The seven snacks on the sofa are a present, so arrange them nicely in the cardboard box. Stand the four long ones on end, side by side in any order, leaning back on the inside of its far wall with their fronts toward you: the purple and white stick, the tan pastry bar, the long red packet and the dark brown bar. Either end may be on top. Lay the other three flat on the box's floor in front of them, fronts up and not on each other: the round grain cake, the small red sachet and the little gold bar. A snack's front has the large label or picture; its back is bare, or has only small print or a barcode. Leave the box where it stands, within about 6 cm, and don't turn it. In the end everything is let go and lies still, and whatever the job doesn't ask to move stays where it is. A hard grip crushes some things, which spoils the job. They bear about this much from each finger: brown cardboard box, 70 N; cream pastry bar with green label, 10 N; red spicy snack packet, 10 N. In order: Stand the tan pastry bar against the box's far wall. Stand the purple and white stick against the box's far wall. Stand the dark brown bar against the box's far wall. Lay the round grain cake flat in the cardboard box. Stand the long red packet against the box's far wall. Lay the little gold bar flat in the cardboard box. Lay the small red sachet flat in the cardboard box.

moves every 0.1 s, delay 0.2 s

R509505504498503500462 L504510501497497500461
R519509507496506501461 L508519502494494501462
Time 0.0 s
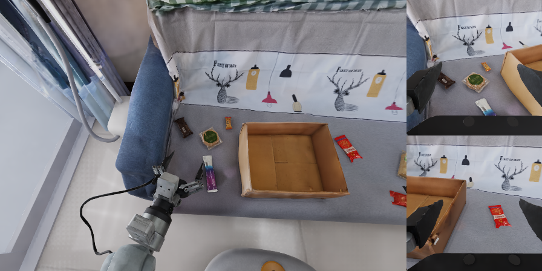C563 R651629280483527595599501517093e649638123 L488628299534524591594500465093e454630143

R535521514493511502469e522496512 L519537503488490501470e489500513
R549532520490516502487e529497520 L524552504484486501488e487508527
R554542521487517502500 L531559502482487501500
R554542522487518503500 L530558503483486501500
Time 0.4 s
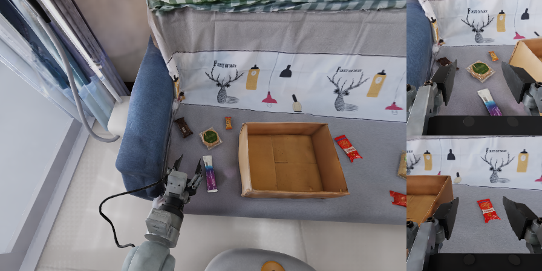C563 R663635284496534594600504503055e654638127 L490640301520537591598498479056e453632148

R555544523487518503500e547481531 L529558505483485500500e498526561
R554546522487518502500 L528564504482485501500e505527567
R555546521487518502500 L521554504485488502500
R554546522487518502500e528493549 L520543504488492501500
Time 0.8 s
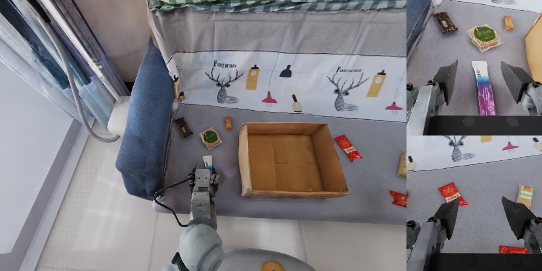C563 R686653293518551584597506475054e669635140 L500665302498560580600497504055e454643167

R555544521488518502500e523495552 L510523503493495500500e506507525
R553544520488517502500 L504509501e488494517
R541533515491513501500
R527523511494509502500e509494530
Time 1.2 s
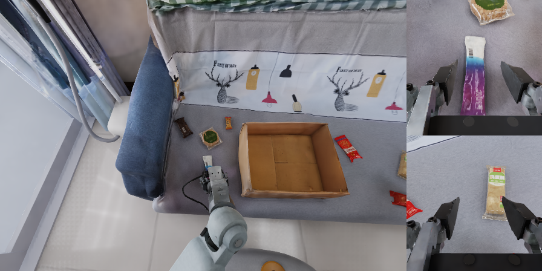C563 R709672301536566566586503450054e679633159 L506679303489570570599499515055e459651182

R512512505497504501500e509490514 Le488492508
R507502501 Le488492508
hold
hold
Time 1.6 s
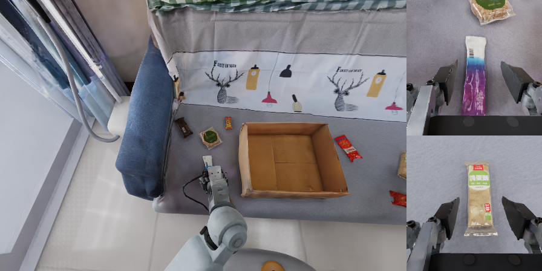C563 R718680304542571557581500441054e681633170 L505679303489570570599500515055e456648184

hold
hold
R499502498
R498505496
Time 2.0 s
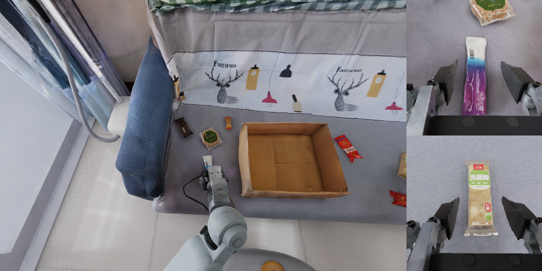C563 R718680305542571557581500441054e681632170 L506680303489570570599500515055e455648185

R498512497500499501500e512484495
R499517500e515480497
R505520501
R504522506
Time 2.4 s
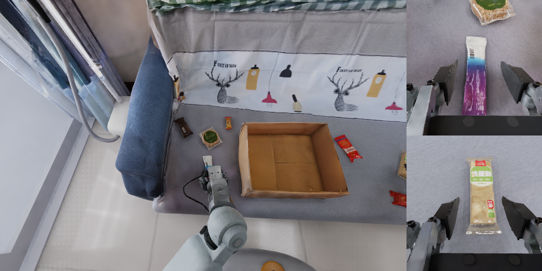C563 R717682304541570558581501441054e683630169 L506680303489570570599500515055e455647185

R504515507e507491509
R503510504e510485507
R503503501
hold
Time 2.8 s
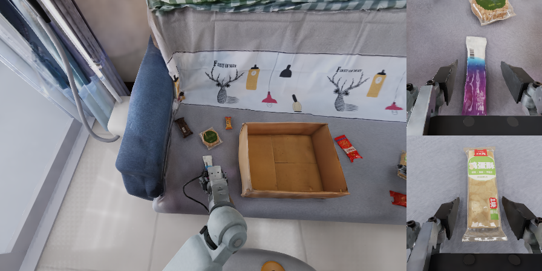C563 R719689306541571557581501441054e685627171 L506680303489570570599500515055e455647185

hold
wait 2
R500500500500499500495
R500500500500499500495
R501501500500500499495
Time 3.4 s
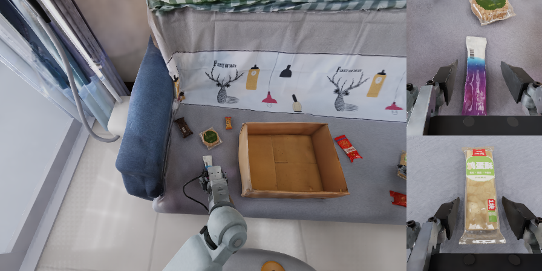C563 R719690306541571557581500442054e687625172 L506680303489570570599500515055e455647185

R500502499500500500495e504493501
R499502499499499500495e505492501
R502498500499499499495
R500499501500500500495
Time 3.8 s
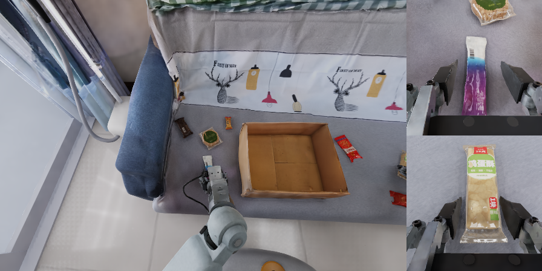C563 R719690306541571557581500442048e688624172 L506680303489570570599500515055e455647185

R499500501501500500495
R500500500500500500495
R500501499499500500495
R500500500500500500495
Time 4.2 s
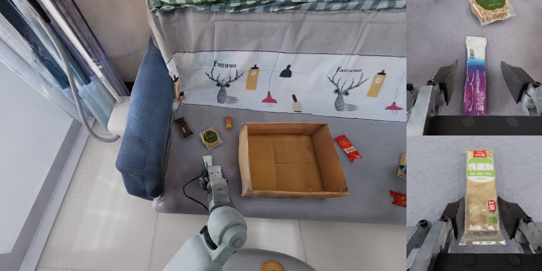C563 R719690307541571558581500442042e688623172 L506680303489570570599500515055e455647185

R500500500500500500495
R500500500500500500495
R500500500500500500495
R500500500500500500495
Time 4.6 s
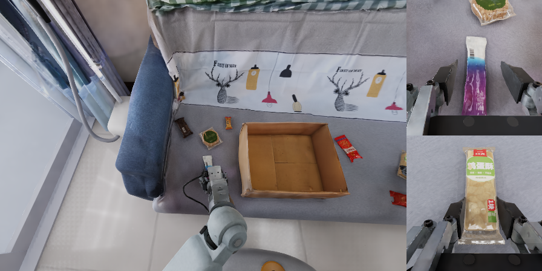C563 R719690306541571557582500442037e688623172 L506680303489570570599500515055e455647185

hold
hold
hold
hold
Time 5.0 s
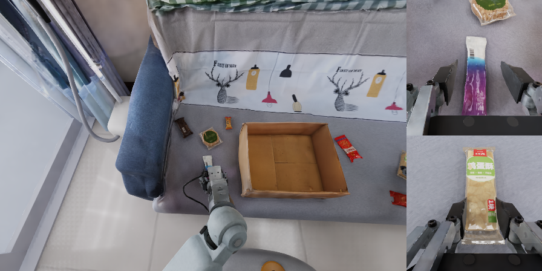C563 R719690306541571557582500442033e688622172 L506680303489570570599500515055e455647185

R499495500
R499490500
R489475500507494497500
R480464499513488494500e516463471
R464459496517480490500e519447463
R453457495521475487500
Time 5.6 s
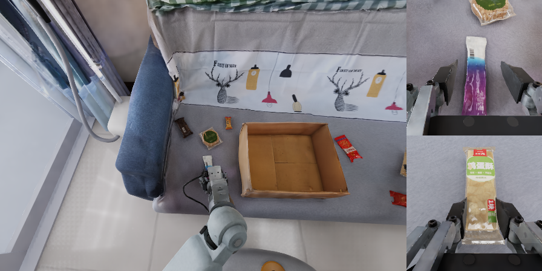C563 R717683307540566564584502446033e690617168 L506680303489570570599500515055e455647185

R444461492521470486500
R443464492520468485500
R445466493518467483500
R446467494518467481500e500492495
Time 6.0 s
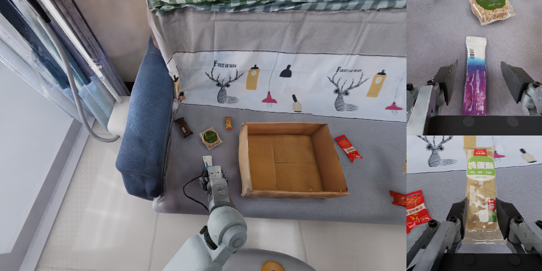C563 R698663306519533592598496482033e696596157 L506680303489570570599500515055e455647185

R450468496517466479500e498508494
R452467498516466478500
R453465502516466474500
R451467503515466472500e497527510
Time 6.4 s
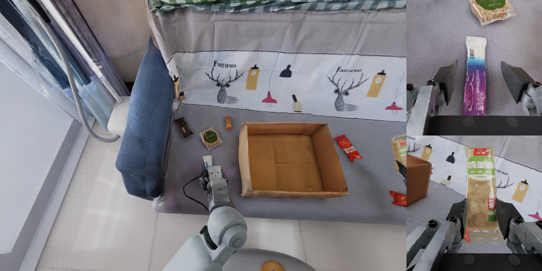C563 R672648304473509596590466529033e697592156 L506680303489570570599500515055e455647185

R450468507514467470500e495536516
R450467510514469469500
R448469513513470466500
R447473515512471464500
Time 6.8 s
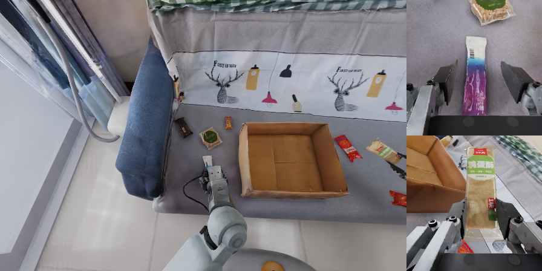C563 R648638303432514572542428555033e696601164 L506680303489570570599500515055e455647185

R445479521512474462500e486533569
R444484524513475461500e480525580
R446495528512477460500
R453505532512480458500
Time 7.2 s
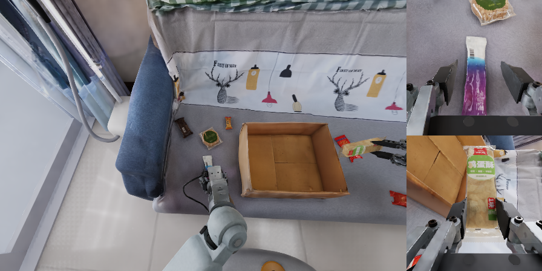C563 R628633309425549545473416547033e692612187 L506680303489570570599500515055e455647185

R462518534512483457500
R469526535512484456500e470486563
R479533532512487457500e472485550
R486535529513490458500
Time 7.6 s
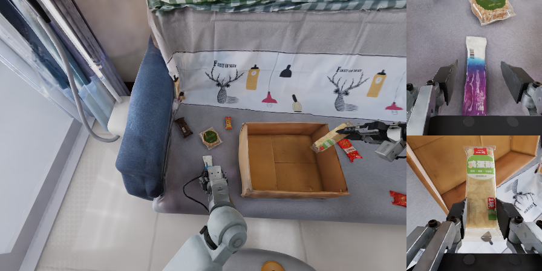C563 R613640322458582539418447521033e680614218 L506680303489570570599500515055e455647185

R490528519509494469500
R488520510505495481500e487491518
R499507507503498491500e499487508
R501502502501499497500
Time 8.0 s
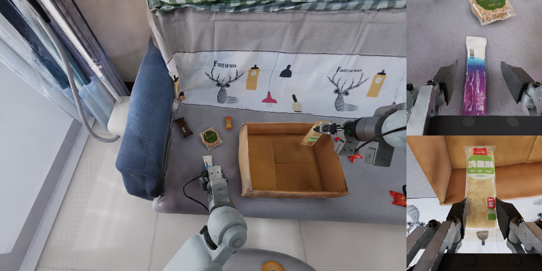C563 R609654334500586550400497505033e670612233 L506680303489570570599500515055e455647185

R502499501
hold
hold
hold
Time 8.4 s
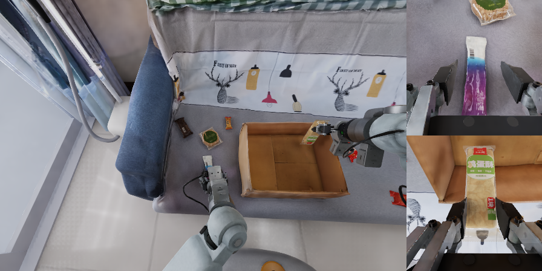C563 R609654334502586551400499504033e670610234 L506680303489570570599500515055e454647185

R500503502 L499503501500502500500
R500507504 L498507503500503500500
R500516507e502490503 L495514507500503501500e476480510
R499522509e502487505 L495519510500503500500e474477515
R505519510 L495519511
R504515509 L497518511
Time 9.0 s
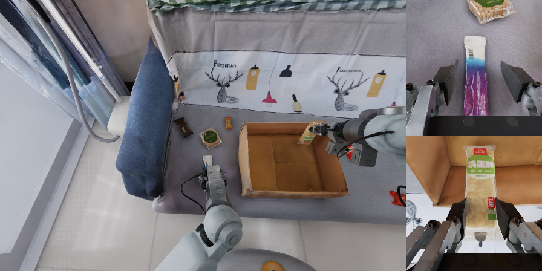C563 R608658336501586551400499503033e670608235 L505683305492570571599499511055e449643187

R500509506e501487505 L499511508e493492513
R499507502e503481505 L500506504e490489514
R503501502 L499502502
R503500501
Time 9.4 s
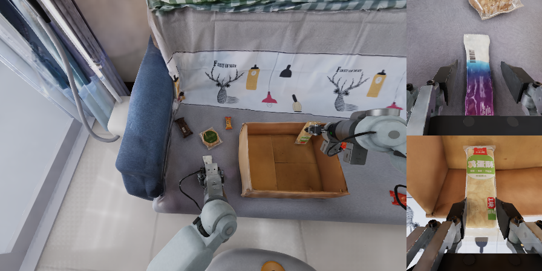C563 R608664339501586551400499504033e670605236 L504689308493570571599499510055e446639191

hold
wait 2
L501502500
L501505500
L500506500
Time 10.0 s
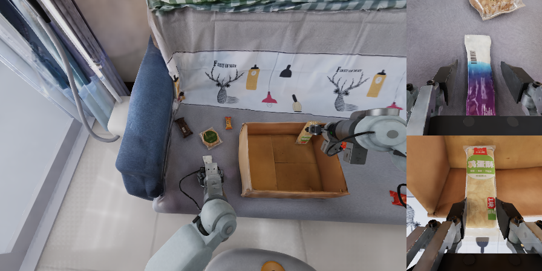C563 R609664339502586551400500504033e671603237 L504689309493570571599500510055e444638193

L500506500e495494506
L501507499e494493507
L500506500
L500507500
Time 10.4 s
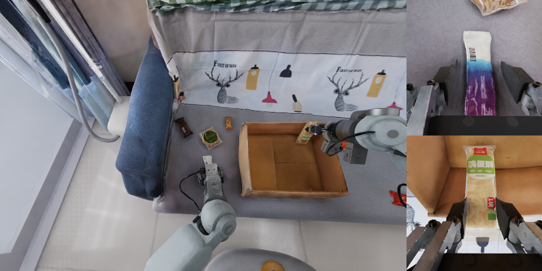C563 R609664339502586551400500504033e671603237 L504692309493570571599499510055e444637194

L500506500
L500500500
L500500500500500500500
hold
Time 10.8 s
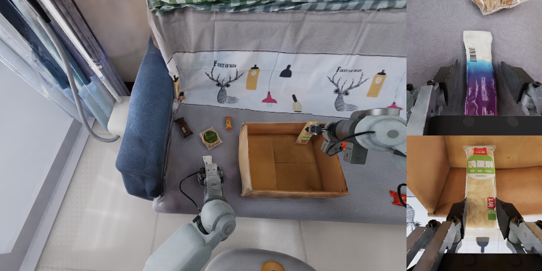C563 R609664339502586551400500504033e671603237 L504693309493570571599499510055e443636194

hold
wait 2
L500500500500500500463
L500500499499500501463
L500500499499500501472
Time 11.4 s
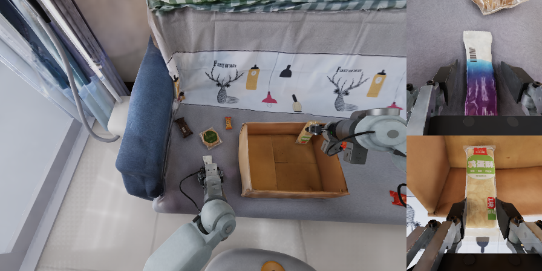C563 R609664339502586551400500504033e671603237 L504693310493570571599499510051e443636195

L501500500500500500488
L501500500500500500488
L500500500500500500488
R500500500500501500522 L501495500
R500500500500501500522 L501490499499500499490
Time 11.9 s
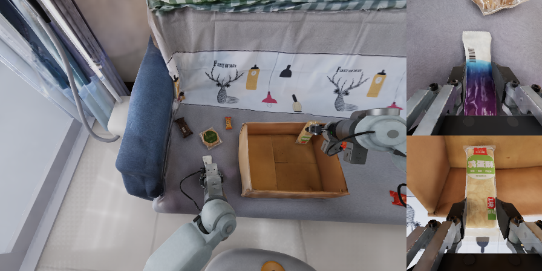C563 R609664339502586551400500504033e671602237 L504692309493570571599500510031e443636195

R500500500500500500516e503484503 L509474502498500493490
R499499499500500500506e504480503 L515459506498499489490
R503491495 L527446511497499482490e497493520
R499485490 L538442512495499475490e500494527
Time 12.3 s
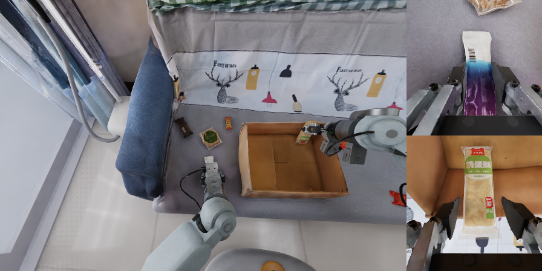C563 R609664339501586551400499505053e671600237 L507688308497573568599494511031e443636196

R497471487505498495500 L539438516495498474490
R496461484510496490500e509467499 L541441515494498474490
R485454477518490481500e507463501 L542443514494498474490e510499532
R483450472525487472500 L541445515494497474490e508495532
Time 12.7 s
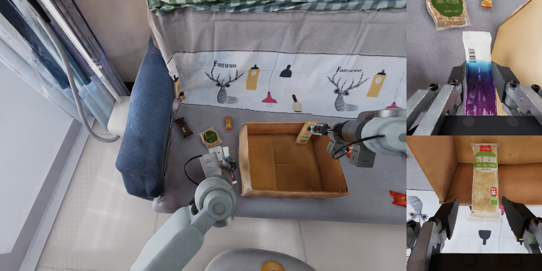C563 R610655336507583555400505504054e673596237 L524666311524577560590460515031e445635206

R466458462528480472500 L540446515494497475490
R457466457528475474500 L542447513493498474490
R452479451524472477500e503486498 L538451513493498476490
R451487450522470479500e507486495 L534456513494498478490e517503522
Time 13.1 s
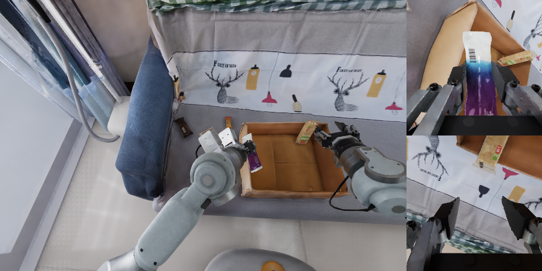C563 R600630325517542589412548494054e675587237 L546641316555566551564428525031e452637219

R452493452520467482500 L522470509496498485490e508499514
R454503453516466484500 L511485505498499493490
R457508457513467487500 L506494502499500497490
R458510459510467489500e515475482 L501497501
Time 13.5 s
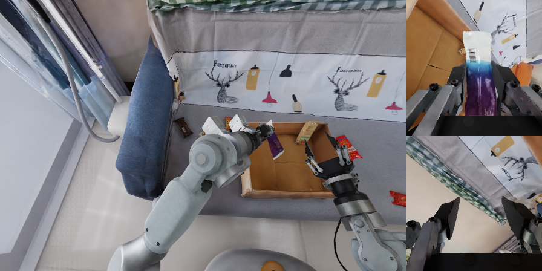C563 R581620310484510598432571482054e677584234 L555629319567556549547417531031e457638225

R472511471506476492500e510479487 L499498501
R485512483502485495500 L499498501
R494510492500492497500 L499498501
R502510499498498498500 L499498501
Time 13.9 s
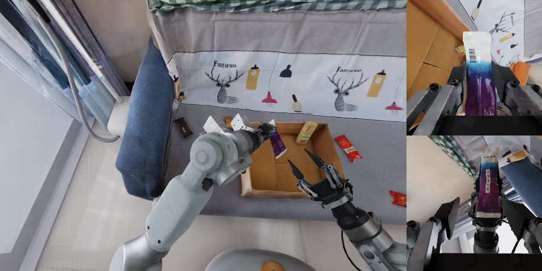C563 R563619295446498584452583471054e682577229 L556629319568556548546417531031e458639226

R504509500 L500498501
R503508499
R503508499
R503509499
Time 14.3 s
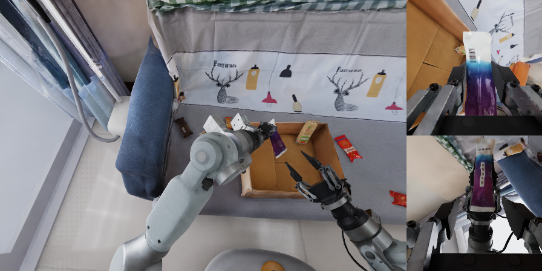C563 R562620295443497582454584471054e682575229 L556628319568555548546417531030e458639226

R502506499
R501503500
hold
hold
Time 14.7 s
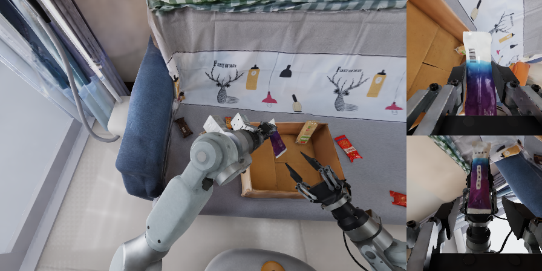C563 R563622294443499582455583469054e683574229 L556628319568555548546417531030e458639226

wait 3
R496500505
R493500510
R486499519
R482500526e479498524
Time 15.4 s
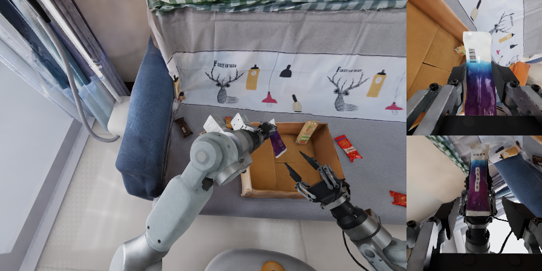C563 R562622296443500582455583468054e681574230 L556628319568555548546417531030e458639226

R482498526e479497523
R484496523
R489497517
R492498511
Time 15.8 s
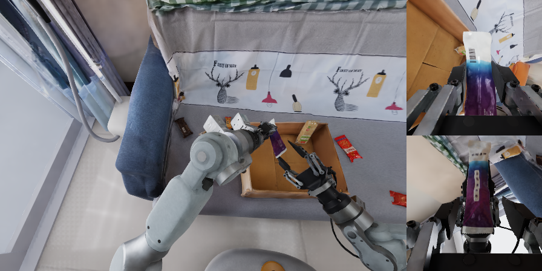C563 R556622305443500582455583468054e675573237 L556628319568555548546417531030e458639226

R496500505
R498500501
hold
hold
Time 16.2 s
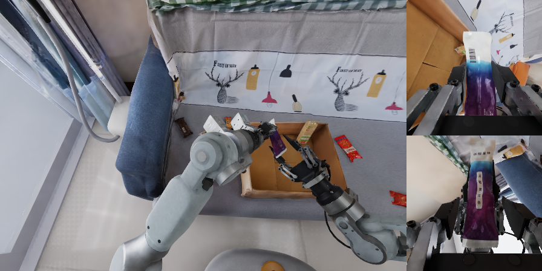C563 R554622308443500582455583469054e673573240 L556628319568555548546417531030e458639226

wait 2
R499499500500500500464
R499499500500500500464
R500500500500500500473
R500500500500500500489
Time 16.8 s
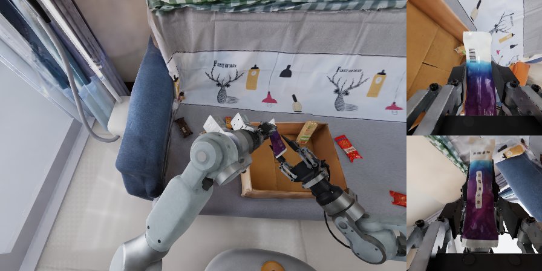C563 R553622308443500582455583468038e672574240 L556628319568555548546417531030e458639226

R500500500500500500489
R500500500500500500489
R500500500
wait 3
L500500500500500500535
L500500500500500500535
L500500500500500500527
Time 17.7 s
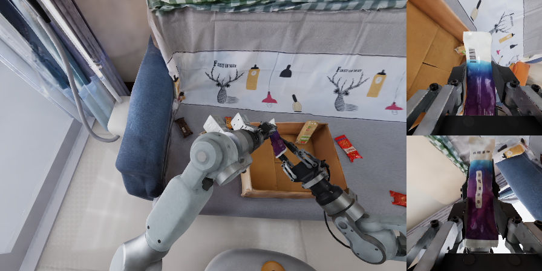C563 R553622308443500582455583468031e672574240 L556628319568555548546417531033e458639226

L500500500500500500510
hold
hold
hold
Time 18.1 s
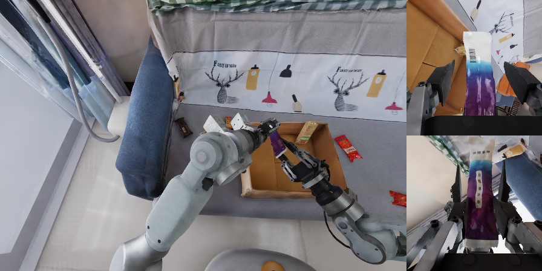C563 R553622308443500582455583468031e672574240 L556628319568555548546417531063e458638226

hold
L498499499
L497498498
R504503502497503502490 L487493493
R508506504493506504490 L478489488500499501500
R515513513482515510490 L463498499501497506500
R521519521473524514490 L455510508500496510500
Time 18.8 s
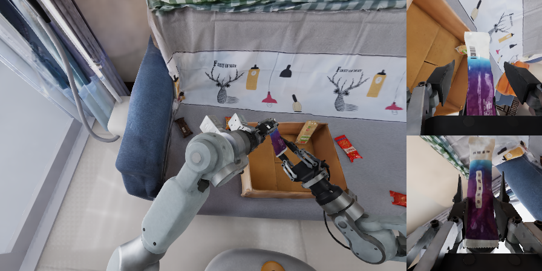C563 R554623309445502584452581467031e672575240 L553626318568555549545417532063e456637225

R518518526470527517490 L449526521499495514500
R517518530468528519490 L448536530500494516500
R519517536468529519490 L448542532499494517500e485481502
R520517540468530518490e476516516 L449542531498495518500e486479506
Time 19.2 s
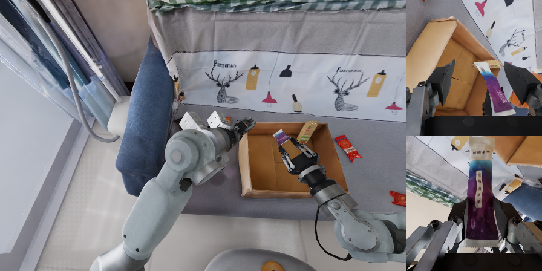C563 R564635318475532591424552461031e669583243 L534632323554565553556425534063e448632222

R521517542468531518490e472509518 L448542533498496520500
R522518543468532518490 L450543532498496521500
R520513537474526513490 L450544532498496521500
R517508531482520510490 L452544531498497521500e502487518
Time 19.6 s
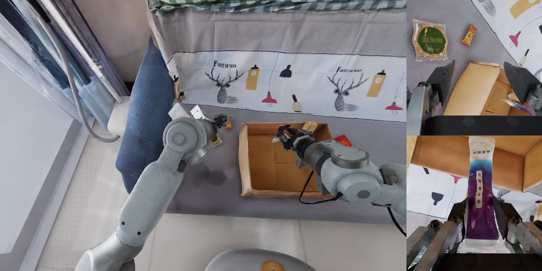C563 R573647332499576565401509488031e659588250 L509651339526578556574446540063e445625226

R510504518491511505490e490480507 L451544532497497522500e504486521
R506500509497504501490e498475503 L448543532497497524500
R503498504 L452543531496497523500
L454544529496497523500
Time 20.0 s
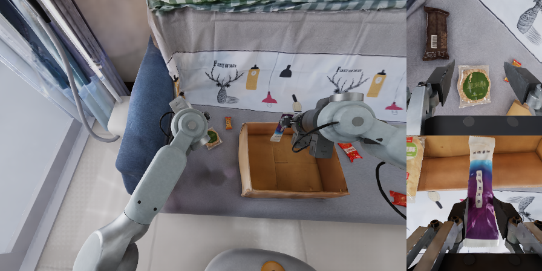C563 R576649339502586551400499505031e652585254 L491665351500583556585470544063e448622233

L465533521497498517500e513493520
Re501484500 L476524512497499511500e506490515
Re501484500 L485509507499499506500
R503498501 L496504501
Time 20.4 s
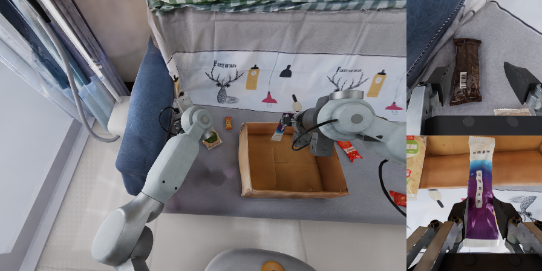C563 R577649339502586551400499505031e652582254 L475680362475582552588497547063e454621241

hold
hold
hold
hold
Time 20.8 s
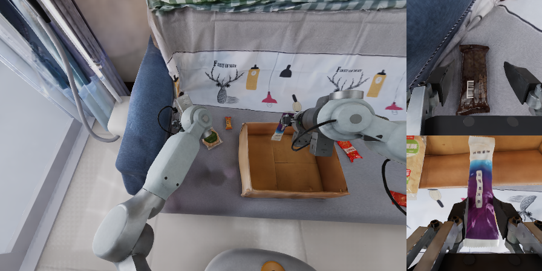C563 R577649340502586551400500505031e652579254 L473681363472581551588500548063e455620243

hold
hold
hold
hold
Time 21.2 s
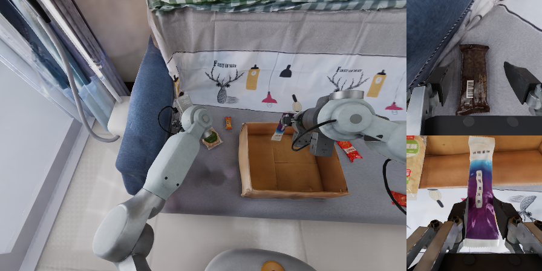C563 R577649340502586551400500505031e652579254 L473681363472581551588500547063e455620243

R500505503 L498502498
R500510505 L496505495500501500500
R501518509 L494510496
R500524511 L493514498e495494499
R501521509e495504502 L495519503e499495503
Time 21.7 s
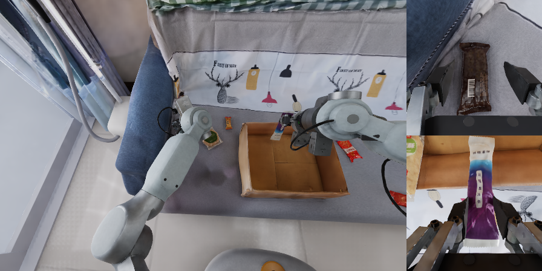C563 R577651341502586551400499505031e651579254 L472682362473581552588500547063e454620242

R501516507e496501502 L492521506
R501507506 L494518505
R501503504 L496514503
R500502501 L497507501
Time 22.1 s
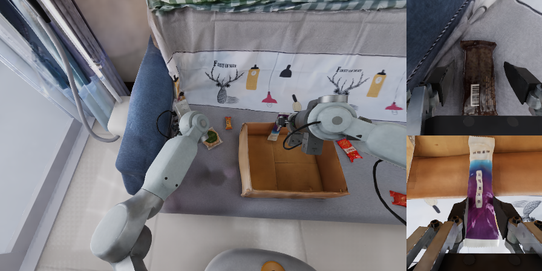C563 R577658344502586551400499505031e649581255 L471689364473581552589500546063e454619243

L498503500
hold
hold
hold
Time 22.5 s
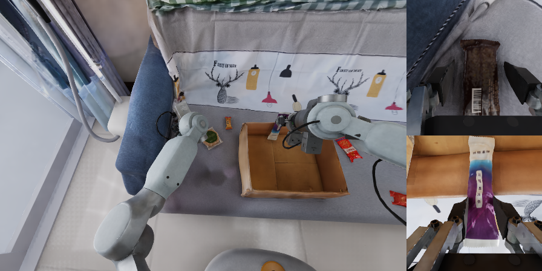C563 R577659345502586551400499505031e649581256 L470692364473581552588500547063e455620243

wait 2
L500501499499500499465
L500501499499501499465
L500499500500500500474
L499499500500500500487
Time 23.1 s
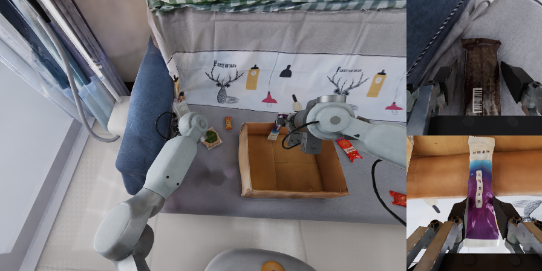C563 R577659345502586551400500505031e649581256 L470692364473582551589500546048e455620243

L500499500500500500487
L500499500500500500487
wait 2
R500500500500499500535 L501494500
R500500500500499500535 L501488500
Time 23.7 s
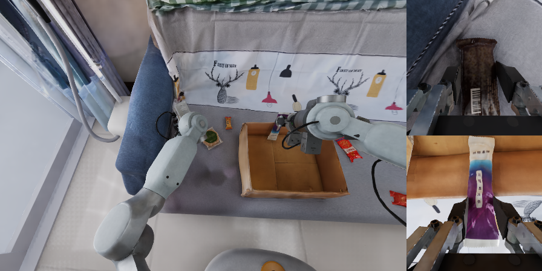C563 R577659345502586551400500505031e649581256 L470692364473582551589500546042e455620243

R500498499500500501528 L513474494
R501497499500500501511 L525465486
R500487493 L545460480501501497490
R498478488 L556460474501501496490
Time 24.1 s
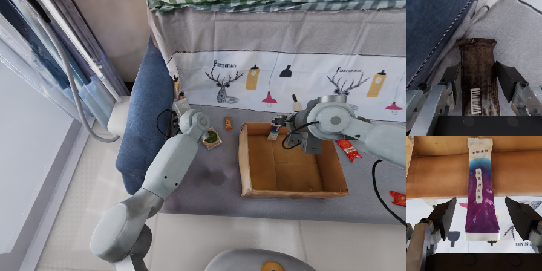C563 R577659345502586551400500504063e649581255 L472685362472582550588501547042e454619243

R493471483497502513500 L560461471502499485490e493495496
R490471479492503524500 L563464470502497475490e487494491
R491473478488506536500 L554462470502494469490
R484478474484508545500 L559464468501494463490
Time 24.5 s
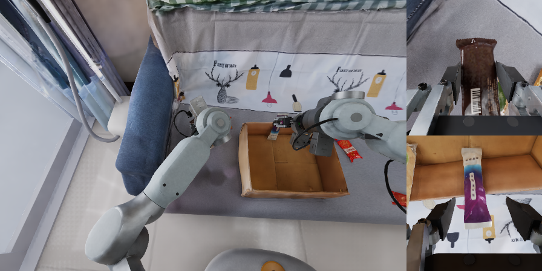C563 R575651338492588547401487507064e656580252 L495670350485585550586486550042e452618241

R487483473483509548500 L557464468501493461490
R486484473483509548500 L557464469502493461490
R486487471482508547500 L556467468502494462490
R485488471483508547500e520552456 L555468467501494462490
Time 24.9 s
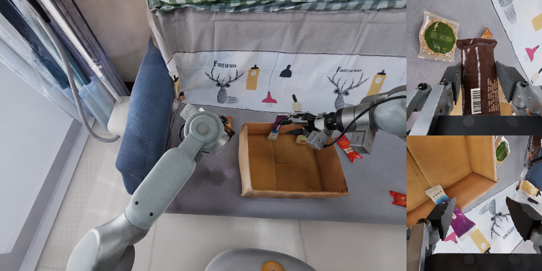C563 R567642327440574531431433526064e673590238 L519654338527581552559443557042e445620231

R486490471483508546500e512555457 L542475473500495471490e513539468
R485491470482507546500 L530483480500496480490e523543475
R489493478487506534500 L517491490500498489490
R493498485492504521500 L505498497500500497490
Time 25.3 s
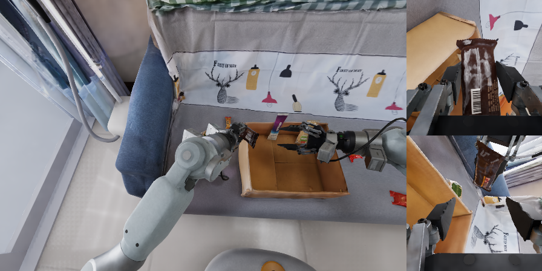C563 R560635316407525527492415551064e681609221 L539643326557560557522423560042e445630218

R497494493497501511500 Le512513498
R499498498499500503500e498508496 Le511512498
R500496501e498505498
R500497501
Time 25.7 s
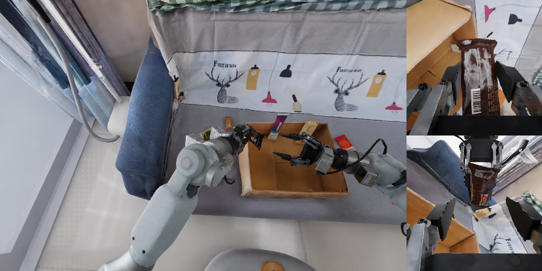C563 R557634310404503529516422560064e680618214 L542641325560556557517422560042e449637215

R500498500
hold
hold
hold
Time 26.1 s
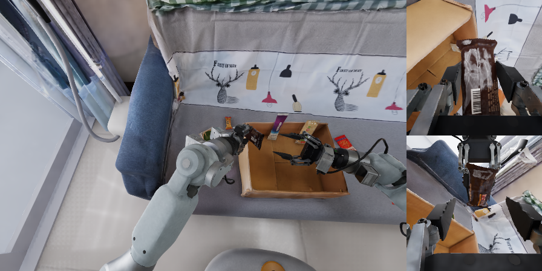C563 R558634310405503530517422560064e680619214 L542641325560556557516422560042e450637215

hold
hold
hold
hold
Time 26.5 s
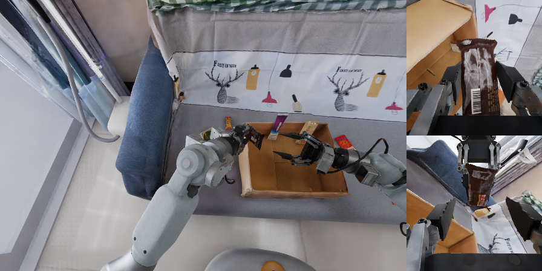C563 R558633310405502530517422560064e679620214 L542641325560556557516422560042e450638215

R494499502
R487499504
R477500508
R471501510
R471501509
R475501509e481514511
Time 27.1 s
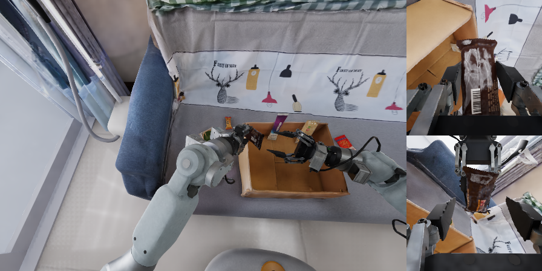C563 R551633312404502530517421560064e676622217 L542641325560556557516422560042e450638215

R483502508e485512507
R489501505
R497502504
R500502502
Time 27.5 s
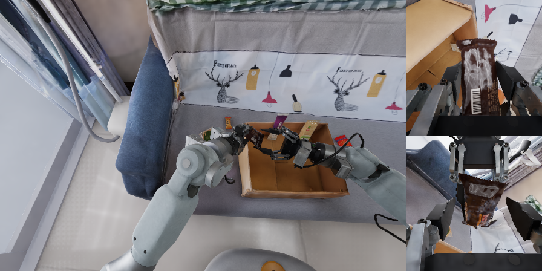C563 R541633315404502529517421560064e670626222 L542641325560556557516422560042e450638215

R501502502
R501501502
R501501502
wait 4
R500500500500500500464
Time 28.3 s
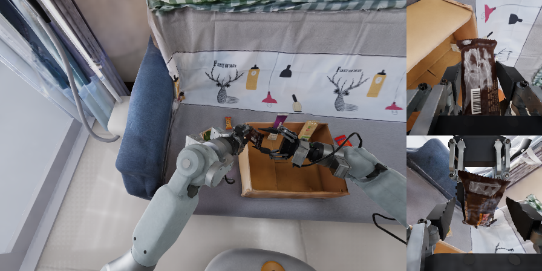C563 R541633316404502530517422560064e669626222 L542641325560556557516422560042e450638215

R500500500500500500464
R500500500500500500473
R500500500500500500488
R500500500500500500488
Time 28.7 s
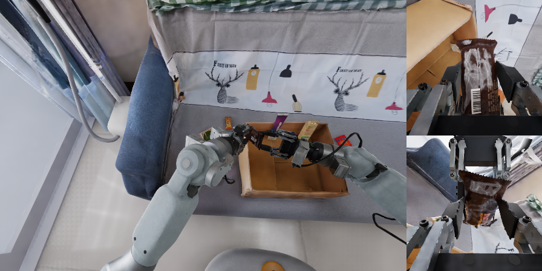C563 R541633315404502529516422560042e669626222 L542641325560556557516422560042e450638215

R500500500500500500488
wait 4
L500500500500500500540
L500500500500500500540
L500500500500500500540
L500500500500500500526
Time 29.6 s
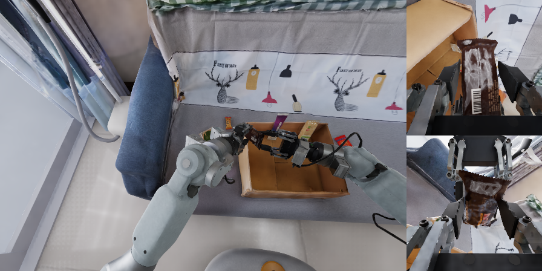C563 R541633316404502529517422560042e669626222 L542641325560556557516422560057e450638215

L500500500500500500513
L500500500500500500505
hold
hold
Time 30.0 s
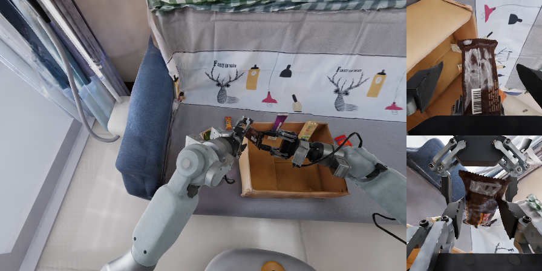C563 R541633316404502529517422560042e669626222 L542641325560556557516422560091e451638215

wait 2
L499499499
L498498498
R503500501497504501490 L490493492500500501500e508511494
R505501501495507501490 L483488488500500503500e508511491
R513503502486517503490 L475498495501502512500
R520504507478526505490 L468512503501504523500
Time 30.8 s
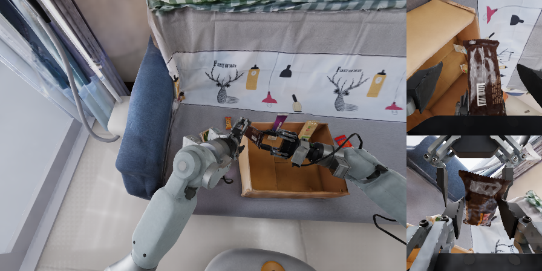C563 R542634317406503533519423561042e670627220 L539640323559558556518423561092e451639215

R519508505475531507490 L466534516499505533500
R518508508473534507490e488528477 L468549525499506539500
R513509507473533507490e472536489 L470556528498506541500
R511504511475532508490 L472557529498507541500e514479545
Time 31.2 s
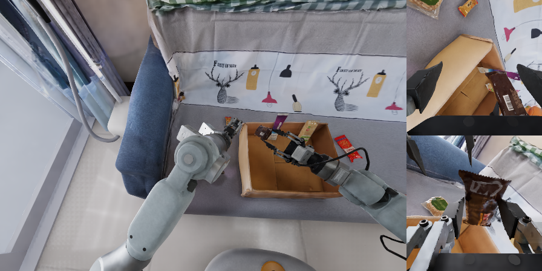C563 R552640324428515568553448568042e672631212 L525649326536576554550436558092e449632222

R508506511477528507490 L475555528497507540500e519483542
R507506512480525507490 L472554527497506540500
R508508515481525503490 L482542520498505529500
R508513516479527502490e466477556 L486530512498502519500
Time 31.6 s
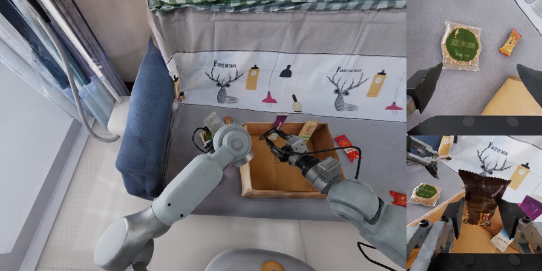C563 R558645329461539583585480549042e659641215 L513672338490585551582478552092e455625239

R506515517477530503490e442494547 L490512507500500509500e505492511
R505516519476532505490 L499504502e497488507
R502512515482524505490 L498498502
R502509512488516503490e491458536
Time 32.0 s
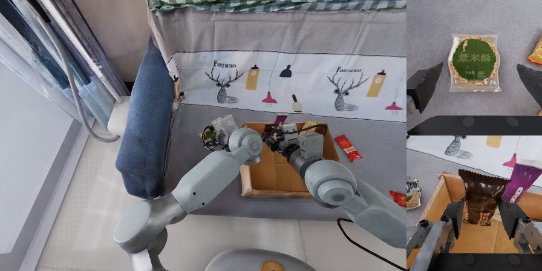C563 R562652334492565576599495514042e646633235 L508682342472582550587499550092e462625245

R504505507494508501490e512458528
R511495510501503497490 Le498494503
R503501501500501500490 Le498494503
R500500500500500500490
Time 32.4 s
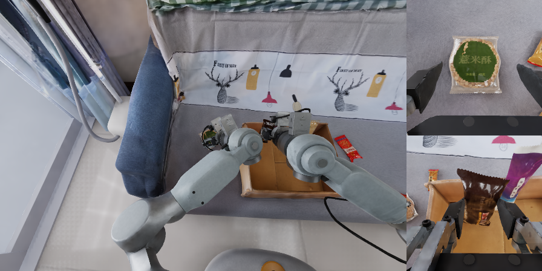C563 R563655338503576565600500495039e636625246 L508682343472581551587499550092e461623246

hold
hold
R500504502 L499505499
R500508504 L497510499
R501517508e508488505 L494517500
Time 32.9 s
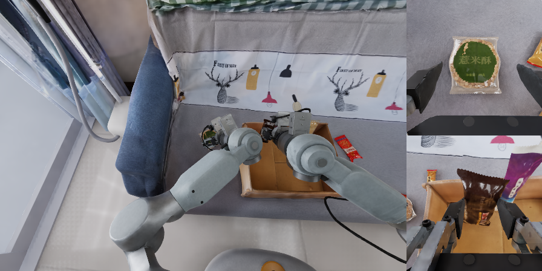C563 R563656338503576565600500495039e637624246 L508682343472581551587499550092e461622246

R501522510e509484507 L493521503499500501500e498496501
R506518512 L493521504e499495503
R504514510 L494516505
R502509507e505485507 L496510503
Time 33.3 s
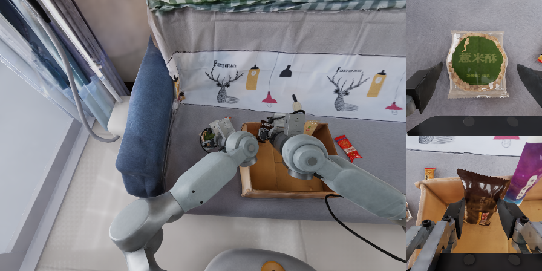C563 R563662341503576565600500496039e639621248 L507689343472582551587499549092e460622246

R500506504e506480509 L499506501
R503500504 L501502501
R502500502 L501501500e499495502
R501500501 Le498495502
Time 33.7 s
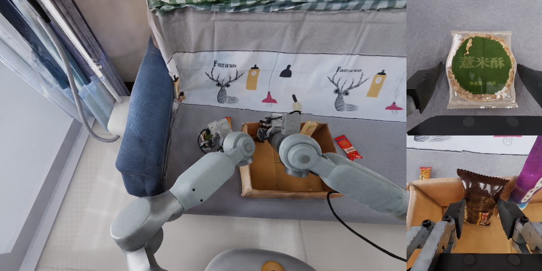C563 R563666343503576565600500495039e640617250 L505692345471581550587500550092e461622247

hold
hold
hold
L500500500500500500469
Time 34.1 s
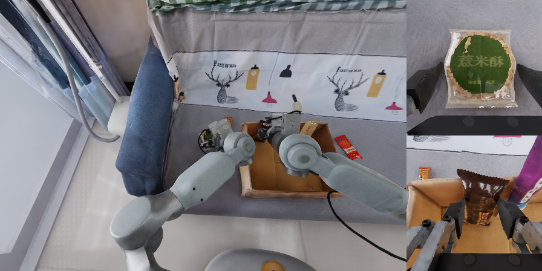C563 R563666343503576565600500495039e640616250 L506692345471581550587500550092e461621247

L500500500500500500469
L500500500500500500477
L500501499500500500486
L500500500500500500485
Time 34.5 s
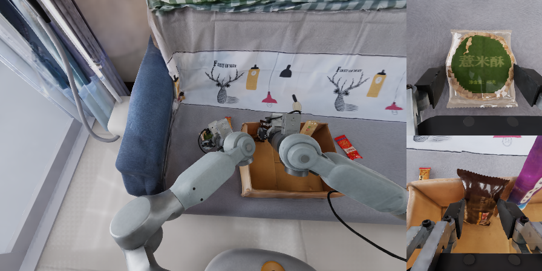C563 R563666343503576565600500495039e640616250 L505692345471581550587500550076e460621247

L500500500500500500485
R501500500500500500516 L500500500500500500485
R501500500500500500516
R500500500500500500513
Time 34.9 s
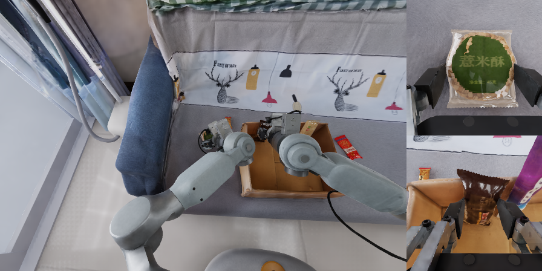C563 R563666343503576565600500495040e640616250 L505692345471581550587500550077e460621247

R498499499500500500505
hold
hold
hold
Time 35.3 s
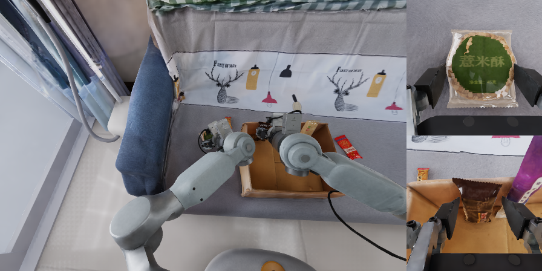C563 R564666344504576565600500495054e640616250 L505692345471581550587500550077e460621247

hold
R499499499 L500495500
R500498498 L500490500
R500491492e508486504 L503470500500503500490
R500483487e511480505 L505453500500505499490
R513475486 L515439499502508499490
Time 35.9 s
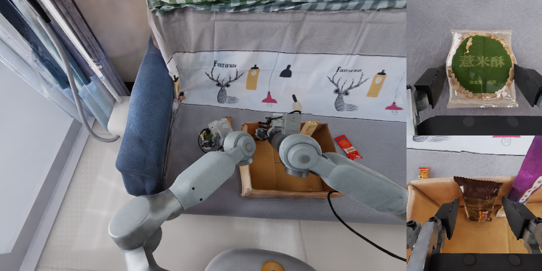C563 R563665342503576565600500495054e641615250 L505690344471582550587501549077e460620247

R523473484 L524436493502510500490
R545474488499499500500 L540443486501511499490e497467515
R557476491498497500500e556470480 L549449483501511499490e500446524
R569481495497496499500e561464473 L555464479501511501490
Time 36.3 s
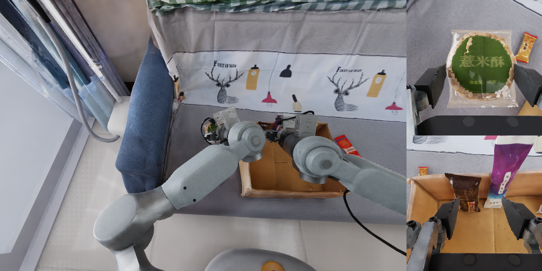C563 R570657336503577564600500495054e650608249 L512668341478582552592500539077e457611250

R570483495495495498500 L558474476502511501490
R572489494493495499500 L565490472501512501490
R572490496494495499500 L565495473501511501490e533473525
R571495496494495499500e539453464 L565506472500511500490e537484523
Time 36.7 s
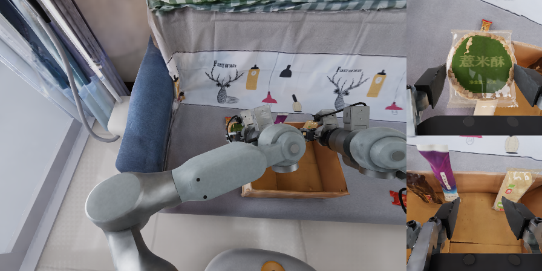C563 R596650333499581558600499503054e671596238 L535655332486582556597499525077e461594259

R568498497493495499500e531416468 L564509474501511500490
R575502498493496497500 L561520473500511501490
R578507497493496496500 L560526473500511500490
R581516496493497496500 L548532479500509500490e536505510
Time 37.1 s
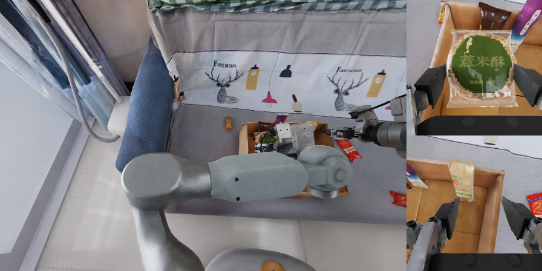C563 R621649331493586550599501513054e685575224 L562657321495581558600500510077e476589268

R578521496493496496500 L539533483500508500490e532501508
R570534496492496496500e490481505 L520522492500504501490
R563542498492496497500e491500514 L509513498500502501490
R547552499493496498500 L503505502e506486503
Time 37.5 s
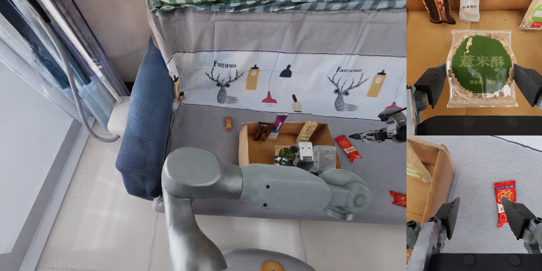C563 R652658329492592539597499523054e683553221 L581671311502582557600500496077e490591272

R536559499493496498500 L502501500e506479504
R519548498494496498500 L501496503
R513533499496499498500 L501499501
R505515501e489501513
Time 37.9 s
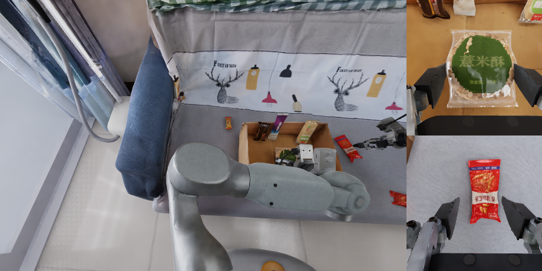C563 R665679328491595529595500530054e680556228 L582672312502582558600500496077e493588273

R503506500e492496508 Le503490501
R503500500 Le503490501
R503500500 L500498501
hold
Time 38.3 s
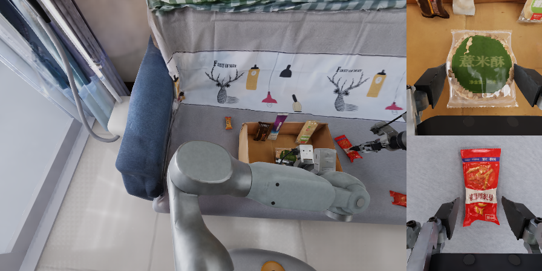C563 R666682328492596528595500530054e677558232 L582672312503582557600500496077e493586273

hold
hold
hold
hold
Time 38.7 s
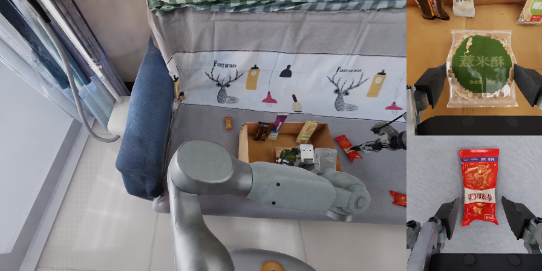C563 R667682328492596528595499530054e677558232 L582672312502582558600500496077e493586274

hold
hold
R500505500500500500517 L501505500
R499511500500500500517 L501510500
R499519500500500500513 L499519500
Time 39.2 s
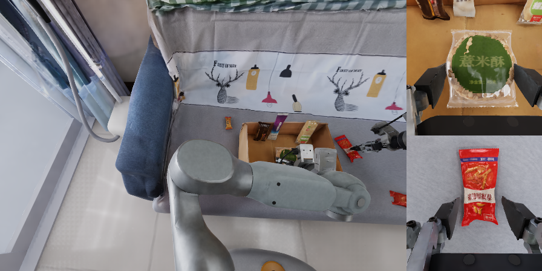C563 R667683328492596528595499530056e677558232 L582672312503582558600500496077e494586274

R498523502500500500505e487506515 L499525501e506504500
R498519502e485503516 L499525500e506503501
R501514500 L498519501
R501508500 L499512502
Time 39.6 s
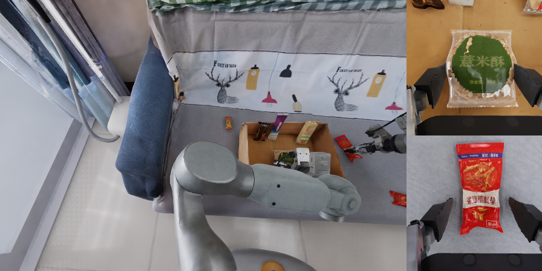C563 R666690329491595528596500529071e675560235 L582680311503582558600500495077e495588274

R499504499 L499508501
Re493496505 L500503501
Re493496505
hold
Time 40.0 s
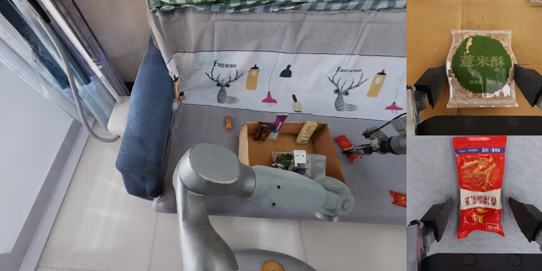C563 R667693329492596528596500529071e673561237 L582684312503582558600500495077e497589274

hold
hold
hold
hold
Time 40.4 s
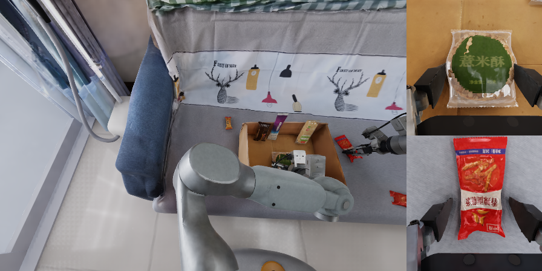C563 R667693329492596528595499530071e671560238 L582684312503582558600500495077e497590274

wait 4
R500502501
R500504501
R500507500
R500507500e492501507
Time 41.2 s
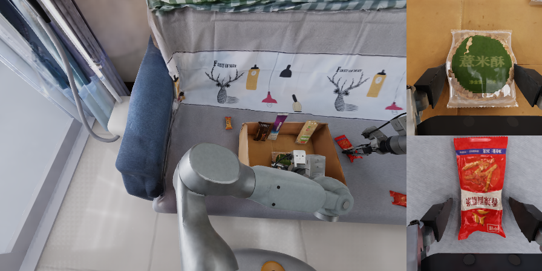C563 R666693329492596528595499530071e671560239 L582684312503582558600500495077e497590274

R500507500e491500508
R500500500500500500500
R500500500
hold
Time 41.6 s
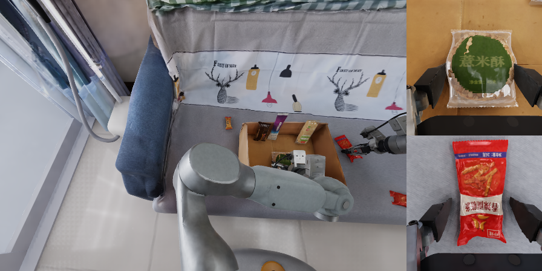C563 R666694330491595529596500529072e669560240 L582684312503582558600500495077e497590274

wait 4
R500500499499499499495
R500499499498499499495
R501499500499499499495
R502499500500500499495
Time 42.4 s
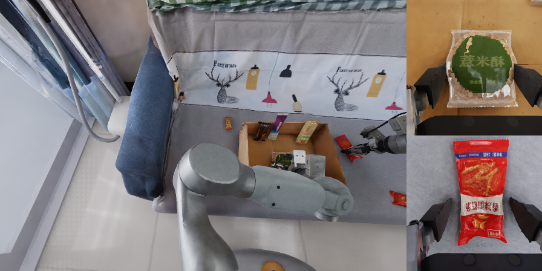C563 R666694330491596528595500530070e669560241 L582684312503582558600500495077e497590274

R501499500500500500495
R501500500500500500495
R501500500500500500495
R501500500500500500495
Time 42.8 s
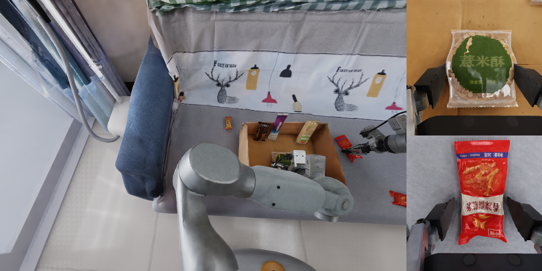C563 R666694330492596527595500530064e668560241 L582684312503582558600500495077e497590274

R501500500500500500495
R501500500500500499495
R501500499500500499495
R501501499500500500495
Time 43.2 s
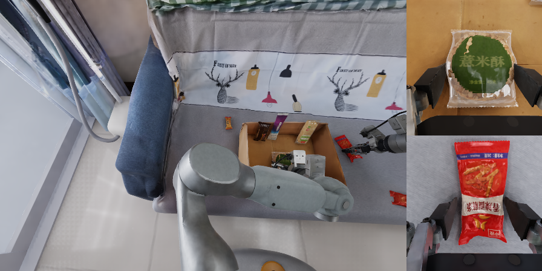C563 R666693330491596528595500530059e668560241 L582684312503582558600500495077e497590274

R500501499500500500495
R501501499500500500495
R501501499500500500495
R501501499500500500495
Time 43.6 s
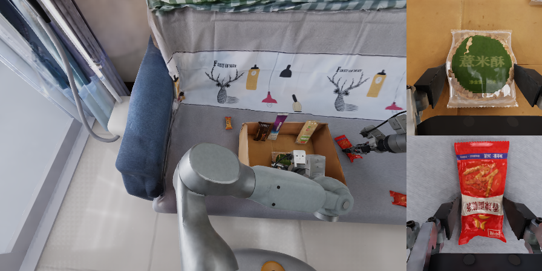C563 R666693330492596528595500530054e668560241 L582684312503582558600500495077e497590274

R502501500500500499495e497498502
R502501500e497498502
R502501499
R502501499
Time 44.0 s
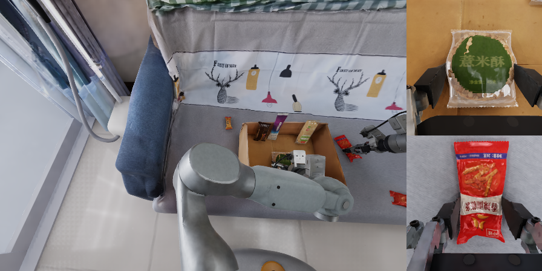C563 R666693330491596528595500530051e668559241 L582684312503582558600500495077e497590274

R502501499
R501501499 L500500500500500499514
R501501499 L500500500500500499512
R502501499 L499500500500500500508
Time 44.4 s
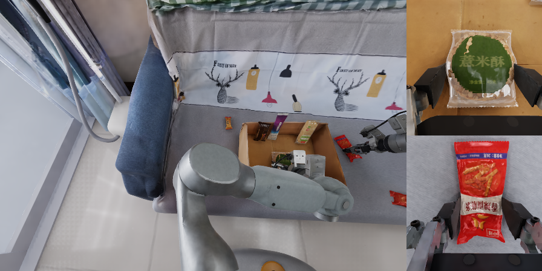C563 R666693330492596528595500530050e667559242 L582684312503582558600500495078e497590274

R502501499
R501501499
R501501499
R502501499
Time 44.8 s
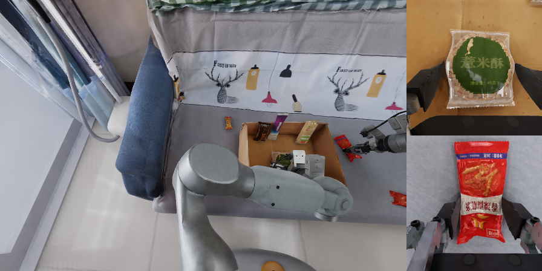C563 R666693330492596528595500530050e667559242 L582684312503582558600500496087e496589274

R502501499 L500498500
R501501499 L500497499
R501501499 L500487497
R502501499 L499478494
R502501499 L493463494503500499500
R501501499 L486455494506501499500e483466499
R501501499 L470451498509502498500e468460494
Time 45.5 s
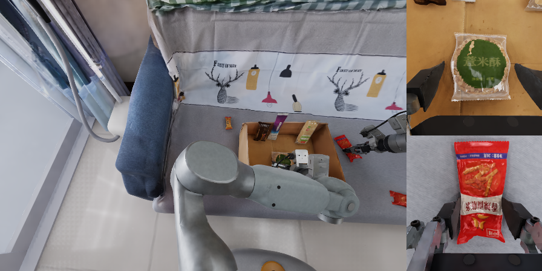C563 R666693330492596528595500530050e667559242 L581678310502581558600500496087e494585273

R502501499 L455452501511502499500
R502501499 L444458503511502500500
R501501499 L443462503511503499500
R501501499 L439467505511502499500
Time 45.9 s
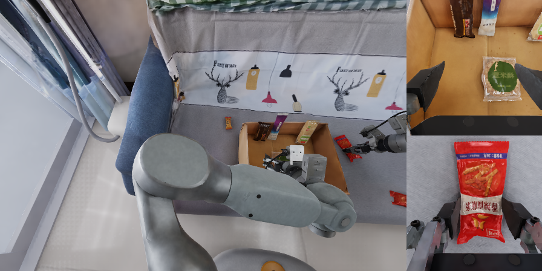C563 R666693330492596528595500530050e667559242 L566658312505572569600499495087e479572269

R502501499 L438469504511502500500
R502501499 L437471505511502500500
R501501499 L437472506511502499500
R501501499 L437475506511501499500
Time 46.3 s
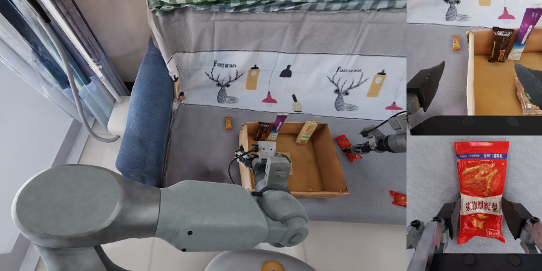C563 R666693330492596528595500530050e667559242 L540643316508558581600499491087e451566252

R502501499 L438476507511501499500e447527413
R502501499 L454484505507500499500e465526431
R501501499 L468490504504499499500
R501501499 L488494502
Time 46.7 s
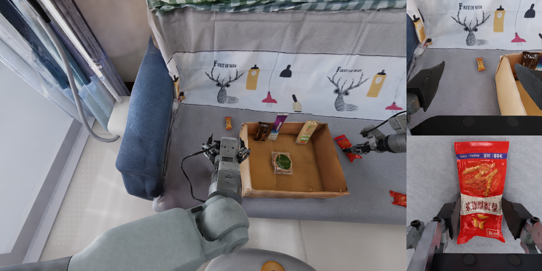C563 R666693330492596528595500530050e667559242 L515633319510544589599500489087e428571222

R502501499 L495498501
R502501499
R501501499
R501501499
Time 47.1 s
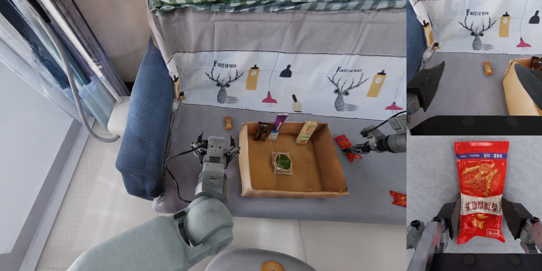C563 R666693330492596528595500530050e667559241 L510631320510542590599500489087e425574213

R502501499
R502501499
R501501499
R502495498500499500500 L503507508497500499460
R502489497499498499500 L506513516494500498460
R499470497497487497500 L511526533488500498468
R495453498495475494500 L515539544483499497486
R490439502493464491500 L514545552482498497500
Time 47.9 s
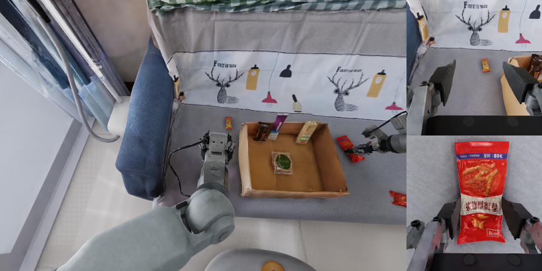C563 R666691328491596525594499535050e666556241 L512636324512549586599496488055e427573219

R484435503491455488500 L513549553481498497500e533507553
R474437503491453485500 L512551553481498497500e536515550
R466441501492453484500 L511551553481498497500
R455450498494453483500e459465498 L510550552482498497500
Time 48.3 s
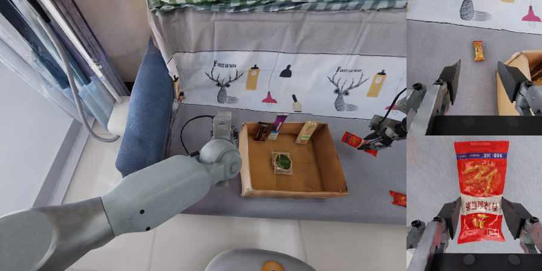C563 R660668326496600508559496581049e654543244 L521656342516571569599488490047e441571242

R447457496496453482500e464466492 L508548552483497497500
R432468494498454482500 L502536539487497499500
R427475495501454480500 L498522530492497499500e531517519
R426488494505455478500e464476488 L496509516497498499500e514509508
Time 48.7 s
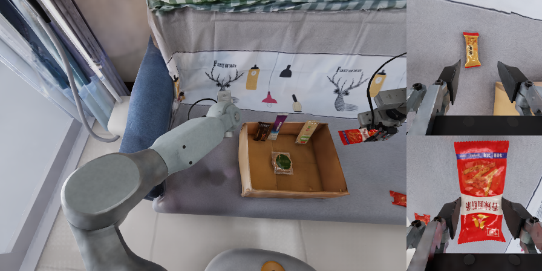C563 R640647325524597507484496599049e634528243 L529679361519587545598481495047e460577260

R427497495509457478500e474486491 L496503506
R423514498513460481500
R429522503517461481500
R444536506519466485500e506542532
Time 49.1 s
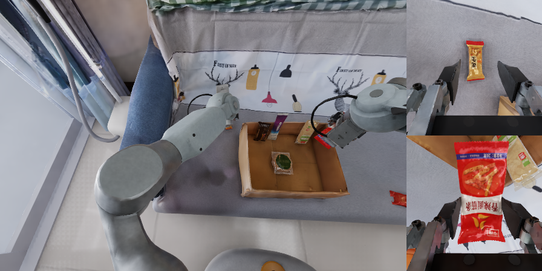C563 R616643328540584537434499575049e621522242 L528681364519588543598480497047e466580264

R457545509519472489500e509558538 Le504492502
R478540506514482494500 Le505491503
R490530503509489497500
R498511504505494498500e522528510
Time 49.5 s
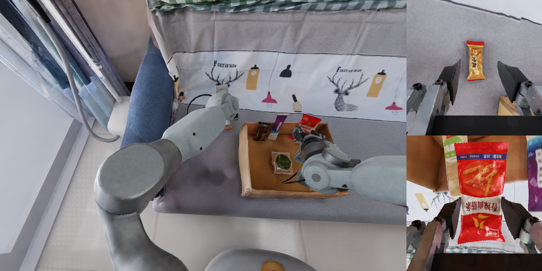C563 R596654335530557576407500537049e621536252 L528681365519588543598480497047e466578264

R502510496
R497498501
R498498501
R498498501
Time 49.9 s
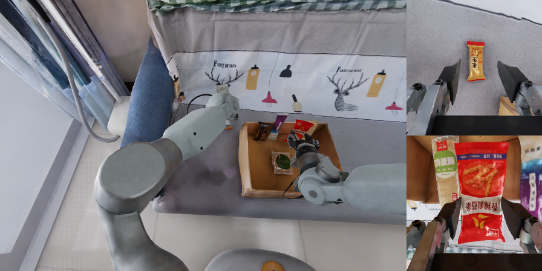C563 R595660335526552581405500530049e625546256 L528681365519588543598480497047e466578264

R498498500
R498498500
R499499500
hold
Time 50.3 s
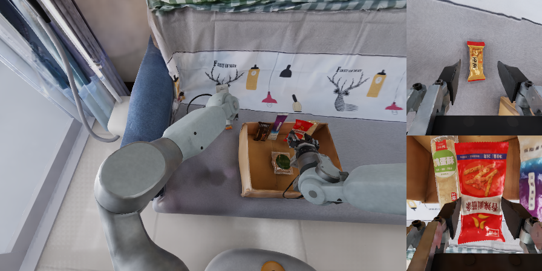C563 R594660335525552581405500530049e625546256 L528681365519588543598480497047e467577265

hold
R500504502 L501505501
R500507505 L501509502
R501515509e512524507 L501518503
R502521511e515533508 L501523504499499501500
R504523508 L501521503
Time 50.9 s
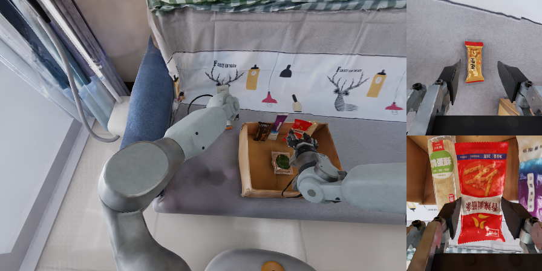C563 R594661337525551582404500529049e626548257 L529683365520588543598480497047e468579265

R501516508 L501516504
R500509507e512521502 L498509504
R500507504e516521501 L498505501
R502506500 L498501501
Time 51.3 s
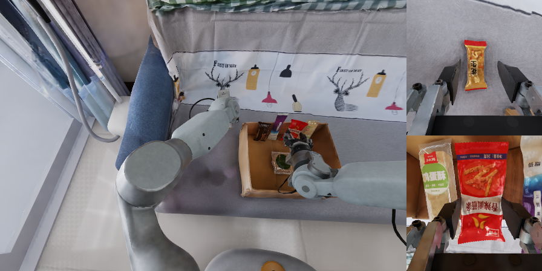C563 R594667341525551582404500529049e629558259 L530690367519589542598480498047e472582267

R500503499 Le502495501
Le502495501
hold
hold
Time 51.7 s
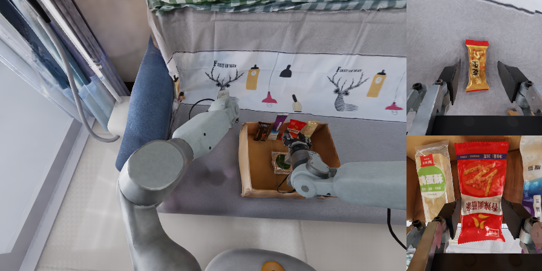C563 R594669341525552582404500529049e633562259 L530691367519589542598480498047e473582267

hold
hold
hold
hold
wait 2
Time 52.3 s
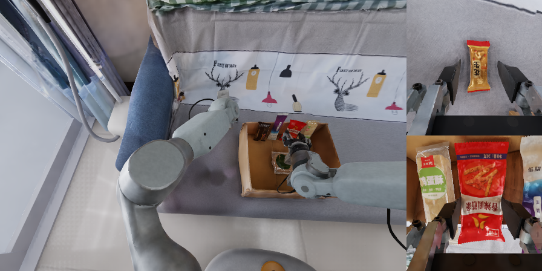C563 R594669341525552582404500530049e633562259 L530691367518589542598481498047e473582268

L500503500
L500505500
L499508499
L499508499
L500500500
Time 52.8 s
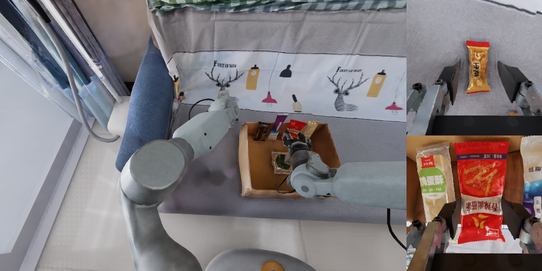C563 R594669341525552582404500530049e633562259 L530691368519588543598480498047e473582268

L500500500500500500500
hold
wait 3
L500501499500500500463
L500500499499500501463
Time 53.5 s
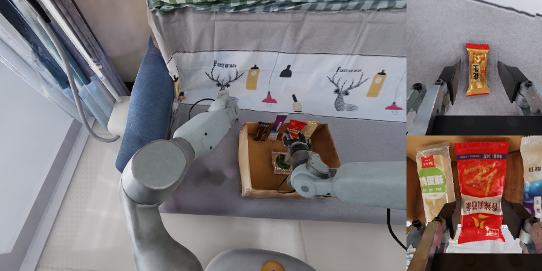C563 R594669341525552582404500530049e633562259 L530691368519588543598480498047e474582268

L500500500499500501473
L501499501500500500489
L500499500500500500489
L500499500500500500489
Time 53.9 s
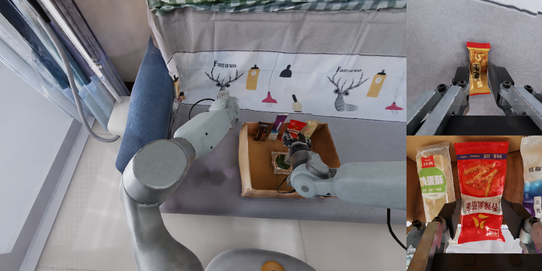C563 R594669341525552582404500530049e633562259 L530692368518589542598481498022e474582268

R500500500500501500516 L499493499
R500500500500501500516 L499487498
R498499499500500501512e513511499 L500467497
R497498497500500501505e517515498 L502451495
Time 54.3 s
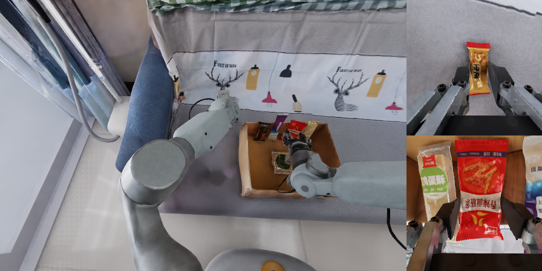C563 R595669341526552582405500530060e634563259 L529689368518589543598481498022e472580267

R497494487 L506434493
R492487480 L509430488501502500490
R497474472498504504500e522496493 L517434478
R503465465496509507500e531495489 L523441468e481484486
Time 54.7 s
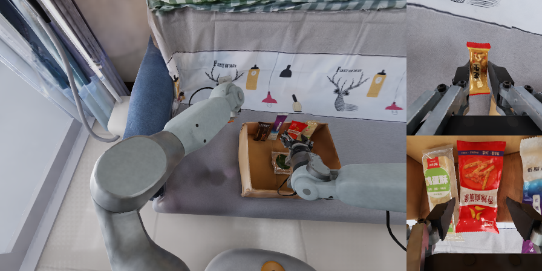C563 R594668338526552581405500531065e638564258 L530669365518589543598481499022e467571264

R520465461495515512500 L531462453e481497487
R533468458494518514500 L538480444
R550479461493520514500 L540505437499503499490
R556488463493520515500 L540519438499503500490
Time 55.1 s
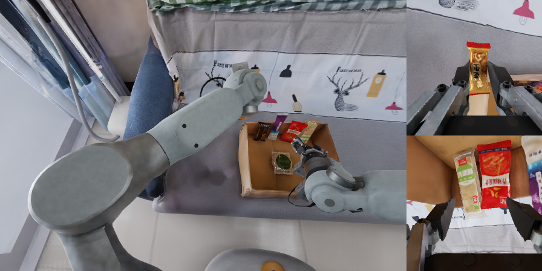C563 R600656322533562572412492547065e650561253 L538648351517588544598481499022e460565259

R563497465493520515500 L535534439499503501490e499531504
R564501468493520515500 L534542440499503500490e502540506
R565506470493521515500 L531544445
R565508472493521514500 L527539455
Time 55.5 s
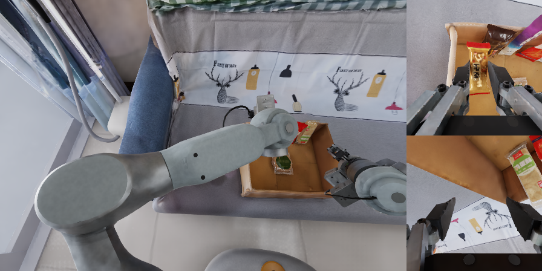C563 R624654306536577552434482573065e673560236 L553657328518588544598481497022e459570259

R566512472492521514500 L517527470
R567514474493521514500 L508516482e504518502
R570517475493521514500 L502505495e500514500
R570519474492522514500 L502503496
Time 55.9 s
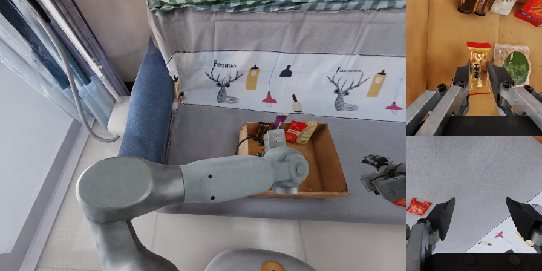C563 R653660292529591529467481592065e692567210 L561670313519588543598481496022e462579262

R571522476492523513500
R570524477493522513500
R567529478492521512500
R565533479492521512500
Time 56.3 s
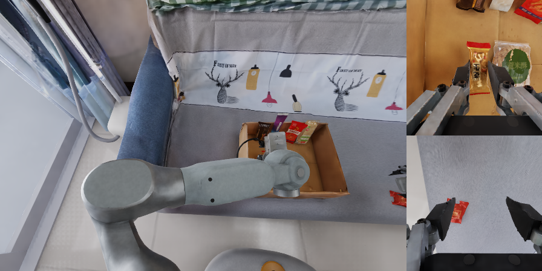C563 R675669282516598513496488599065e698573194 L562671312520588542598480496022e462582262

R548528485494516508500
R536523487495511504500
R515511494497504502500
R509504496 Le499505499
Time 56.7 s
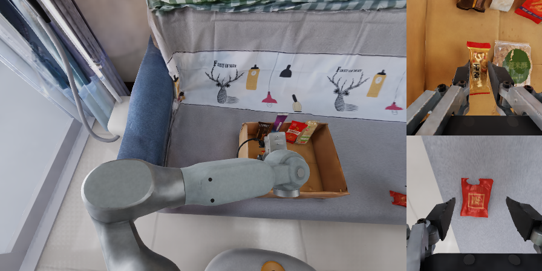C563 R694680276501600502522498598065e699575189 L562671312520588542598480496022e462582262

R503500498 Le499505499
R503500497
R503500497
R503500497
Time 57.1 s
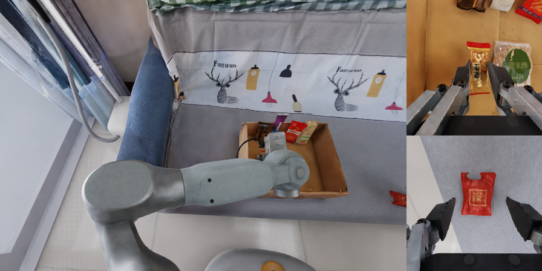C563 R696682275500600500524500597065e699576190 L562671312519588542598480496022e462583262

R503499498
R502499499
hold
hold
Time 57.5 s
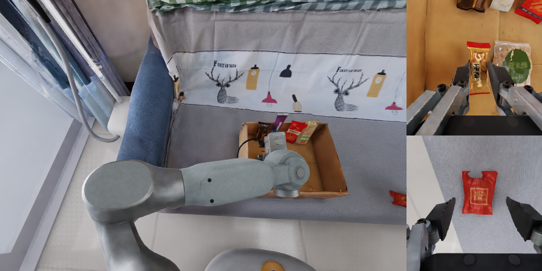C563 R697682274500600500524500597065e699576190 L562671312520588542598480496022e462583262

hold
R500505499501502500500 L500504501
R499510498501503500500 L500509501
R499518496500503500500 L500519500
R501523496 L500527500
R503522496 L499525499
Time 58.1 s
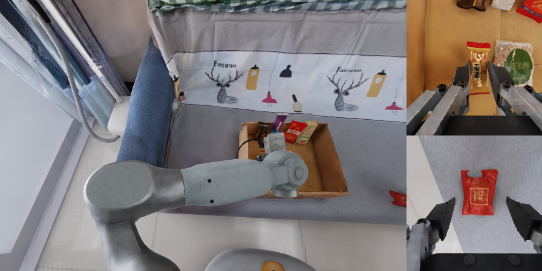C563 R697685274501600501527499596065e699577189 L562673312520588543598480496022e462584261

R503519498 L499520500
R502511499 L500512501e503511500
R501506499 L500508500e502510500
R500502500 L501503501
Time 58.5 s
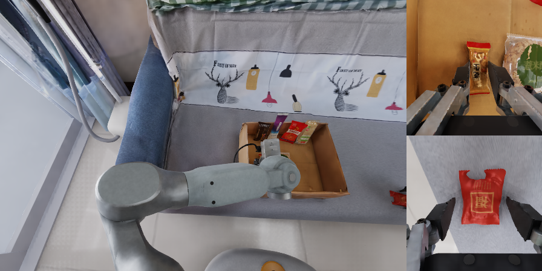C563 R698692273501600501527499596065e699578191 L562682312520588542598480496022e463588262

hold
hold
hold
hold
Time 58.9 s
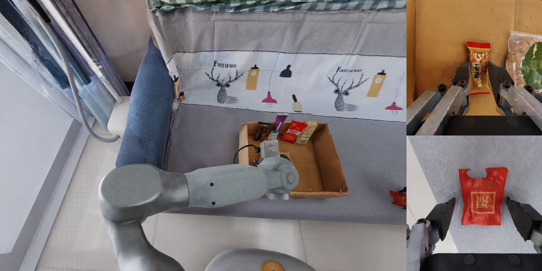C563 R699693273501600500527499596065e699578191 L562683312519588542598480496022e463590261

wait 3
R499500501500501500468
R499500500500501500468
R500500500500500500476
R501500500500500500490
R501500500500501500491
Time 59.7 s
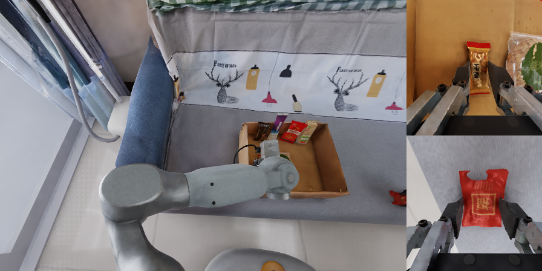C563 R698693273501600500528499596043e699578191 L562683312519588542598480496022e463590262

R501500500500501500491
R500495500 L500500500500500501515
R499491501500499500490 L500500500500500501515
R489477506501493500490 L500498500500500500512
R479466510502487500490 L499498500500500500505
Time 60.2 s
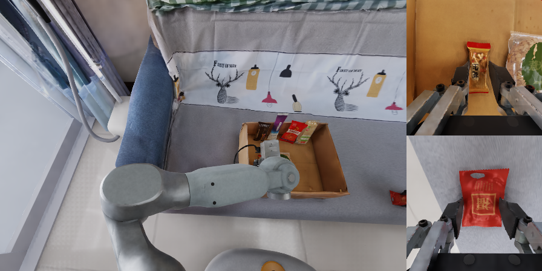C563 R698693273501600500528500596043e699578191 L562683312519589542598481496027e463590262

R462460518504480501490 L498490498
R451460521504475501490 L498482495
R444461523504472501490 L497466495503500500500
R441462524504471501490 L495456494506500501500
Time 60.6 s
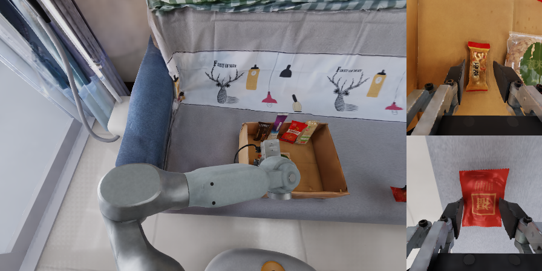C563 R688680277500600502507498600043e699575191 L562681312519589542598481496035e462589261

R441465524503471500490 L488446495512500501500
R441467524502471500490 L481441496516500502500e475490483
R440470525502472500490e489494535 L469444498518501502500e467493474
R440471524502472500490e486493538 L462449501518501502500
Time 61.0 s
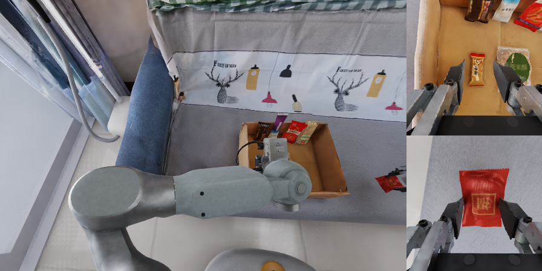C563 R662664287497600506461494592043e696571201 L555659312516581557599485494036e454582256

R438476524502472499490 L450458504518500503500
R438479524501472499490 L447463505518501504500
R437486525500472499490 L442473506517500505500
R438492526500473498490 L441476508517500504500e462507432
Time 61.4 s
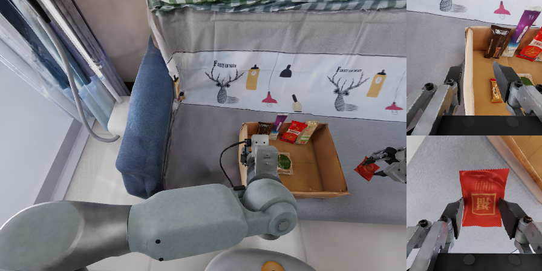C563 R640656295495600506431493572043e690568215 L538641315514564575599490490036e441579242

R441507524499473498490e460489548 L446485507513500504500e470508436
R445521522499473498490e457493546 L453490507511500503500
R463538516499475496490 L473494504507500502500
R473548511498476496490 L485502500
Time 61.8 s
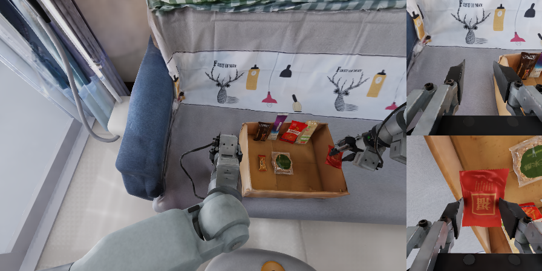C563 R611657306496600503406495533043e674566236 L514630320512543589599499487036e426580217

R487543504497483497490 L497501500
R494530502498489498490 L498501500
R500513502500495499490
R499504500e497496501
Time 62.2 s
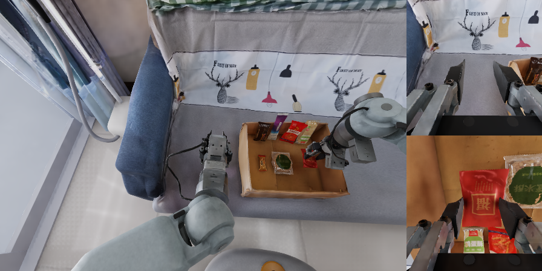C563 R604671309499600500400499508043e664570246 L510630320511542590599500488036e424580211

Re498494501
hold
hold
hold
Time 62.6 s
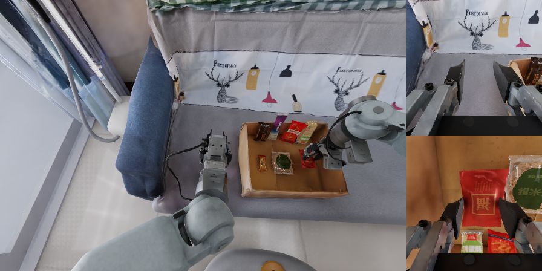C563 R605674309500600500400500505043e663570247 L510630320511542590599500488036e424580211

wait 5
R500505499
R500510499
R500520499
R500526499
R501525498
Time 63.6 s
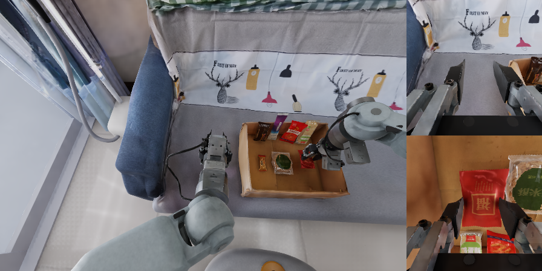C563 R604676309500600501400500505043e663571247 L510630320510542590599500489036e424580211

R502520499
R501513500
R501508500e496497502
R501504501e497495502
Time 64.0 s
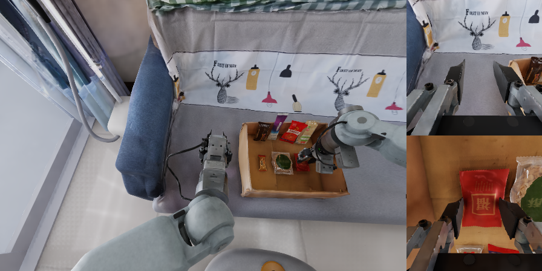C563 R604684309500600501400500505043e662576248 L510630320510542590599500488036e424580211

R503501501
hold
hold
hold
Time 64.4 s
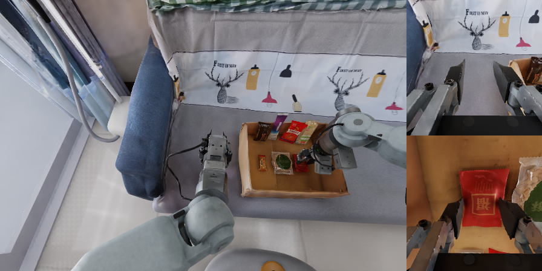C563 R604686309500600500400500505043e661575249 L510630320510542590599500488036e424580211

R501500501500500500517
R501500501500500500517
R501500500500500500513
R501500500500500500505
hold
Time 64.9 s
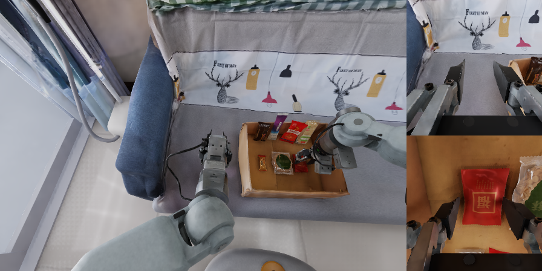C563 R604686309500600500400500505055e661575249 L510630320510542590599500488036e424580211

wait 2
R500498500
R500497500
R500487500
R500477499500501501500
R502460501501508506500
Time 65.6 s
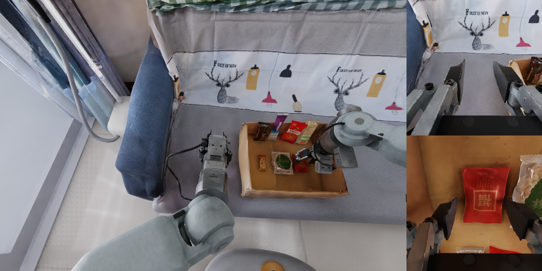C563 R604685309500600500400500505058e662574248 L510630320510542590599500488036e424580211

R504449500502514511500
R517440501504524518500
R524437497505531523500
R540441496505533525500
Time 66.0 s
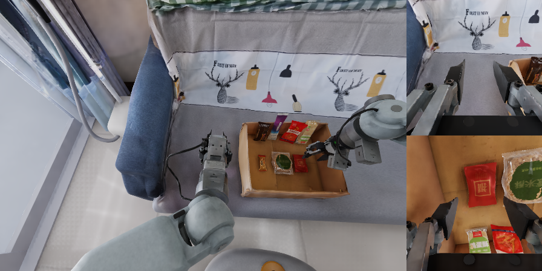C563 R606668308488599503403487521058e671568239 L510630320510542590599500488036e424580211

R545447493505532526500e552515418
R555456492505534526500e543524413
R558462490505534526500
R561471489504532525500
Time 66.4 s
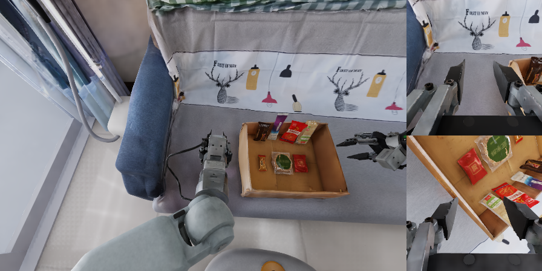C563 R622645307458588523435453560058e692569210 L510630320510542590599500488036e424580211

R562477490504531524500
R547486492502524517500
R532493494501515511500
R511496497501506506500
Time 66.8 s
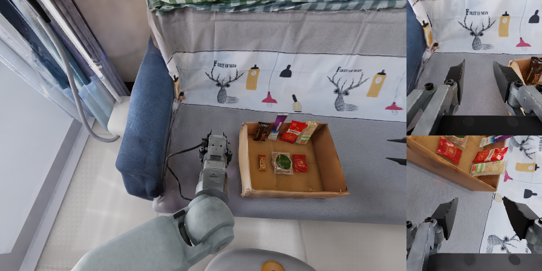C563 R647632304447568551487435575058e700576178 L510630320510542590599500488036e424580211

R504500498
hold
hold
hold
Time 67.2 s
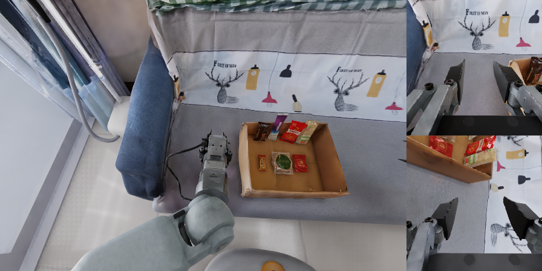C563 R652631303448564556499433575058e700577171 L510630320510542590599500488036e424580211

hold
hold
hold
hold
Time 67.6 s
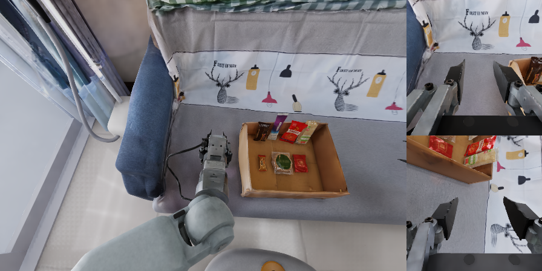C563 R652631303447564556499433575058e700577171 L510630320510542590599500488036e424580211

hold
hold
hold
hold
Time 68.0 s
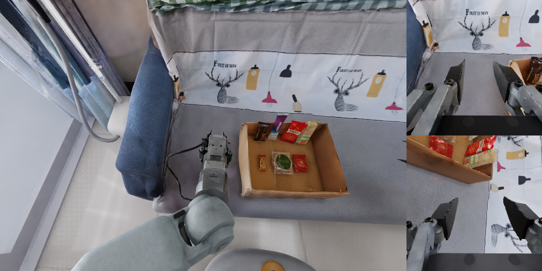C563 R652631303447564556499433575058e700577171 L510630320510542590599500488036e424580211

hold
hold
hold
hold
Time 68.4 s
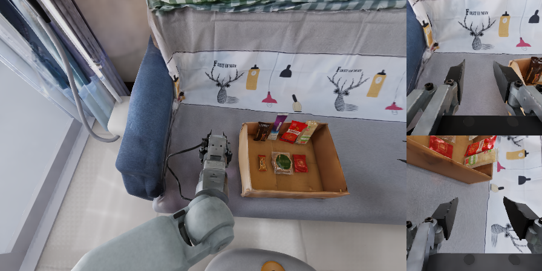C563 R652631303447564556499434575058e700577171 L510630320510542590599500488036e424580211

done
